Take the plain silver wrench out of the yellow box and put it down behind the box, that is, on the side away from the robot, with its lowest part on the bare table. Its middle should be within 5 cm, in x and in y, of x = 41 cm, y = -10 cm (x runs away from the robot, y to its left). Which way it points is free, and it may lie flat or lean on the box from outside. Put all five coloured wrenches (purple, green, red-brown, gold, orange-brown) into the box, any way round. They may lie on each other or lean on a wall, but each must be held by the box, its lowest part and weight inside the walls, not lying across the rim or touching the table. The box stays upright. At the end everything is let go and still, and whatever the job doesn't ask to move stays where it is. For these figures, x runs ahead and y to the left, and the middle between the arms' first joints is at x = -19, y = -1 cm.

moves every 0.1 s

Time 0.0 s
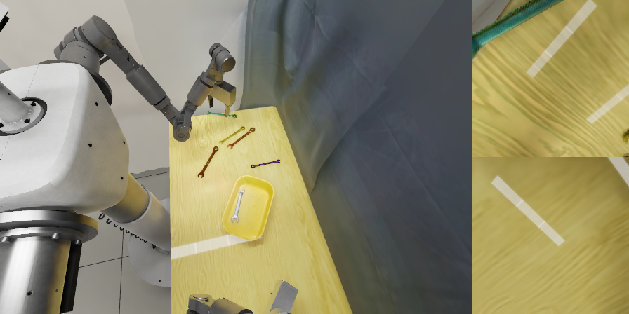C559 R523704233499600500448500414094e474682236 L480702442496600502580505440094e443677404

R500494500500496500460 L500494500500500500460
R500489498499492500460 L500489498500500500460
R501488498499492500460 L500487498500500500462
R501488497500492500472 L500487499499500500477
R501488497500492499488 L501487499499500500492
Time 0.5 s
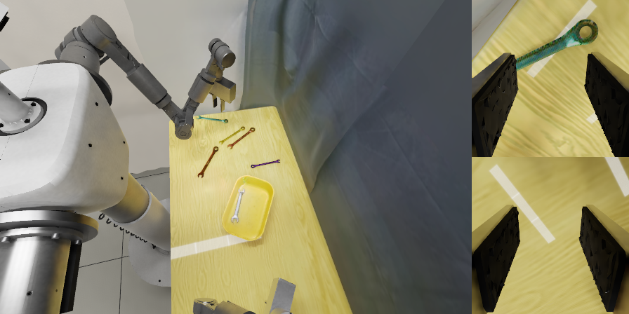C559 R523699234498600501462500407033e478680234 L480697442496600502580505440038e446675406

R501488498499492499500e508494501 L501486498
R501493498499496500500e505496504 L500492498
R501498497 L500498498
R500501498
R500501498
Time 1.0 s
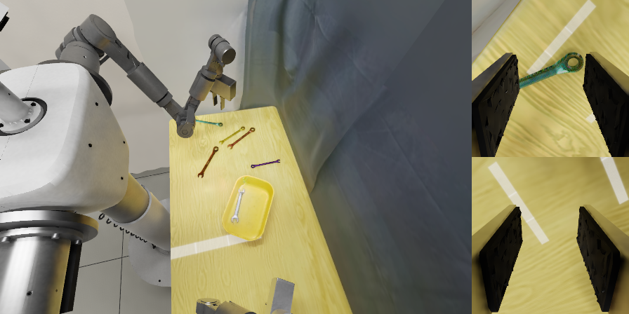C559 R523696234499600500468500405031e480679235 L480694442496600502580505440036e448673406

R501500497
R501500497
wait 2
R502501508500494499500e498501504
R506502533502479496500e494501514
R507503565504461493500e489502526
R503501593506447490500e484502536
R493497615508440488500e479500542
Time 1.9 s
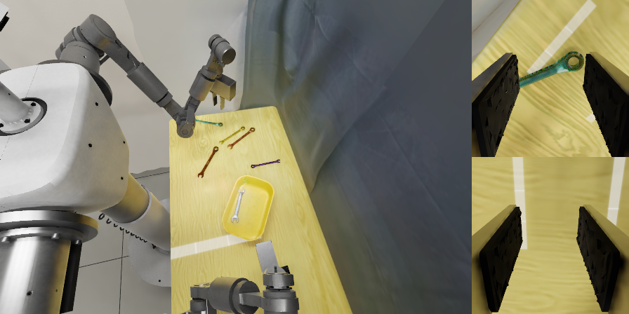C559 R526696259508599507522505403031e476680244 L480694442496600502580505440036e448673406

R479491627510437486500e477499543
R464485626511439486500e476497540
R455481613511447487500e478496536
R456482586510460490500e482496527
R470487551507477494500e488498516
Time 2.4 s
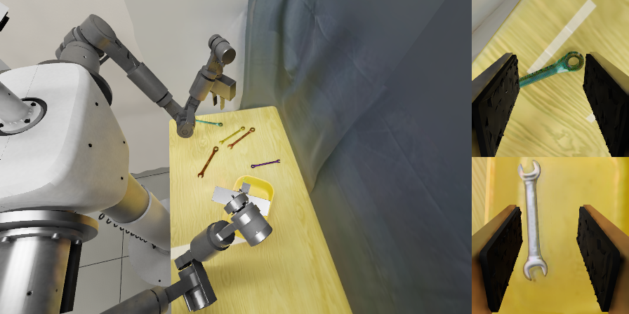C559 R506688322509592538597501475031e464678264 L480694442496600502580505440036e448673406

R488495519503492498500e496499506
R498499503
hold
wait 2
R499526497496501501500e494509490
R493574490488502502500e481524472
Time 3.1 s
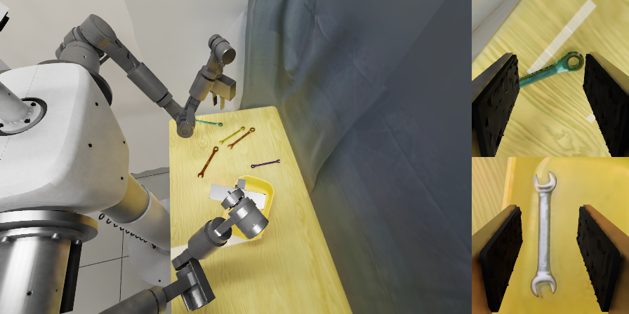C559 R504691325508592539598500479031e462679264 L480694442496600502580505440036e448673406

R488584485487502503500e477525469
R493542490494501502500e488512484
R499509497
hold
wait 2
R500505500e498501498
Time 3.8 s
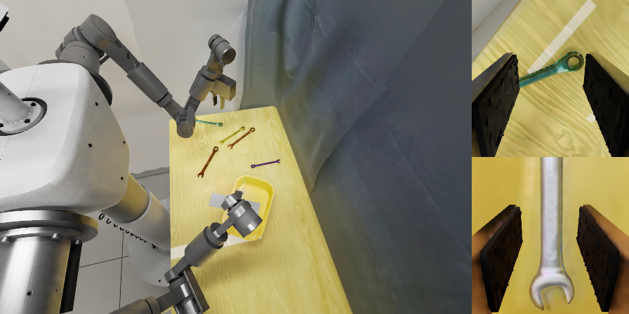C559 R501714320506596527597501477031e456686255 L480694442496600502580505440036e448673406

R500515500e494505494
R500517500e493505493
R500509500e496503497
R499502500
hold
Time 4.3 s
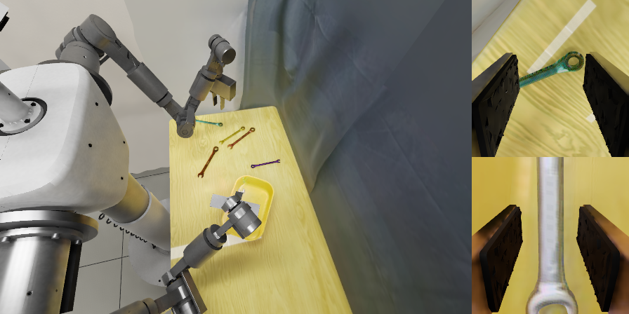C559 R501718321506596528597501476031e454687254 L480694442496600502580505440036e448673406

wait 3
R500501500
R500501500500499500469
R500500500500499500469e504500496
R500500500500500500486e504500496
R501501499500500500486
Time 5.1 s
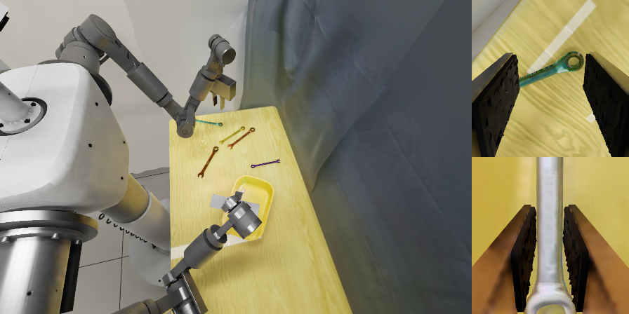C559 R501718321506596528597501477015e455687253 L480694442496600502580505440036e448673406

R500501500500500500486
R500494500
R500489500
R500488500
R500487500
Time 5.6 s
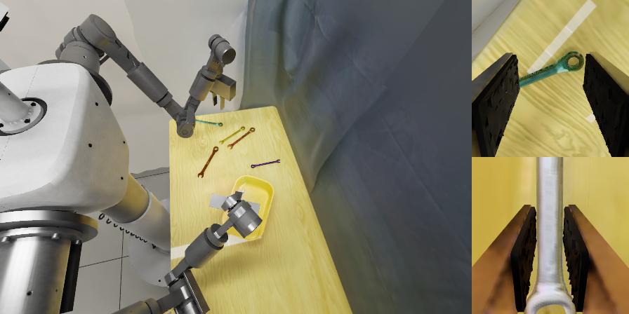C559 R501715320506596527597501477015e457686254 L480694442496600502580505440036e448673406

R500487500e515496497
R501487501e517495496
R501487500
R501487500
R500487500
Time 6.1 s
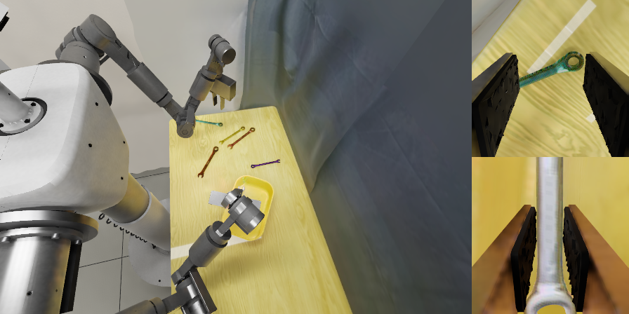C559 R501708320506596527597500477015e462684254 L480694442496600502580505440036e448673406

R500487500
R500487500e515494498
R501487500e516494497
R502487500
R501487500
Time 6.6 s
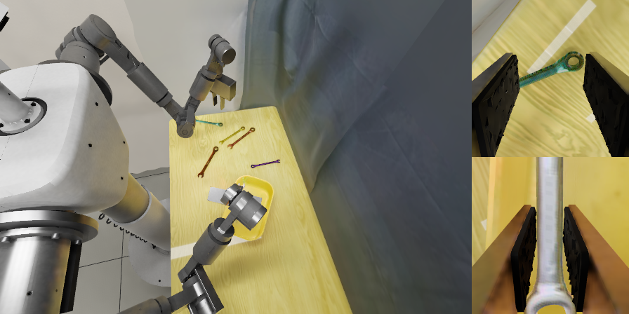C559 R501701320506596527597501477015e467681255 L480694442496600502580505440036e448673406

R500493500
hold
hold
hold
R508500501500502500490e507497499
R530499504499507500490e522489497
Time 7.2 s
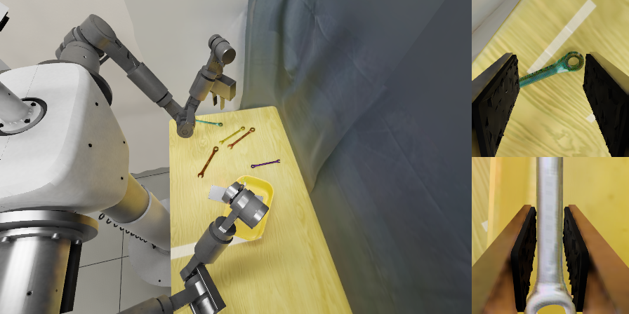C559 R504699321506596527597501474015e471678256 L480694442496600502580505440036e448673406

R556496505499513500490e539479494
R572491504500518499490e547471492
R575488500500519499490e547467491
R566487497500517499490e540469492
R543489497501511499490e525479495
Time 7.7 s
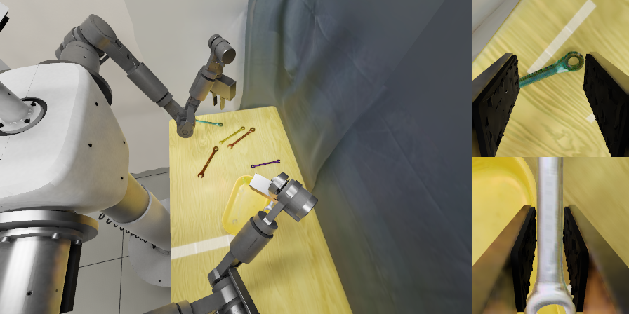C559 R538695322515596523584500446015e491665252 L480694442496600502580505440036e448673406

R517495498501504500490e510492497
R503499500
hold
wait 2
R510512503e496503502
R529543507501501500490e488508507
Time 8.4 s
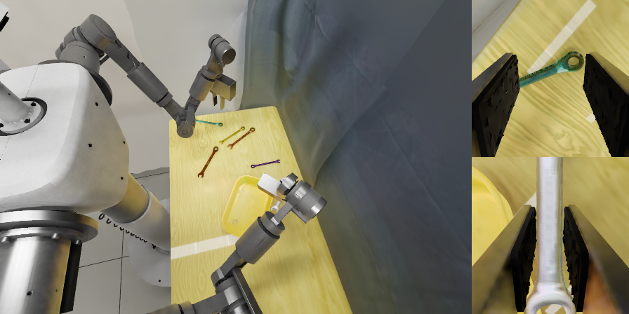C559 R545699322515596524583501444015e493664252 L480694442496600502580505440036e448673406

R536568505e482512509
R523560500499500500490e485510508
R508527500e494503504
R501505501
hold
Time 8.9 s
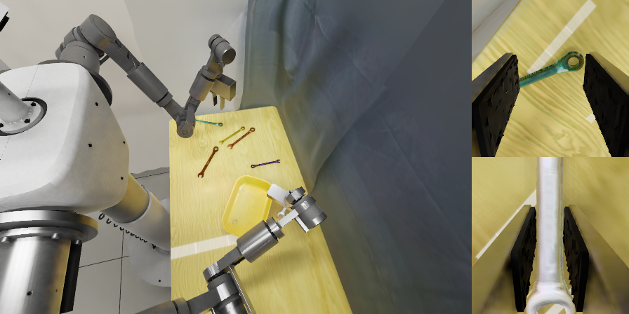C559 R553718322515596523582500443015e487667255 L480694442496600502580505440036e448673406

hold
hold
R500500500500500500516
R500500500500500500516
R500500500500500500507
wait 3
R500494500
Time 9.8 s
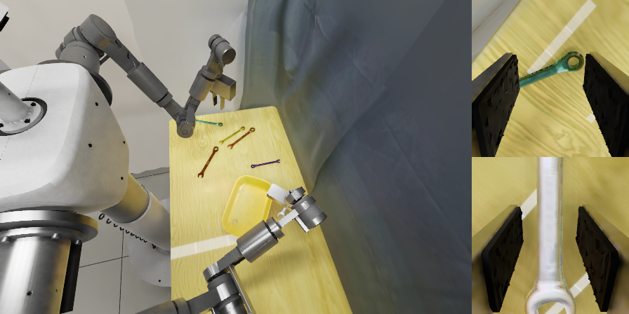C559 R553718323515596523582500443030e488667255 L480694442496600502580505440036e448673406

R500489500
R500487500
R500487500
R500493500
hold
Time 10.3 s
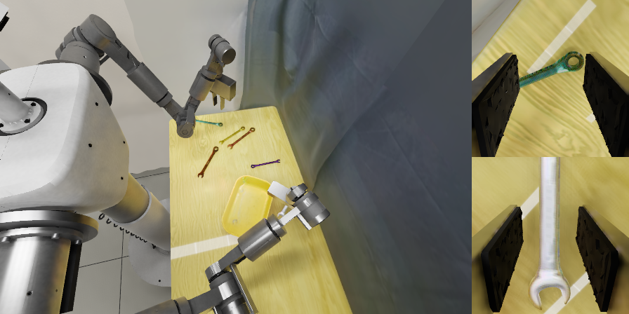C559 R553712323516596523583500444030e489666254 L480694442496600502580505440036e448673406

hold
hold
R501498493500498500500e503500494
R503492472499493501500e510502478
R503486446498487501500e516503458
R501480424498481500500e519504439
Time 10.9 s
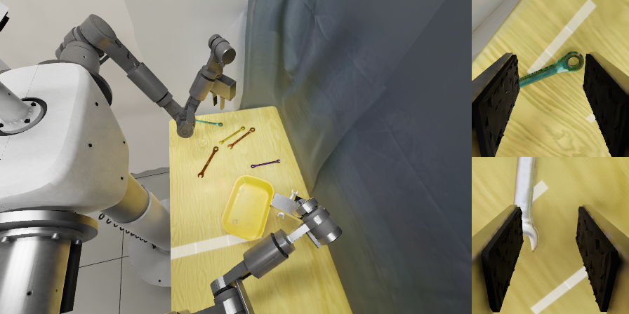C559 R553707308510596524591501458030e493666243 L480694442496600502580505440036e448673406

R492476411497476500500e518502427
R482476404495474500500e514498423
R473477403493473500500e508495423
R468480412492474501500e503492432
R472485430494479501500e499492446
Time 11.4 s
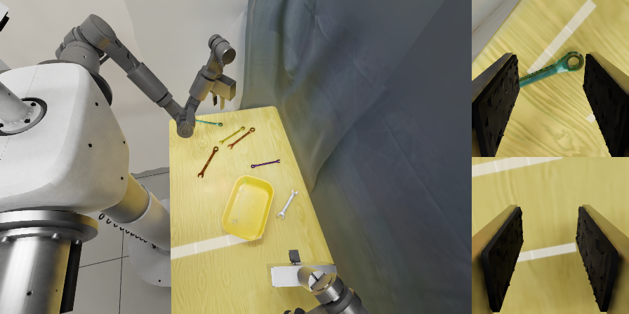C559 R540695260499599517600500506030e498665207 L480694442496600502580505440036e448673406

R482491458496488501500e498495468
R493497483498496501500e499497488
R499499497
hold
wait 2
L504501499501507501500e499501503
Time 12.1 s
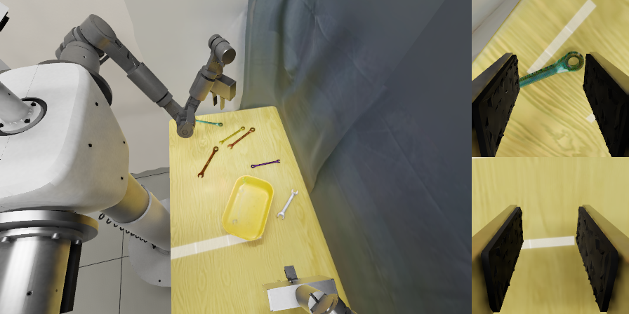C559 R537693252497599514599501513030e498664199 L480694441496600502578505438036e448673407

L513506494502526504500e496505511
L518514486503547509500e493509518
L514522480503558514500e490511522
L504528476501557517500e489511523
L494529479500548518500e489509519
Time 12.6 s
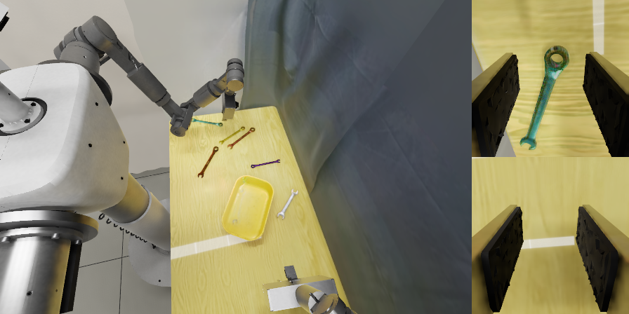C559 R537693252497599514599501513030e498664199 L486704431481597516496515401036e444677416

L492521487500530513500e493506512
L496508495500510505500e497502505
hold
hold
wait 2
L489507506495500499500e489507506
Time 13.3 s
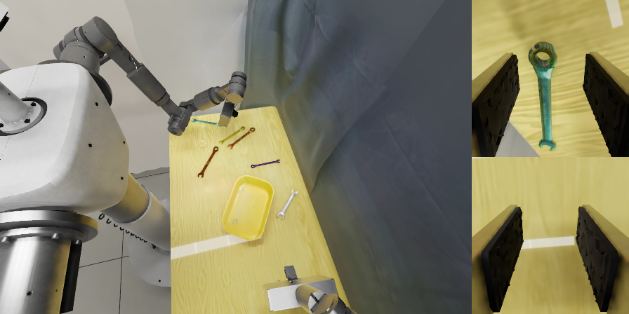C559 R537693252497599514599501513030e498664199 L483708429477595518477513403036e441679419

L468517517486499497500e468519517
L464517520486499497500e465520518
L482508511494499498500e482509509
L496502502
hold
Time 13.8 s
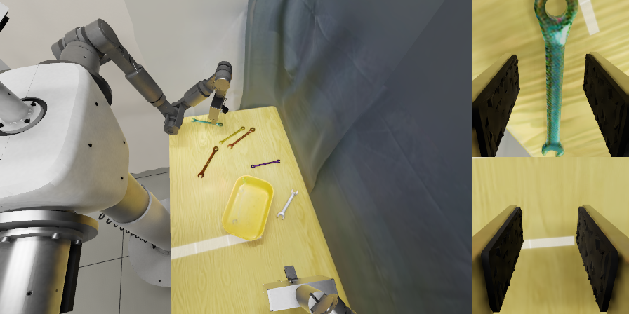C559 R537693252497599514599501513030e498664199 L473713435480598505479500402036e431685424

hold
hold
L500507500e496502500
L500519499e489506500
L499521499500501500500e487507500
L499510500e493504500
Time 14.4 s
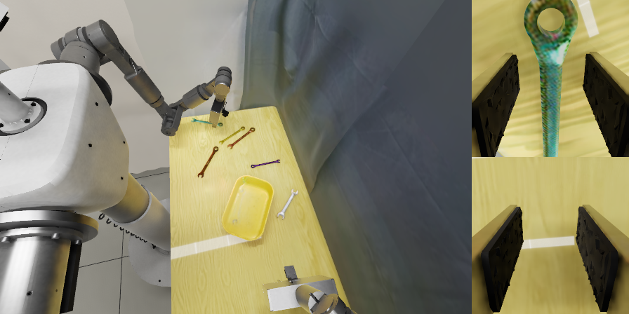C559 R537693252497599514599501513030e498664199 L473719435480598504478500402036e428686424

hold
hold
hold
hold
L500500500500500500464
L500500500500500500464
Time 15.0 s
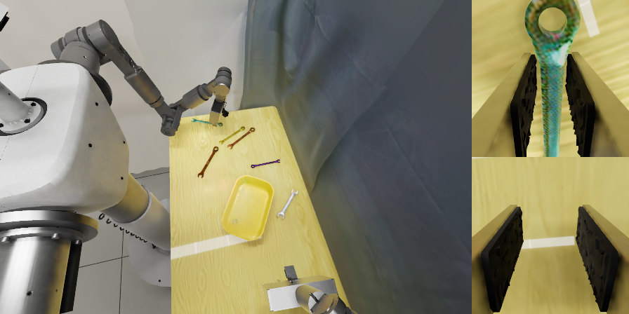C559 R537693252497599514599501513030e498664199 L473719435480598505478500402014e428687424

L500500499500500500484
L500500500500500500488
L500500500500500500488
L500500500500500500488
L500495500
L500489500
L500487500
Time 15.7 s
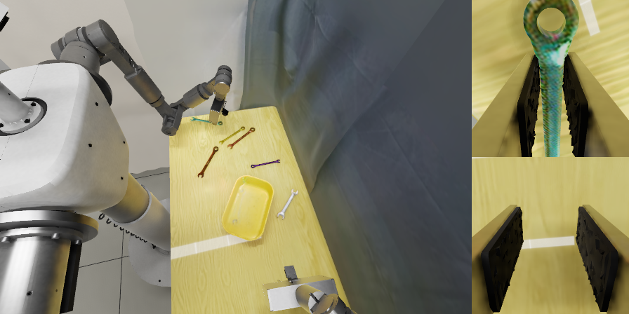C559 R537693252497599514599501513030e498664199 L473716435480598505478500402013e429686424

L500487500
L501493499
hold
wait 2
L501500499e500500500
L504500497500499499490e502499499
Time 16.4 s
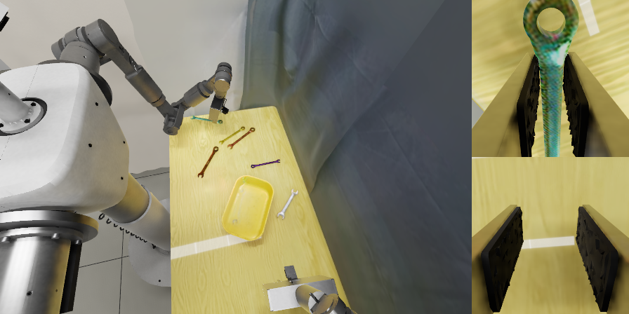C559 R537693252497599514599501513030e498664199 L473714435480598505478500402013e431685424

L509500493500497499490e504498498
L513499488500496499490e507496497
L517498484500496498490e509496496
L520498481499494497490e510495495
L523498477499493497490e512493494
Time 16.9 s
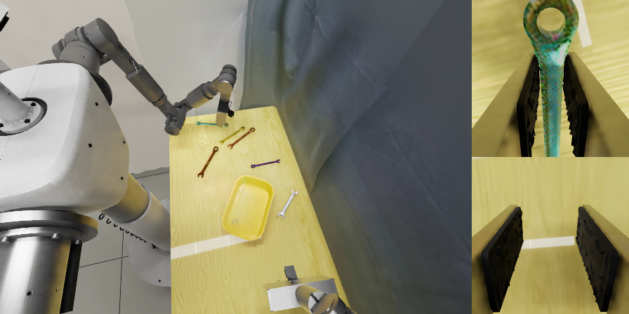C559 R537693252497599514599501513030e498664199 L482713427484599502488500401013e436683422

L525497473499493497490e514492493
L526495469499492497490e515491493
L527494466498490498490e517489492
L527494464498490498490e517488491
L526492461498490498490e517488491
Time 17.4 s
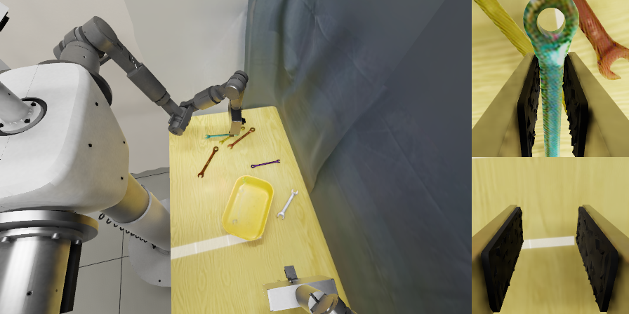C559 R537693252497599514599501513030e498664199 L495711411488599498505498400013e443678418

L525491458498489498490e517487490
L524491457498488498490e517486489
L522490456497487499490e518485489
L520488454497487500490e518484489
L518488454498487500490e518483489
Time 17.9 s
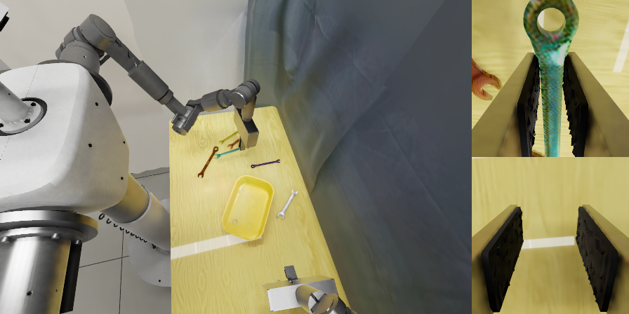C559 R537693252497599514599501513030e498664199 L508705385491599490532493406012e454669412

L515488454498486501490e517483489
L512488455498486502490e516482488
L510488457498486502490e515482488
L508488458499486502490e514482489
L506488460499486502490e514482489
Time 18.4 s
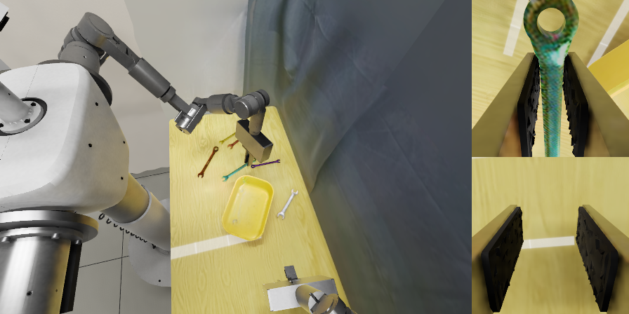C559 R537693252497599514599501513030e498664199 L514699361491598484558492419012e462660406

L504489462499486503490e512483489
L502490465499487503490e511483489
L501491468500487503490e510484490
L500492471500488503490e510484491
L499492474500489503490e508486491
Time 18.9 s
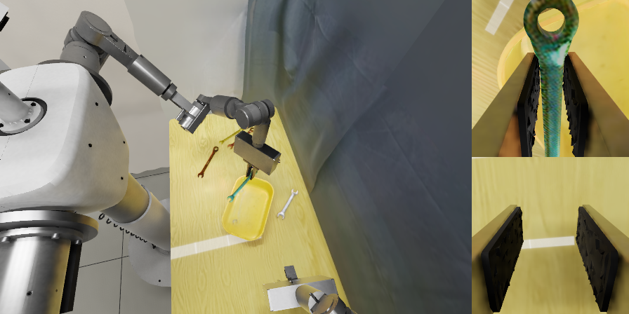C559 R537693252497599514599501513030e498664199 L514694343490598481577496437012e467652400

L498493478500490503490e507487492
L499494480500491503490e506488493
L499496484501492502490e505490493
L499496488501494501490e504492495
L499498491500496501490e503494497
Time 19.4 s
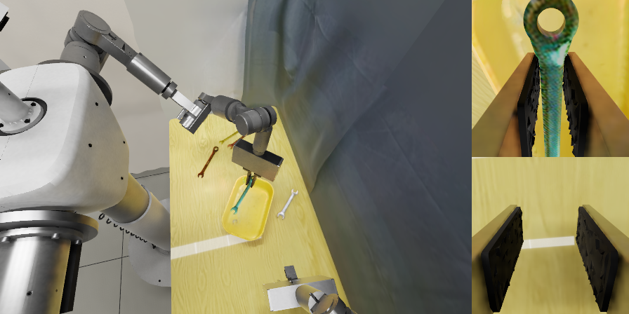C559 R537693252497599514599501513030e498664199 L514692335489597481586499449012e470647397

L499499495e502497498
Le501498499
hold
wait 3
L501526496500494501490e492513498
L499575489500485501490e475540496
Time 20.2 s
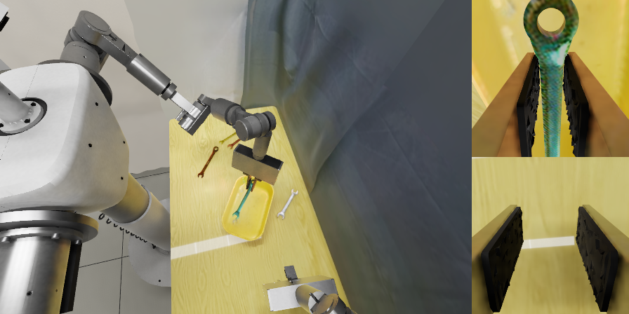C559 R537693252497599514599501513030e498664199 L514700331490597479590500456013e468649396

L493584489500484500490e469545496
L493542496500493500490e483524499
L498509500
hold
hold
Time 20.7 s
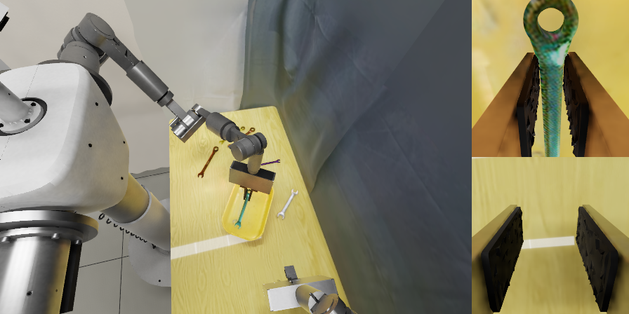C559 R537693252497599514599501513030e498664199 L512717330492597479594501466013e461660396

hold
hold
L500500500500500500514
L500500500500500500509
hold
hold
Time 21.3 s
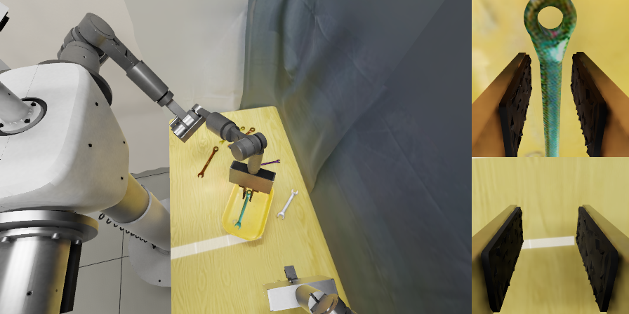C559 R537693252497599514599501513030e498664199 L512717330492597479594501466022e461659396

hold
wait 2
L500494500
L500488500
L500487500
L500487500e510488509
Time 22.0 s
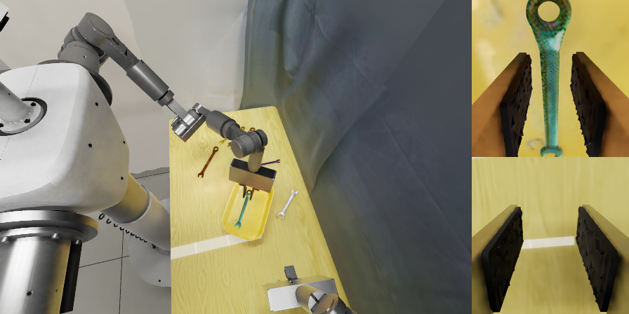C559 R537693252497599514599501513030e498664199 L512714330492597479594500466022e462658396

L500487500500503499512e512486512
L501487501500506499512
L500487500500507499500
L500487500499507498500
L500487500499507498500
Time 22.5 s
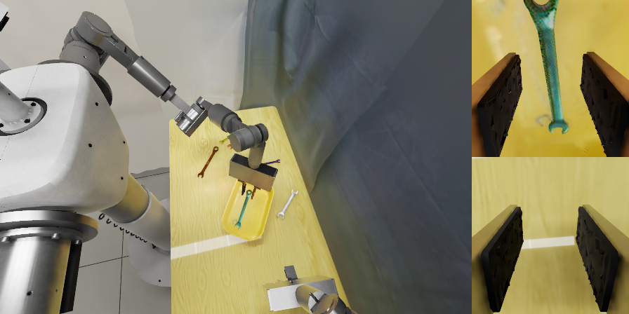C559 R537693252497599514599501513030e498664199 L512705330492597478590497456033e467653399

L500487500500507499500e508488506
L501487500500507499500e509487506
L501487500499507498500
L500487500499507498500
L500487500500507498500
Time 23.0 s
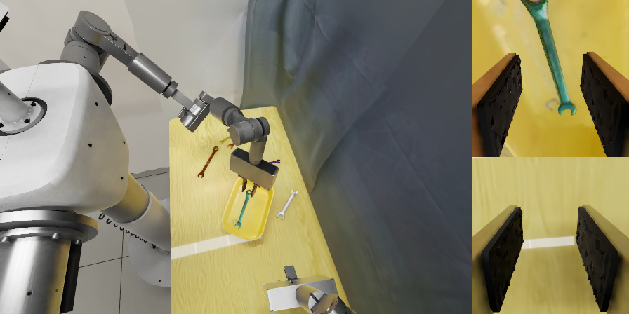C559 R537693252497599514599501513030e498664199 L512699330492597478583495445033e470648401

L500492500500504499500
L500498500
hold
hold
L501500506500501500500e500501503
L505499521501504498500e497506510
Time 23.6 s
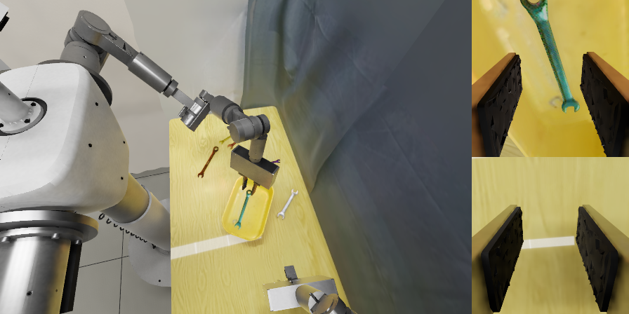C559 R537693252497599514599501513030e498664199 L513697332492597479580493440033e470648403

L508498540502506495500e494513518
L509498559503507494500e490518527
L509498576505508493500e487521533
L506497589507508492500e484522536
L501495598509508493500e481522538
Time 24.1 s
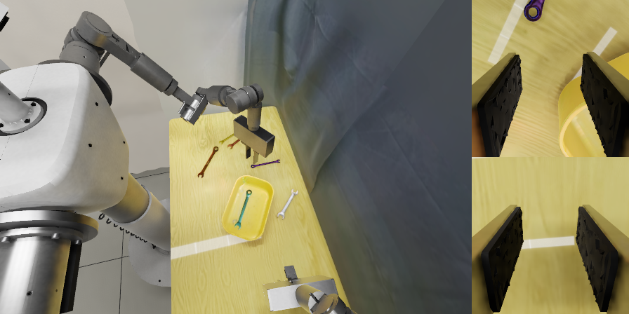C559 R537693252497599514599501513030e498664199 L517694370503599488567490427033e464658418

L494493603510506494500e479520538
L486493599510504495500e477519537
L480492591510503496500e478516533
L478492577509502498500e481512528
L480494557507500499500e485508521
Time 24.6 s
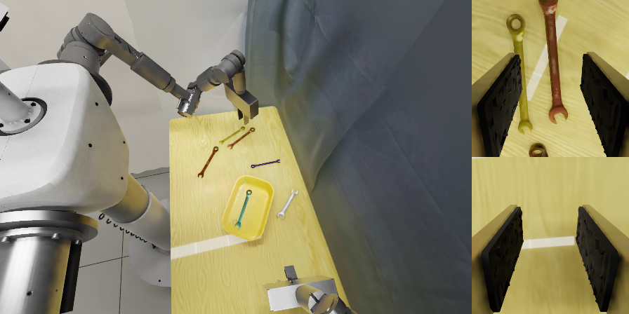C559 R537693252497599514599501513030e498664199 L509690417510599506561498421033e453666435

L487496533505499500500e491504512
L495499512e497501504
L499500502
hold
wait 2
L499504499500500499500e496504499
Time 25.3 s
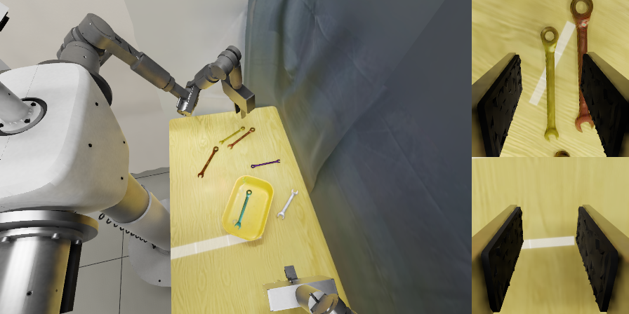C559 R537693252497599514599501513030e498664199 L507689423510599509561501421033e450668438

L497516497502500497500e487514494
L493529494504499496500e477525488
L488537491505499495500e468532483
L485538489506500494500e461535480
L482535488505500494500e458533480
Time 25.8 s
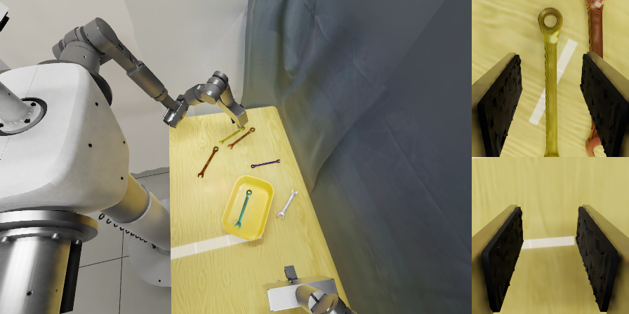C559 R537693252497599514599501513030e498664199 L501705420520596518562502422033e436681431

L482529489504499494500e459528481
L484521491503499495500e466521484
L488513494502500497500e478513490
L495505498e491505497
hold
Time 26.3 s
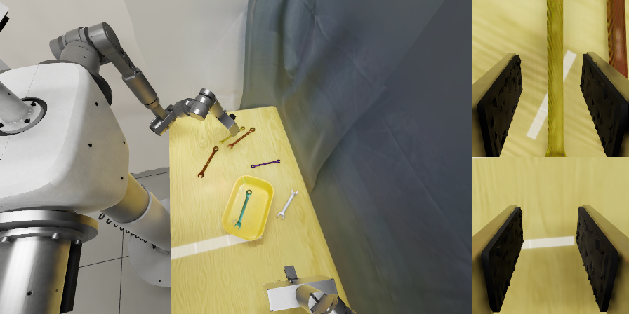C559 R537693252497599514599501513030e498664199 L496713416526594522562501422033e423690425

hold
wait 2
L500506500e496502501
L500519500e488505503
L500521500e487505503
L499511500e494502501
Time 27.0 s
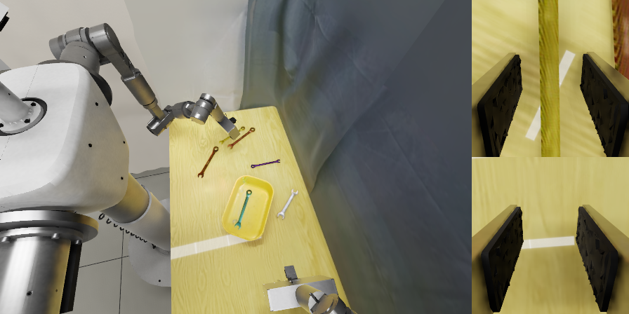C559 R537693252497599514599501513030e498664199 L496719415527594521562500421033e420691426

L499502500
hold
hold
hold
L500501500500500500466
L500500500500500500466
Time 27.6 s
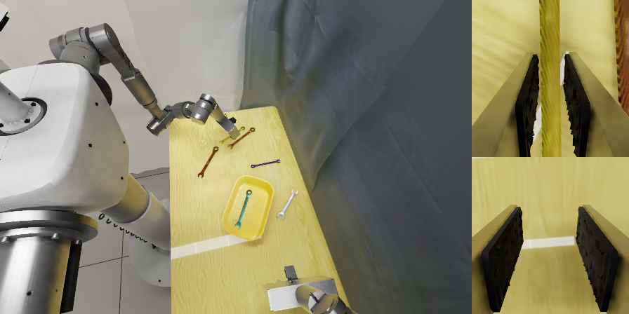C559 R537693252497599514599501513030e498664199 L496719416527594521562500421012e420691426

L499500501500500500487
L500501499500500500490
L500500499500500500490
L500500500500500500490
L500495500
L500489500
L500487500
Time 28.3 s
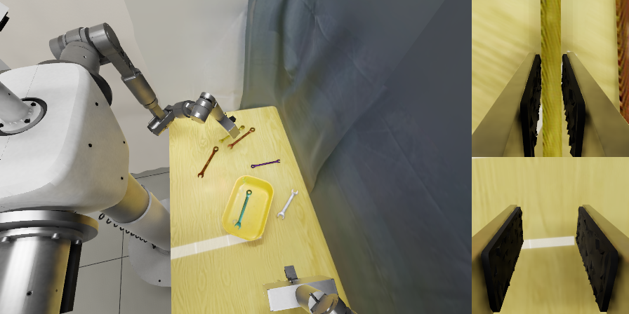C559 R537693252497599514599501513030e498664199 L496716416526594522562501422011e421690426

L501487500
L501487500
L501487500
L501493500
Le500501495
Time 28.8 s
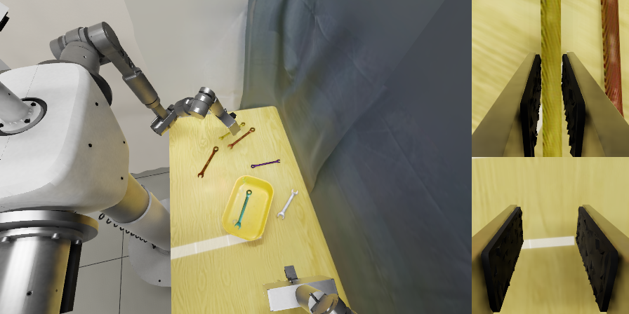C559 R537693252497599514599501513030e498664199 L496711416526594522562501422011e425689425

Le499501495
hold
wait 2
L501500498500501500490e501500499
L505499493500505501490e505498498
L511499487500510502490e509496498
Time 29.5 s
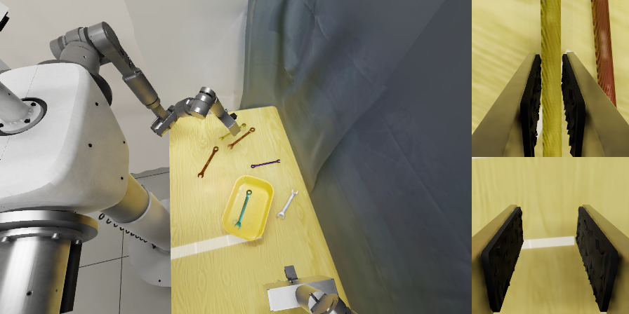C559 R537693252497599514599501513030e498664199 L498711414526594520558501418011e426688423

L516498481500514502490e513494497
L520497476500518502490e517492496
L524496470499521503490e521489495
L526495465499524503490e524486494
L526493461500528503490e526484494
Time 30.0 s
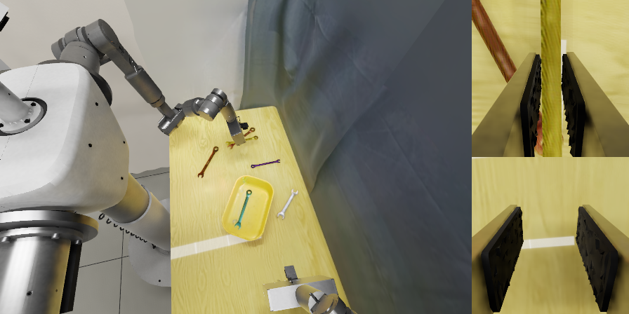C559 R537693252497599514599501513030e498664199 L508710401527596510526503404011e435684421

L526491457500530503490e528481493
L526489454499531503490e529479492
L524487452498532502490e530477491
L521485450498534502490e529475491
L518483449498534502490e530472490
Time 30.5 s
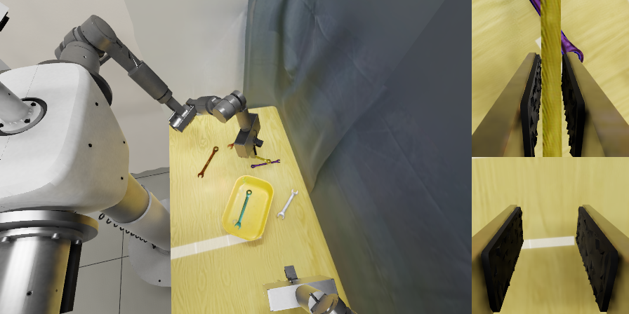C559 R537693252497599514599501513030e498664199 L521703372521597491458501409011e452671416

L516481449497534501490e529470490
L513479449496534500490e527470490
L510477450495532499490e526469489
L506476452495531499490e524468489
L504475455495530499490e522467489
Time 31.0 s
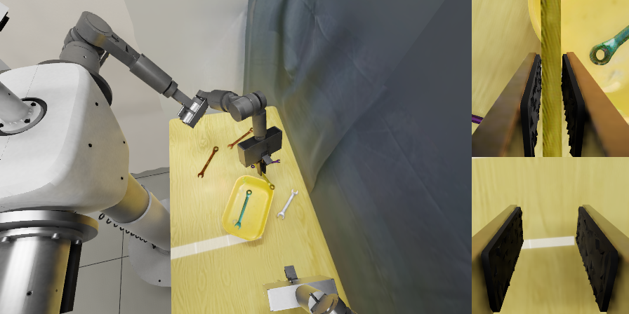C559 R537693252497599514599501513030e498664199 L526692346510596473412495452011e466654411

L502473457494528498490e520467489
L500473460494525498490e517469490
L498475464494523498490e515470490
L498475467494521498490e513472491
L498477470494518498490e511474491
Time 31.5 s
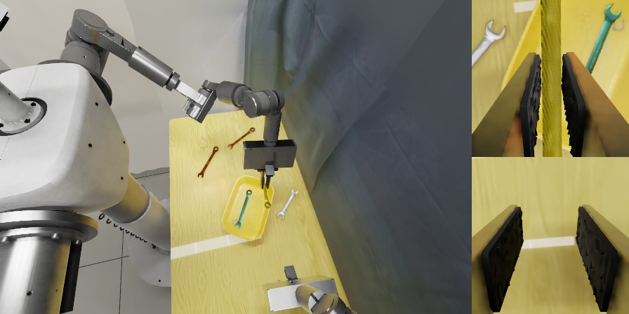C559 R537693252497599514599501513030e498664199 L526679326498592460400496497011e475638405

L497479474494515497490e508478493
L497482479495513497490e506482494
L498485484496510498490e505484494
L498489488497507499490e504488495
L499494493499503500490e502493497
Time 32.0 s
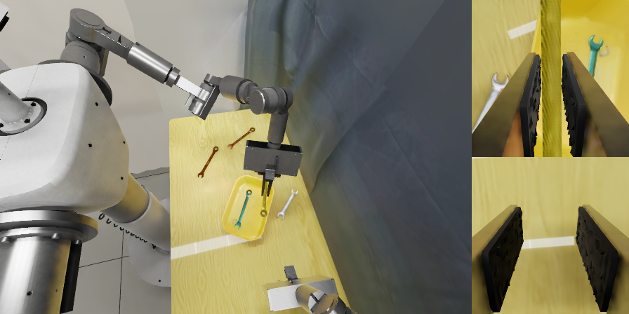C559 R537693252497599514599501513030e498664199 L524671317493589454401500516011e478630403

L500497498e501497499
hold
hold
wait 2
L500509497499502500490e499503499
L501534492499505500490e497509495
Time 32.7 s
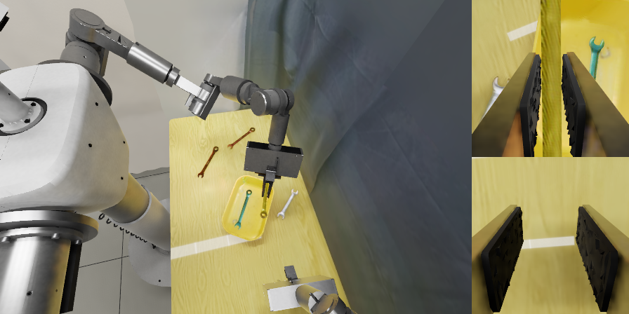C559 R537693252497599514599501513030e498664199 L525675315492588454402501519011e478630401

L500561490500507501490e494514491
L498578491500509501490e493517488
L496581495500509500490e492517487
L494570500500506500490e492515489
L495545501500504500490e495510494
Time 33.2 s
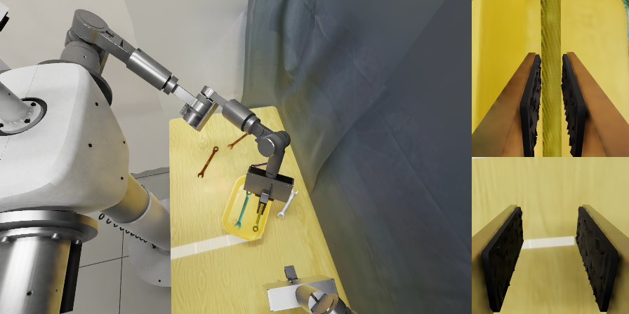C559 R537693252497599514599501513030e498664199 L523712313485588456406500533011e474638396

L498518501e498503497
L500502499
hold
hold
hold
hold
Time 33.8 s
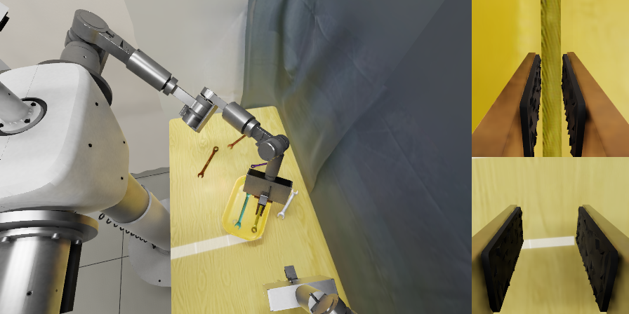C559 R537693252497599514599501513030e498664199 L523715313484588456406500534011e474638395

L500500500500500500514
L500500500500500500509
hold
hold
hold
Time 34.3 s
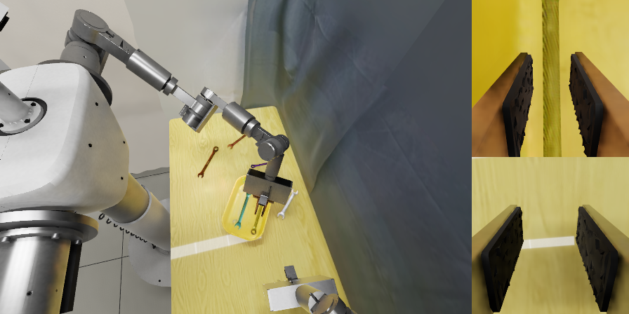C559 R537693252497599514599501513030e498664199 L523715313484588456406500534020e474638395

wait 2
L499494500
L500489500
L501487501
L500487500
L500487500500500500514
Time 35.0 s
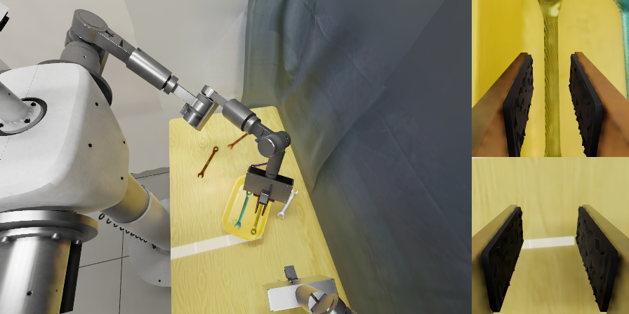C559 R537693252497599514599501513030e498664199 L523709313484588456406500534025e475637396

L500487501500500500514e499501500
L500487500e499501500
L500488499
L500488500
L500487501
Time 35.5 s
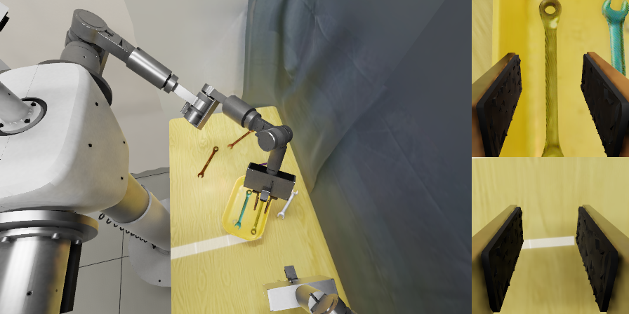C559 R537693252497599514599501513030e498664199 L523702313484588456406500534034e475636397

L500487500
L500487500
L500487500
L501487500
L500493500
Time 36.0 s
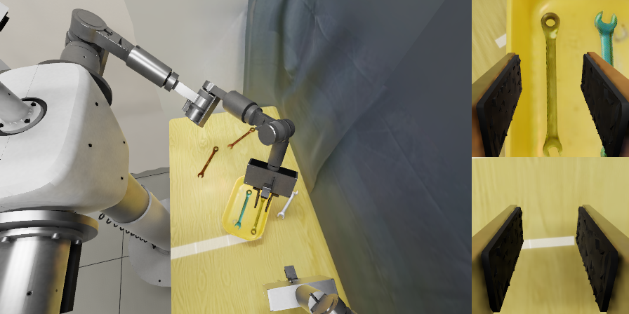C559 R537693252497599514599501513030e498664199 L523695313484588456406501534034e476633398

hold
hold
hold
L499500503e500501502
L496500509501502499500e499505506
L493501519503506498500e498510511
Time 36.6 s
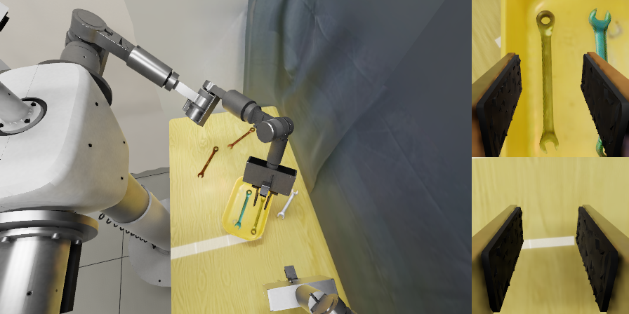C559 R537693252497599514599501513030e498664199 L521695315484589457407501537034e476635400

L490502528503508497500e496514516
L487502537504509496500e494520523
L485503546505510495500e492522527
L485502553506511495500e490523529
L483502560507511494500e487524530
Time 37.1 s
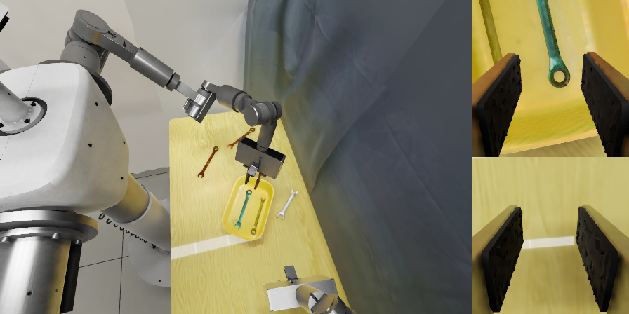C559 R537693252497599514599501513030e498664199 L515695336484593467415504553034e473644411

L481501564508510493500e485525533
L481501567509509494500e483524533
L480500569509509494500e482522533
L479499568509508493500e480521532
L478497565510506494500e480519529
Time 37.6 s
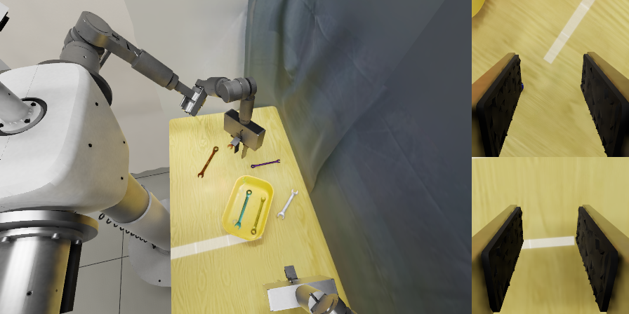C559 R537693252497599514599501513030e498664199 L503694375493599487428505569034e463657430

L479496560509505495500e482515525
L481496551508504495500e483513523
L483497542507503496500e486510519
L487497532505502498500e489507513
L493498518e494504507
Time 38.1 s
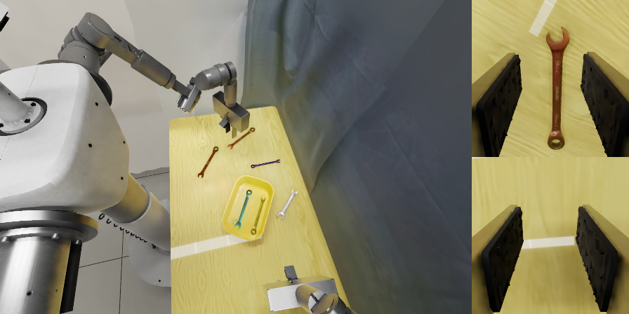C559 R537693252497599514599501513030e498664199 L495692398500600499432500574034e455662439

L498499506e498501503
hold
hold
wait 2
L502502501e499501500
L509508505499500502500e498502500
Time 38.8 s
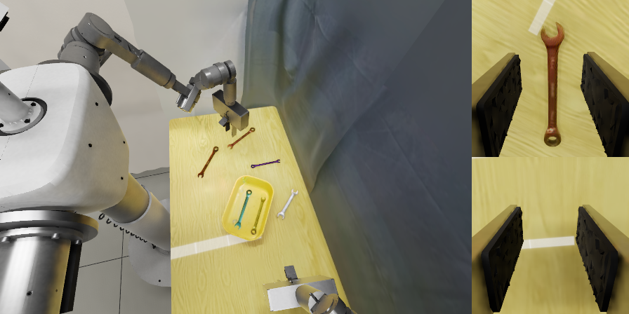C559 R537693252497599514599501513030e498664199 L495692399500600499433500574034e455663440

L516516510497500504500e497503499
L520522514495499506500e495505499
L520527518494499506500e495505498
L518530520494500506500e495505498
L513529519494500506500e496504498
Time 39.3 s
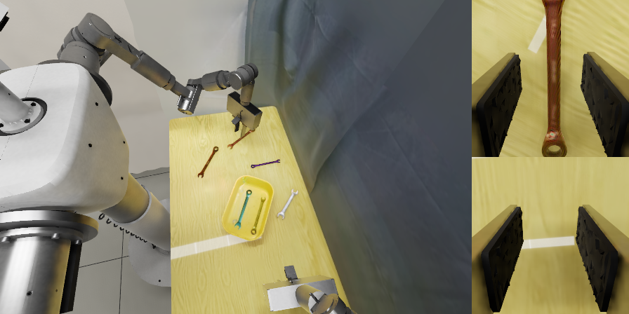C559 R537693252497599514599501513030e498664199 L505706409489599490433500574034e452665440

L508524515495499505500e497504498
L503515509497499503500e498503499
L501505503e499501500
hold
hold
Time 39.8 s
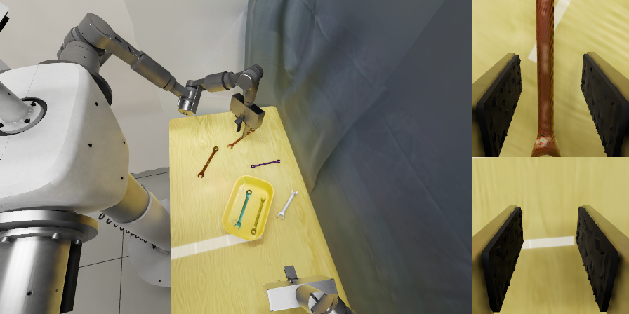C559 R537693252497599514599501513030e498664199 L507711412485598486433500574034e451666439

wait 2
L500508499e498503500
L501522498e494507500
L500525499e493507499
L499513500e496504500
L500502500
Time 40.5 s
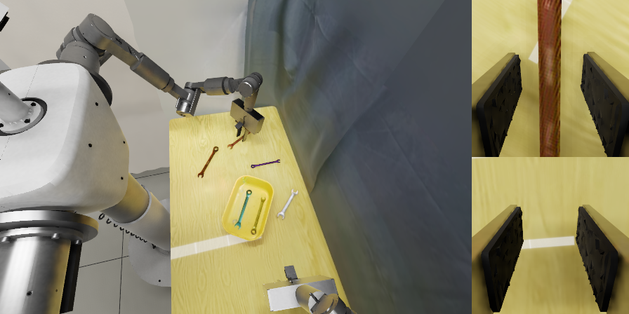C559 R537693252497599514599501513030e498664199 L507719411485598485433501574034e449668439

hold
hold
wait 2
L500500500500501500466
L500500500500501500466
L500500500500500500486
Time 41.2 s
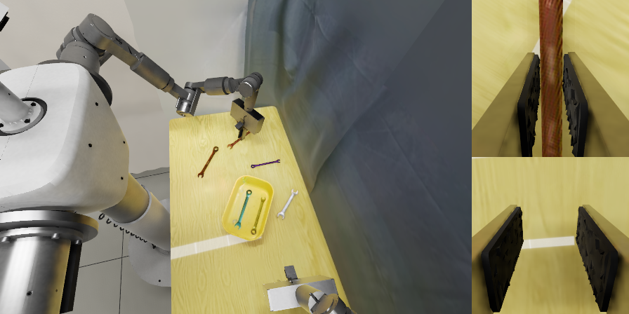C559 R537693252497599514599501513030e498664199 L507719411485598486433501574012e450668439

L500500500500500500488
L500500500500500500488
L500500500500500500488
L500495500
L500489500
L500487500
L500487500
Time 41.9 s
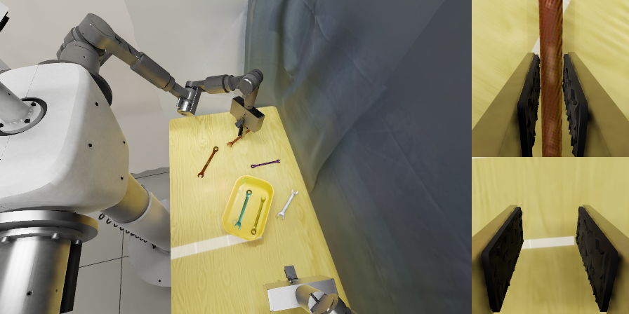C559 R537693252497599514599501513030e498664199 L507716412485598486433500574012e451667439

L500487500501492501490
L501487500503484502490
L501487499503482503490
L500486499502482503490
L500492500501490501490
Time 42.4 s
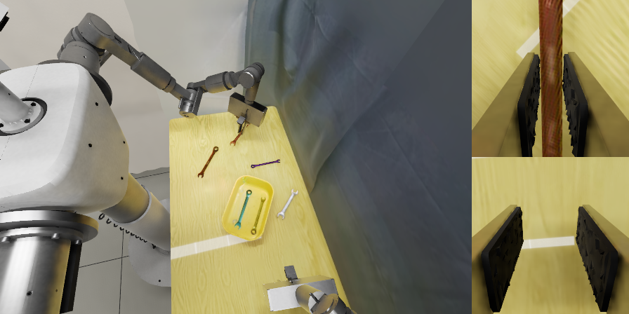C559 R537693252497599514599501513030e498664199 L507708412485598486415494553012e453666435

hold
hold
hold
L506498486e505497495
L518493449497501499490e517488481
L527485405493503499490e529477465
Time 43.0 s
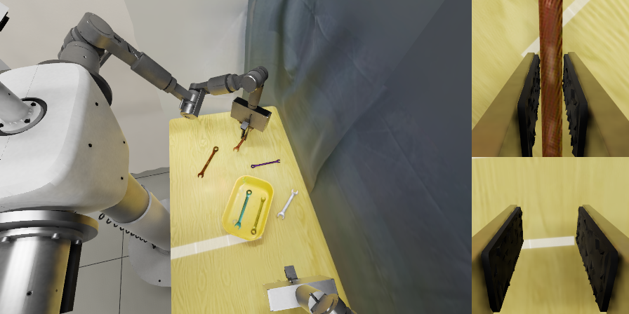C559 R537693252497599514599501513030e498664199 L512706396485597483415497553012e458662429

L526476373491502499490e537465452
L517469360492501500490e537456445
L504467363494500501490e533451441
L494469382497498501490e524452446
L489476411499498501490e515460456
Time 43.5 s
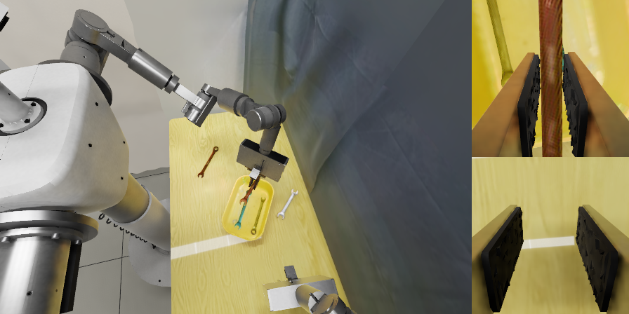C559 R537693252497599514599501513030e498664199 L516693333484595472414501551012e474641403

L492485448499498500490e508475473
L497494482e502491491
L500499497
hold
hold
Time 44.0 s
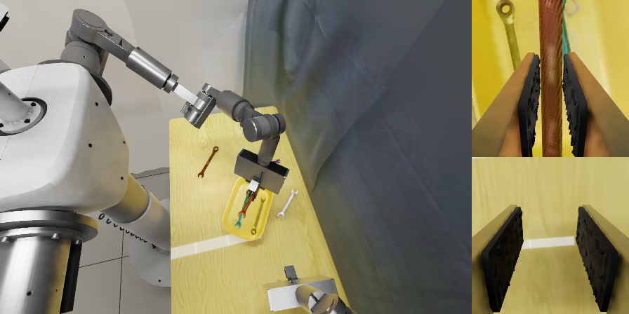C559 R537693252497599514599501513030e498664199 L514689320485595471413501550012e475635396

hold
L500526497500495500490e493516499
L498573490500485500490e478546497
L493582489500484501490e473551496
L493540495500493501490e486524497
L499508499
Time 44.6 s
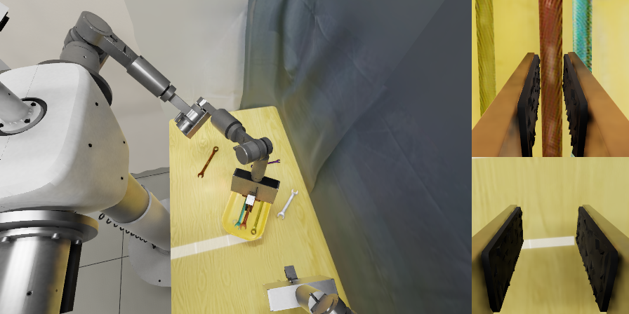C559 R537693252497599514599501513030e498664199 L513714317489595470406500534012e468651396

hold
hold
hold
hold
L500500500500500500514
L500500500500500500509
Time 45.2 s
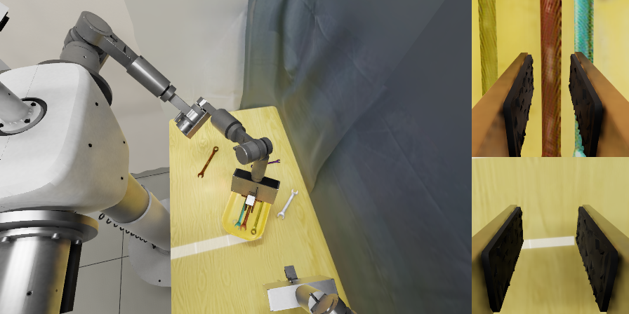C559 R537693252497599514599501513030e498664199 L513714317490595469406501534021e468650396

hold
hold
hold
hold
hold
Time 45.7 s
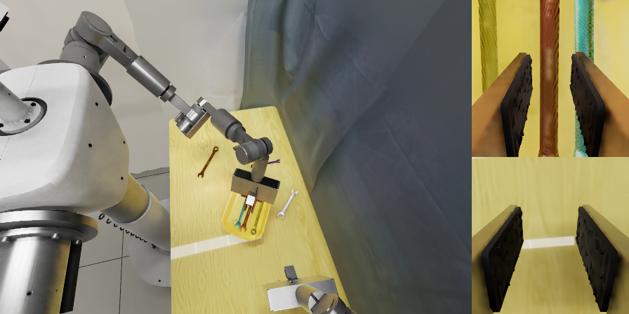C559 R537693252497599514599501513030e498664199 L513714317490595469406501534021e468650396

L500494500
L500488500
L500487500
L500487500
L500487500500500500513
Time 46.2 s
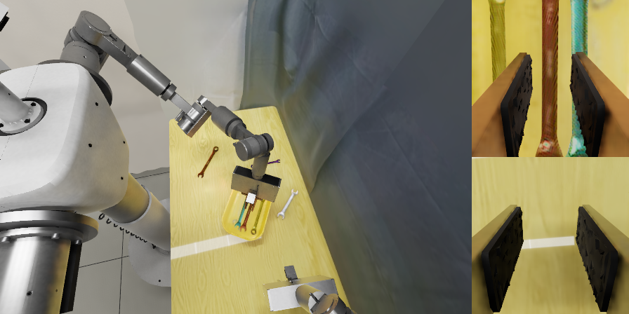C559 R537693252497599514599501513030e498664199 L513708317490595469406500534026e469648396

L500487500500500500513
L500487500
L500487500
L500487500
L500487500
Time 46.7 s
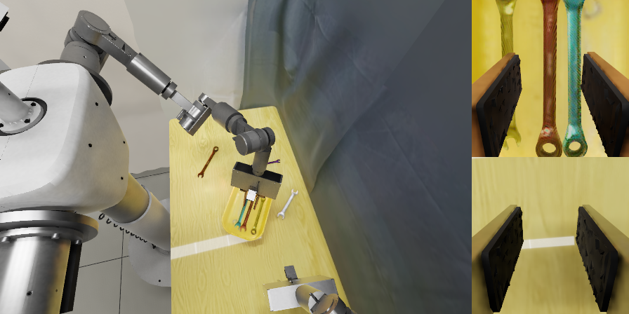C559 R537693252497599514599501513030e498664199 L513702317490595469406500534034e470646396

L500493500
hold
hold
hold
L497499503499500501500e499502502
L489496511496501505500e496511510
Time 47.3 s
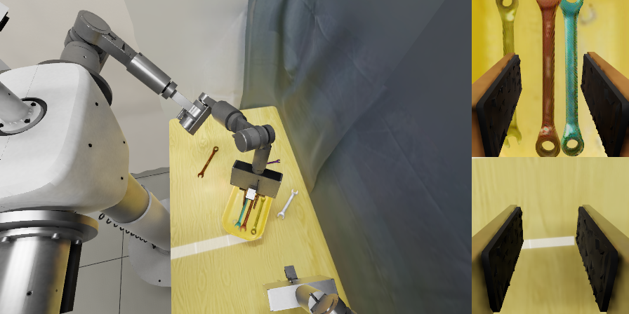C559 R537693252497599514599501513030e498664199 L512699317488594468406500534034e470647398

L480491522492501509500e491521519
L473487535489501510500e484530529
L469485550487501510500e478536536
L467485564486501509500e472539540
L465486574487501506500e466539541
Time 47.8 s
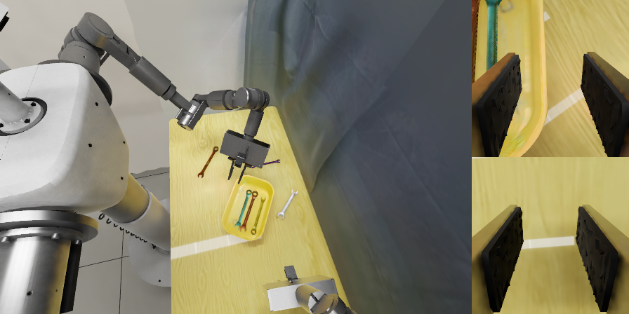C559 R537693252497599514599501513030e498664199 L496690343472581448408492538034e459663414

L463490581489501502500e462536540
L461496582492500499500e460532537
L460500578496500497500e461527534
L463502566499500496500e467520527
L470503551500500497500e474514520
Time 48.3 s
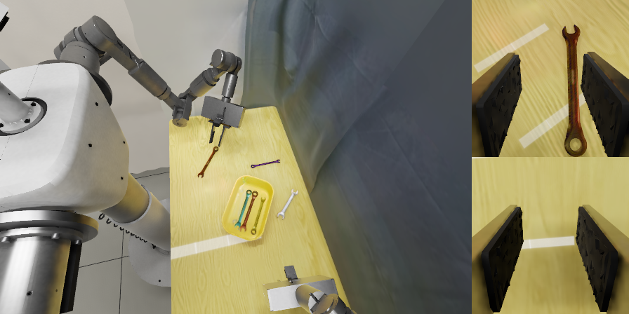C559 R537693252497599514599501513030e498664199 L476688383474576441408499539034e441677431

L482503530500500498500e484508512
L493502511e493503505
hold
hold
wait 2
L499514495501500500500e492505502
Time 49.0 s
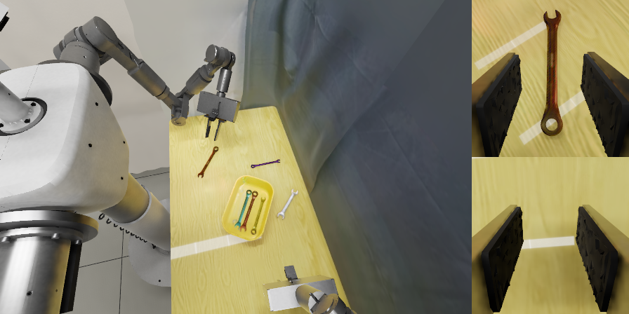C559 R537693252497599514599501513030e498664199 L473690388475577441408501539034e436680434

L495547487504500499500e473516506
L489571483506501498500e460522508
L487560487505502498500e466517506
L493527495e485507502
L498506500
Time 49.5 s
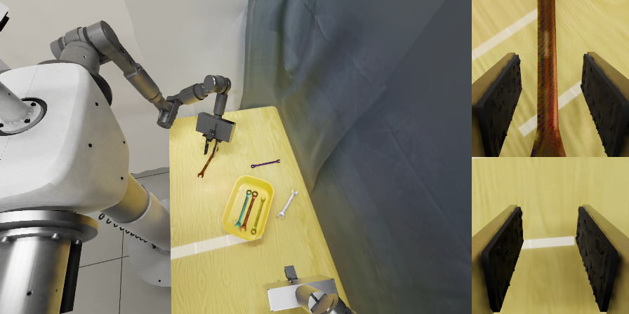C559 R537693252497599514599501513030e498664199 L469713382476581446409501541034e423687436

hold
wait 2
L500506500e498501500
L501518499e493503500
L501521500e491504500
L500510500e495502500
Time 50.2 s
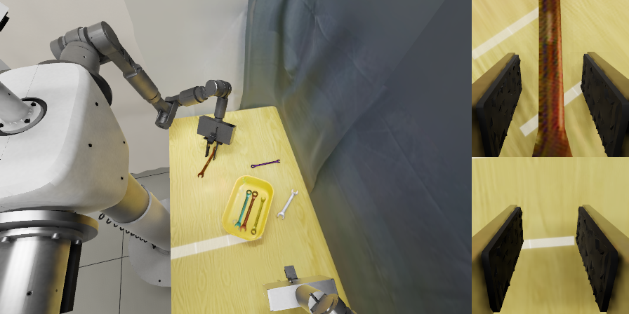C559 R537693252497599514599501513030e498664199 L470718382477581446409501541034e421688437

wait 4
L500502500
L500503500
L500502500500499500466
L500502500500499500466
L500500500500500500485
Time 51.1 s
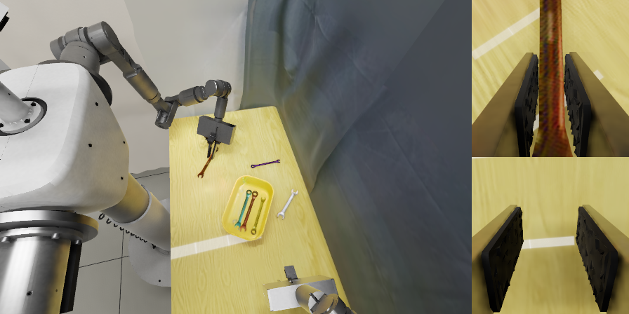C559 R537693252497599514599501513030e498664199 L470718382477581446409502541014e421688437

L500500500500500500487
L499504501501500501487
L500500500500500500487
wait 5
L500496501
L500492501
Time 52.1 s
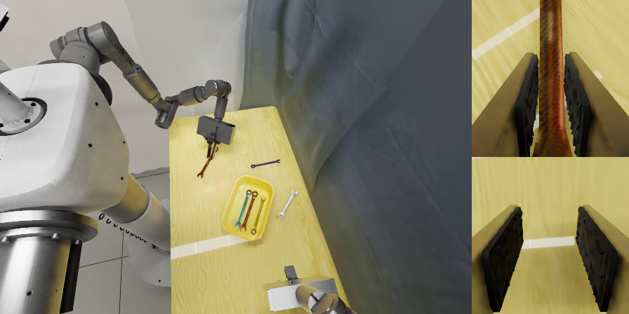C559 R537693252497599514599501513030e498664199 L469718382477581446409501541014e421688437

L500490500
L500488500
L500492500
L501498500
hold
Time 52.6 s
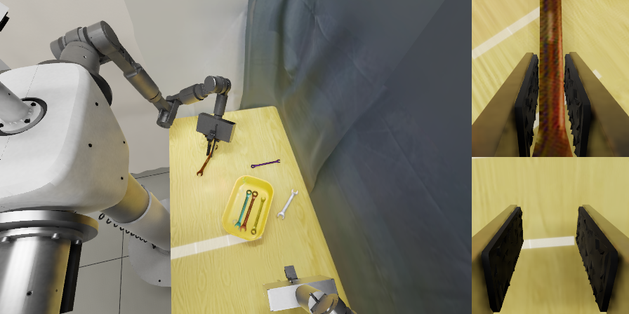C559 R537693252497599514599501513030e498664199 L469714382477581446409501541014e424686437

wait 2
L504498495e505498498
L518493483498500500490e518493494
L534486468497500500490e534486488
L547477454496500501490e548477482
L554470444496500501490e557467477
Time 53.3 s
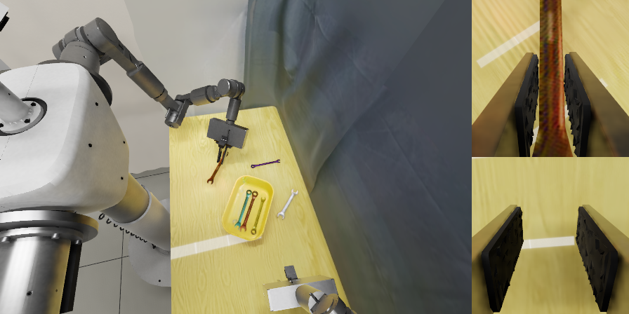C559 R537693252497599514599501513030e498664199 L483709370476579443408501540014e436681432

L557464438497499500490e560459474
L557460435e561450471
L552458437501499500490e557444469
L545460442503498500490e549441469
L539464450504497499490e539444471
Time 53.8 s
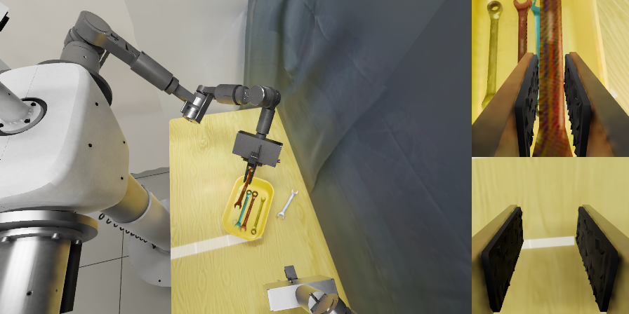C559 R537693252497599514599501513030e498664199 L511689336477578442407500538014e466654417

L531470461504497498490e529451476
L522477472503497498490e519462482
L513486484502498499490e510477489
L505495494e504491495
L501499498
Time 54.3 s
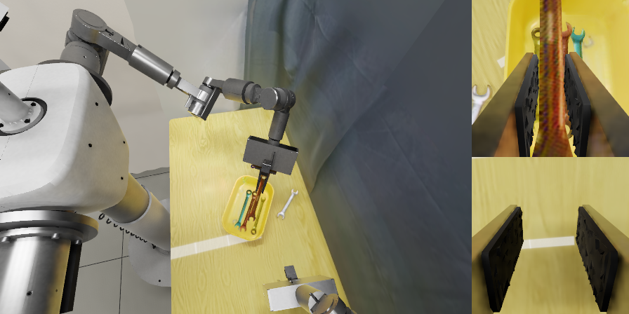C559 R537693252497599514599501513030e498664199 L521679323481581445406500534014e475639408

hold
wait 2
L502520497e496508498
L502566492e488525492
L496600490e481537488
L491583493e483531490
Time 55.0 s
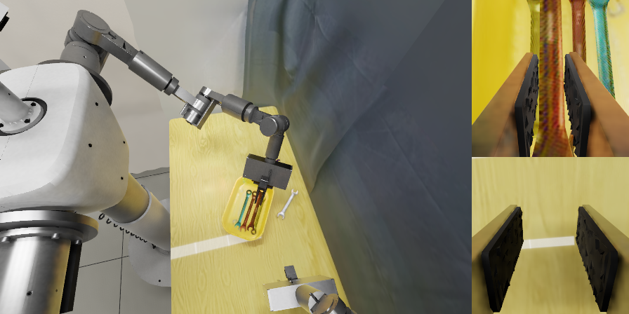C559 R537693252497599514599501513030e498664199 L521708321481581445406500533014e471647405

L494535498e492514496
L499506499
hold
hold
hold
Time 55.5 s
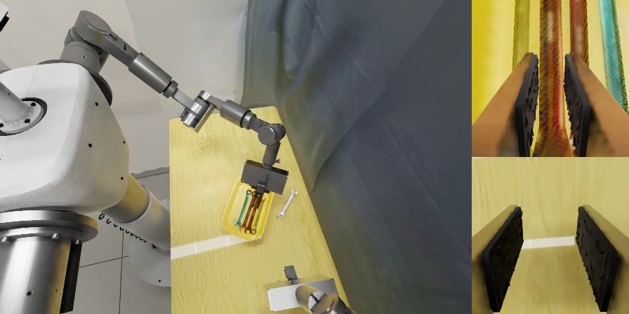C559 R537693252497599514599501513030e498664199 L520714320480581445406500533014e469650404

L500500500500500500514
L500500500500500500509
hold
hold
hold
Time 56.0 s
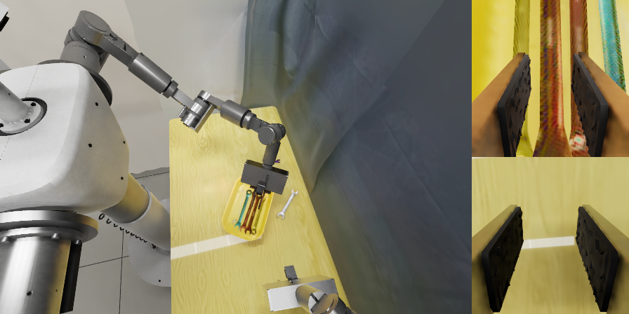C559 R537693252497599514599501513030e498664199 L520714320480581445406500533023e469650404

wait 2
L500494500
L500488500
L500487500
L500488500e507491511
L500487500498506495511e508488513
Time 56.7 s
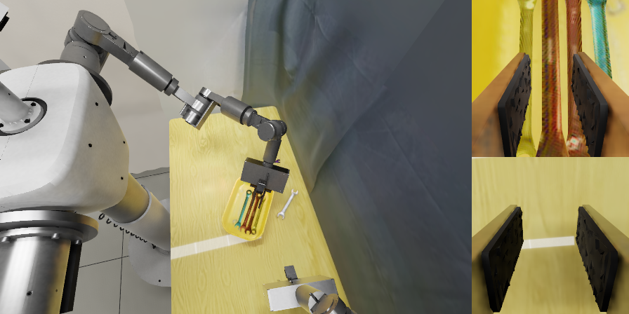C559 R537693252497599514599501513030e498664199 L519707319481581444406502535027e471647406

L501487501497513491511
L500488501497514491500
L500487501497513491500
L500487501497514490500
L501487501497514490500
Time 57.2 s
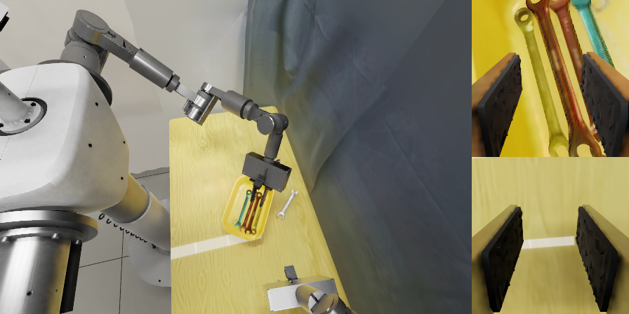C559 R537693252497599514599501513030e498664199 L520700319481581444421521558033e473644409

L500487500497514491500
L500487500497514491500
L500487500496513491500e504491507
L500487500496513490500e504491508
L500493501499507494500
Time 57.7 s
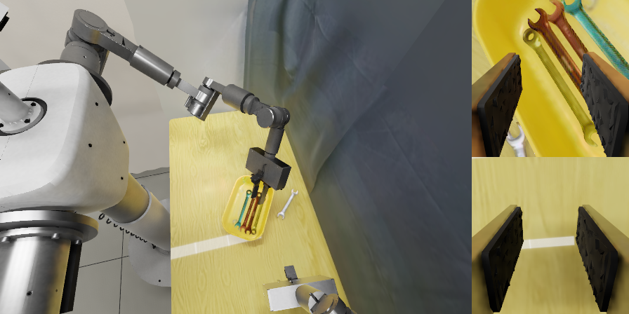C559 R537693252497599514599501513030e498664199 L520694319481581444442537573033e475640411

hold
hold
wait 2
L503502511503503499500e502494500
L509506539511509497500e507482501
L515505570519515495500e512469503
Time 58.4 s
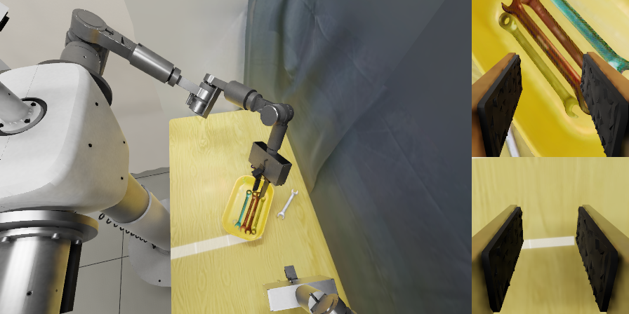C559 R537693252497599514599501513030e498664199 L522695331479587456453531583033e477634411

L518495591523519495500e514461505
L515484596524518498500e512459504
L509477583520514501500e509464503
L505481552512509502500e505476502
L502491519504503501500e502490500
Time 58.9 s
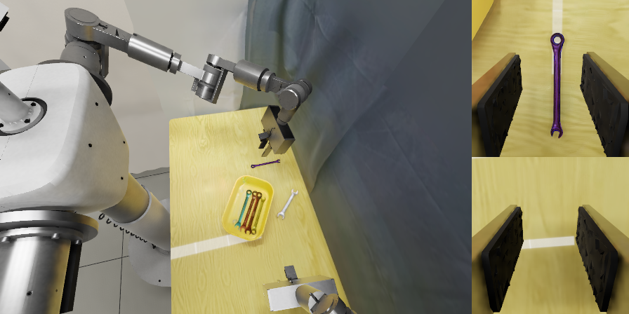C559 R537693252497599514599501513030e498664199 L528688371474596493477501597033e482618413

L500498504
hold
hold
hold
L506516502501499497500e498509500
L516552507502499492500e493529503
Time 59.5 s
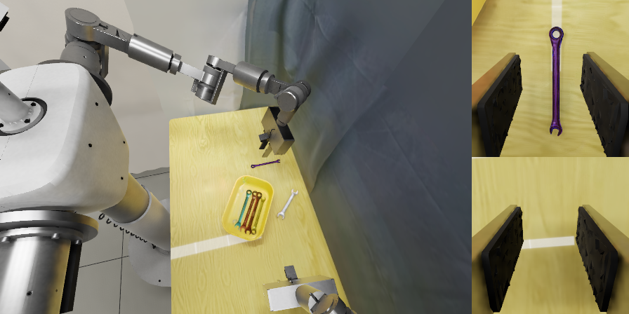C559 R537693252497599514599501513030e498664199 L529690371475597493477501597033e482619413

L521576511503500489500e489542504
L514563510502501491500e489535503
L504528504501501497500e495516501
L500506501
hold
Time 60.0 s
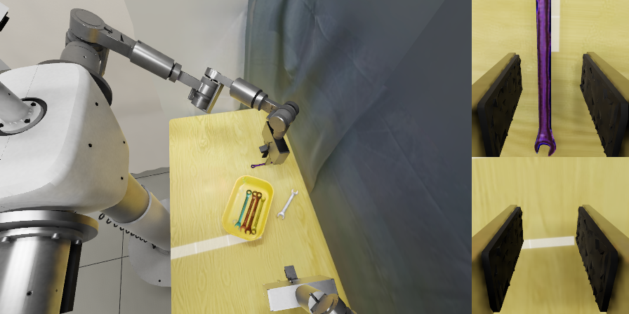C559 R537693252497599514599501513030e498664199 L535714375486599497477500597033e478632414

hold
hold
L500506499e499502498
L501517498e498505494
L501519498e498505493
L500510498e499503497
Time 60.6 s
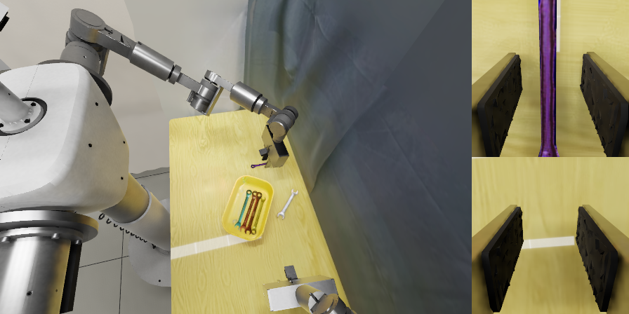C559 R537693252497599514599501513030e498664199 L535719374486599496478500597033e478633412

L500502499
hold
hold
hold
L500500500500500500466
L500500500500500500466
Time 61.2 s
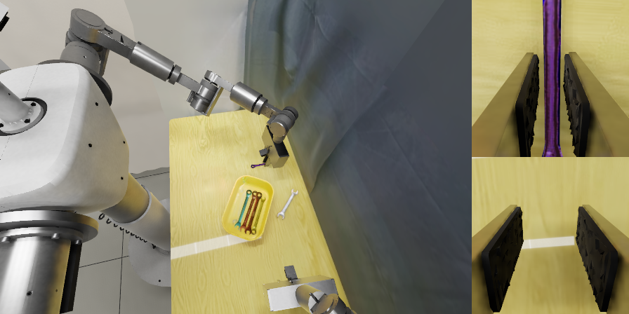C559 R537693252497599514599501513030e498664199 L535719374487599496478501597011e478633412

L499500500500500500486
L499500500500500500492
L500500501500500500492
L500500500500500500492
L500495500
L500489500
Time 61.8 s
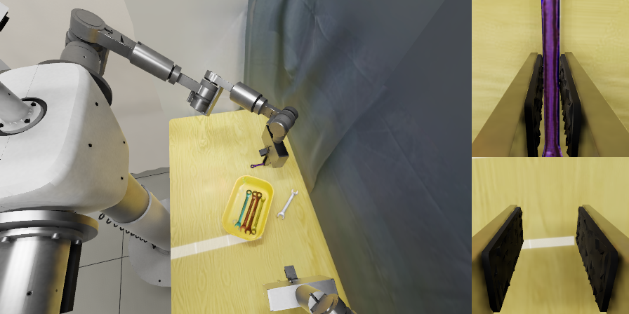C559 R537693252497599514599501513030e498664199 L535718374486599496478500598009e478633412

L500487500
L500486500e499503499
L500486500501492500492e498504498
L500488500502484500492
L500488500502482501492
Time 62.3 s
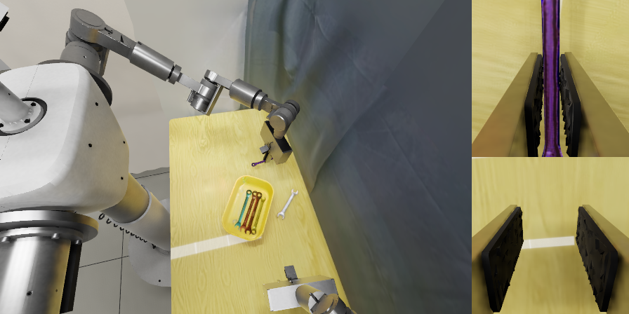C559 R537693252497599514599501513030e498664199 L535711374487599496462498593009e478633413

L501487501503482501492
L501486500503482500492
L500487500502482500492
L500487501502482501492
L500487501503482501492
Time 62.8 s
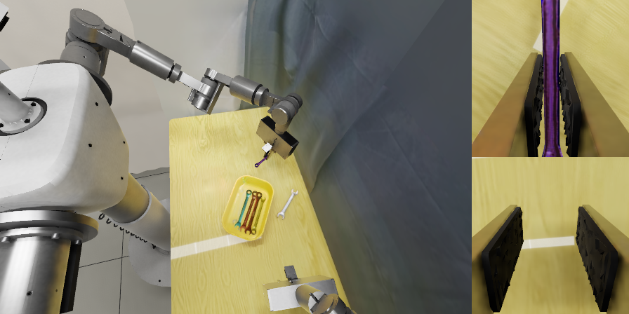C559 R537693252497599514599501513030e498664199 L535704374486599497432493573009e478632413

L501487500503482500492
L501487500503482500492
L500487500502482500492
L500487500502482500492
L500492501501490501492e502493502
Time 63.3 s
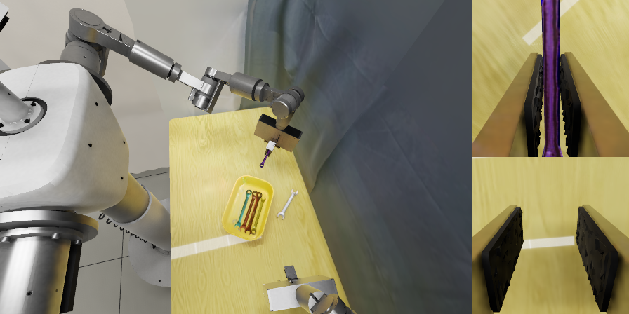C559 R537693252497599514599501513030e498664199 L535698374487599497412490547009e478630412

L500498500e502494503
hold
hold
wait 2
L496500488e499504496
L483500458500501498492e496513485
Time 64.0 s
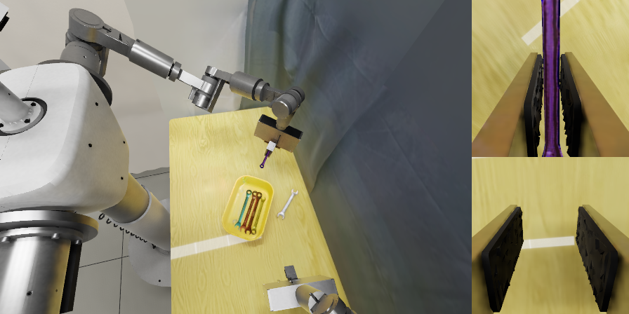C559 R537693252497599514599501513030e498664199 L533697370487599497411490545009e478630411

L464498425498503496492e491524474
L448495407495504496492e487529467
L440490408493503497492e485527464
L443487424493502498492e486522469
L461490454495502499492e490513480
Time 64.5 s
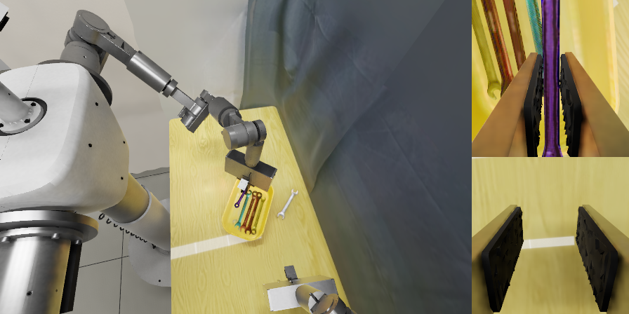C559 R537693252497599514599501513030e498664199 L506692326493599487413500549009e472642396

L484496483e496505492
L497499497
hold
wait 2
L501525497500494500492e492515499
L499571490500485500492e475541496
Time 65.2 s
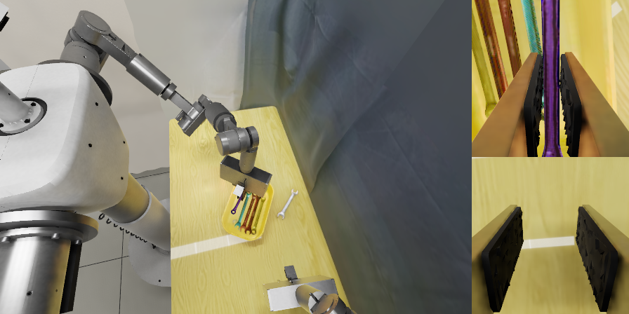C559 R537693252497599514599501513030e498664199 L505695323494599486412501547009e470646394

L494579490500485501492e471545494
L493539495500493501492e484522497
L498508499
hold
hold
hold
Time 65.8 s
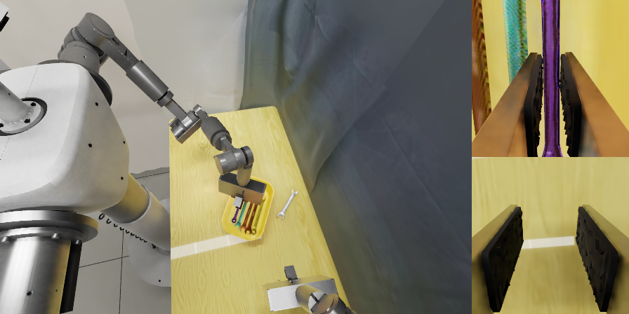C559 R537693252497599514599501513030e498664199 L503716321495599486406500534009e463657393

L500500500500500500514
L499500500500500500509
hold
hold
hold
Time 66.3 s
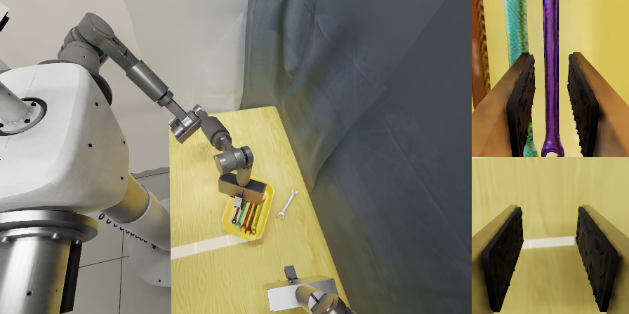C559 R537693252497599514599501513030e498664199 L503716321495599485406500534018e463657392

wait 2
L500494500
L501489500
L500487499
L500487499
L500487500
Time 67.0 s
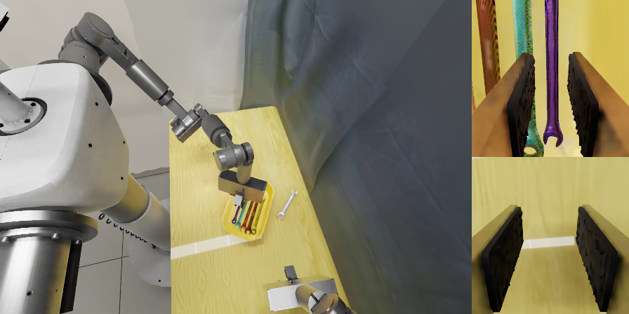C559 R537693252497599514599501513030e498664199 L503710321495599486406500534018e464655392

L500487500e500498496
L500487500e500498495
L500487500
L500487500
L500487500
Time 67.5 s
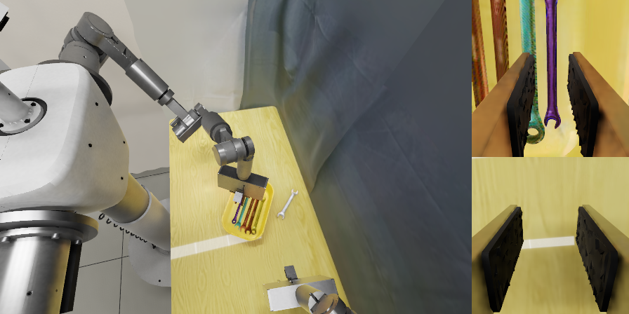C559 R537693252497599514599501513030e498664199 L503703321495599486406500534018e465653391

L500487500
L500487500
L500487500
L500487500
L500492500
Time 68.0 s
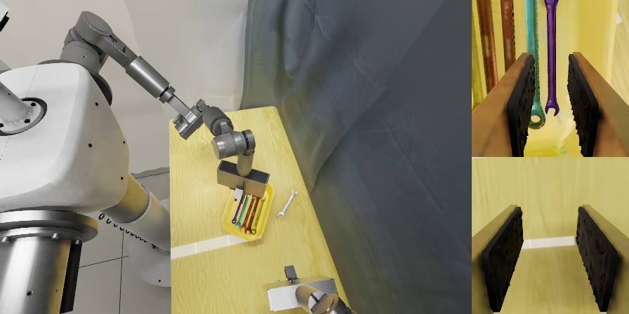C559 R537693252497599514599501513030e498664199 L503696321495599485406500534018e468649392

L500498500
hold
hold
L500500510498500502500e500504510
L501498536493500505500e499513535
L502493564489500507500e495520562
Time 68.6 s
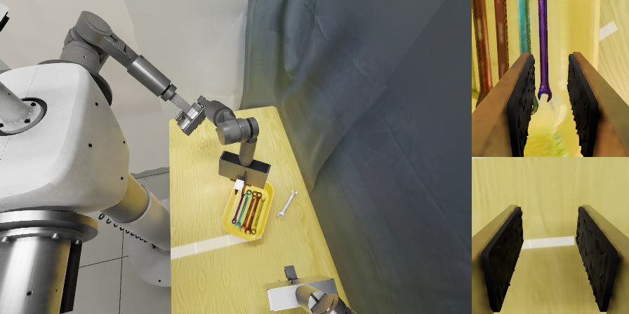C559 R537693252497599514599501513030e498664199 L503694331490597478406498534018e467651400

L502488581488499505500e491519574
L502484578489499502500e487515569
L501488553493499500500e489508546
L500496522e495503519
L499500504
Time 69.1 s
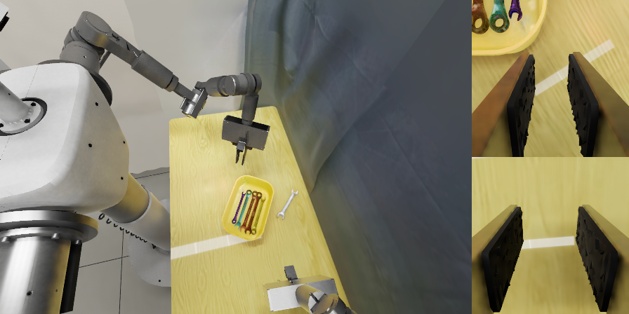C559 R537693252497599514599501513030e498664199 L504689358488593465406500533018e463657426

hold
hold
hold
hold
hold
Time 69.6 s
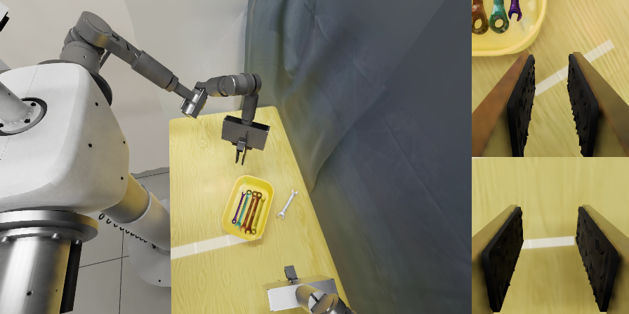C559 R537693252497599514599501513030e498664199 L504689358488593465406500533018e463657426

hold
hold
hold
hold
hold
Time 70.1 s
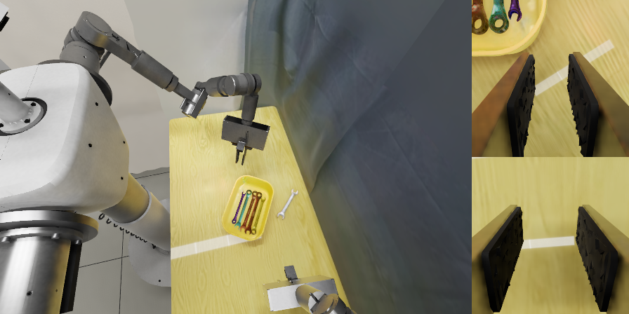C559 R537693252497599514599501513030e498664199 L504689358488593465406500533018e463657426

hold
hold
hold
hold
hold
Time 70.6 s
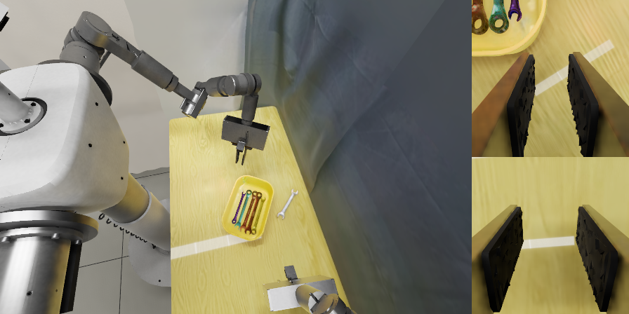C559 R537693252497599514599501513030e498664199 L504689358488593465406500533018e463657426

done
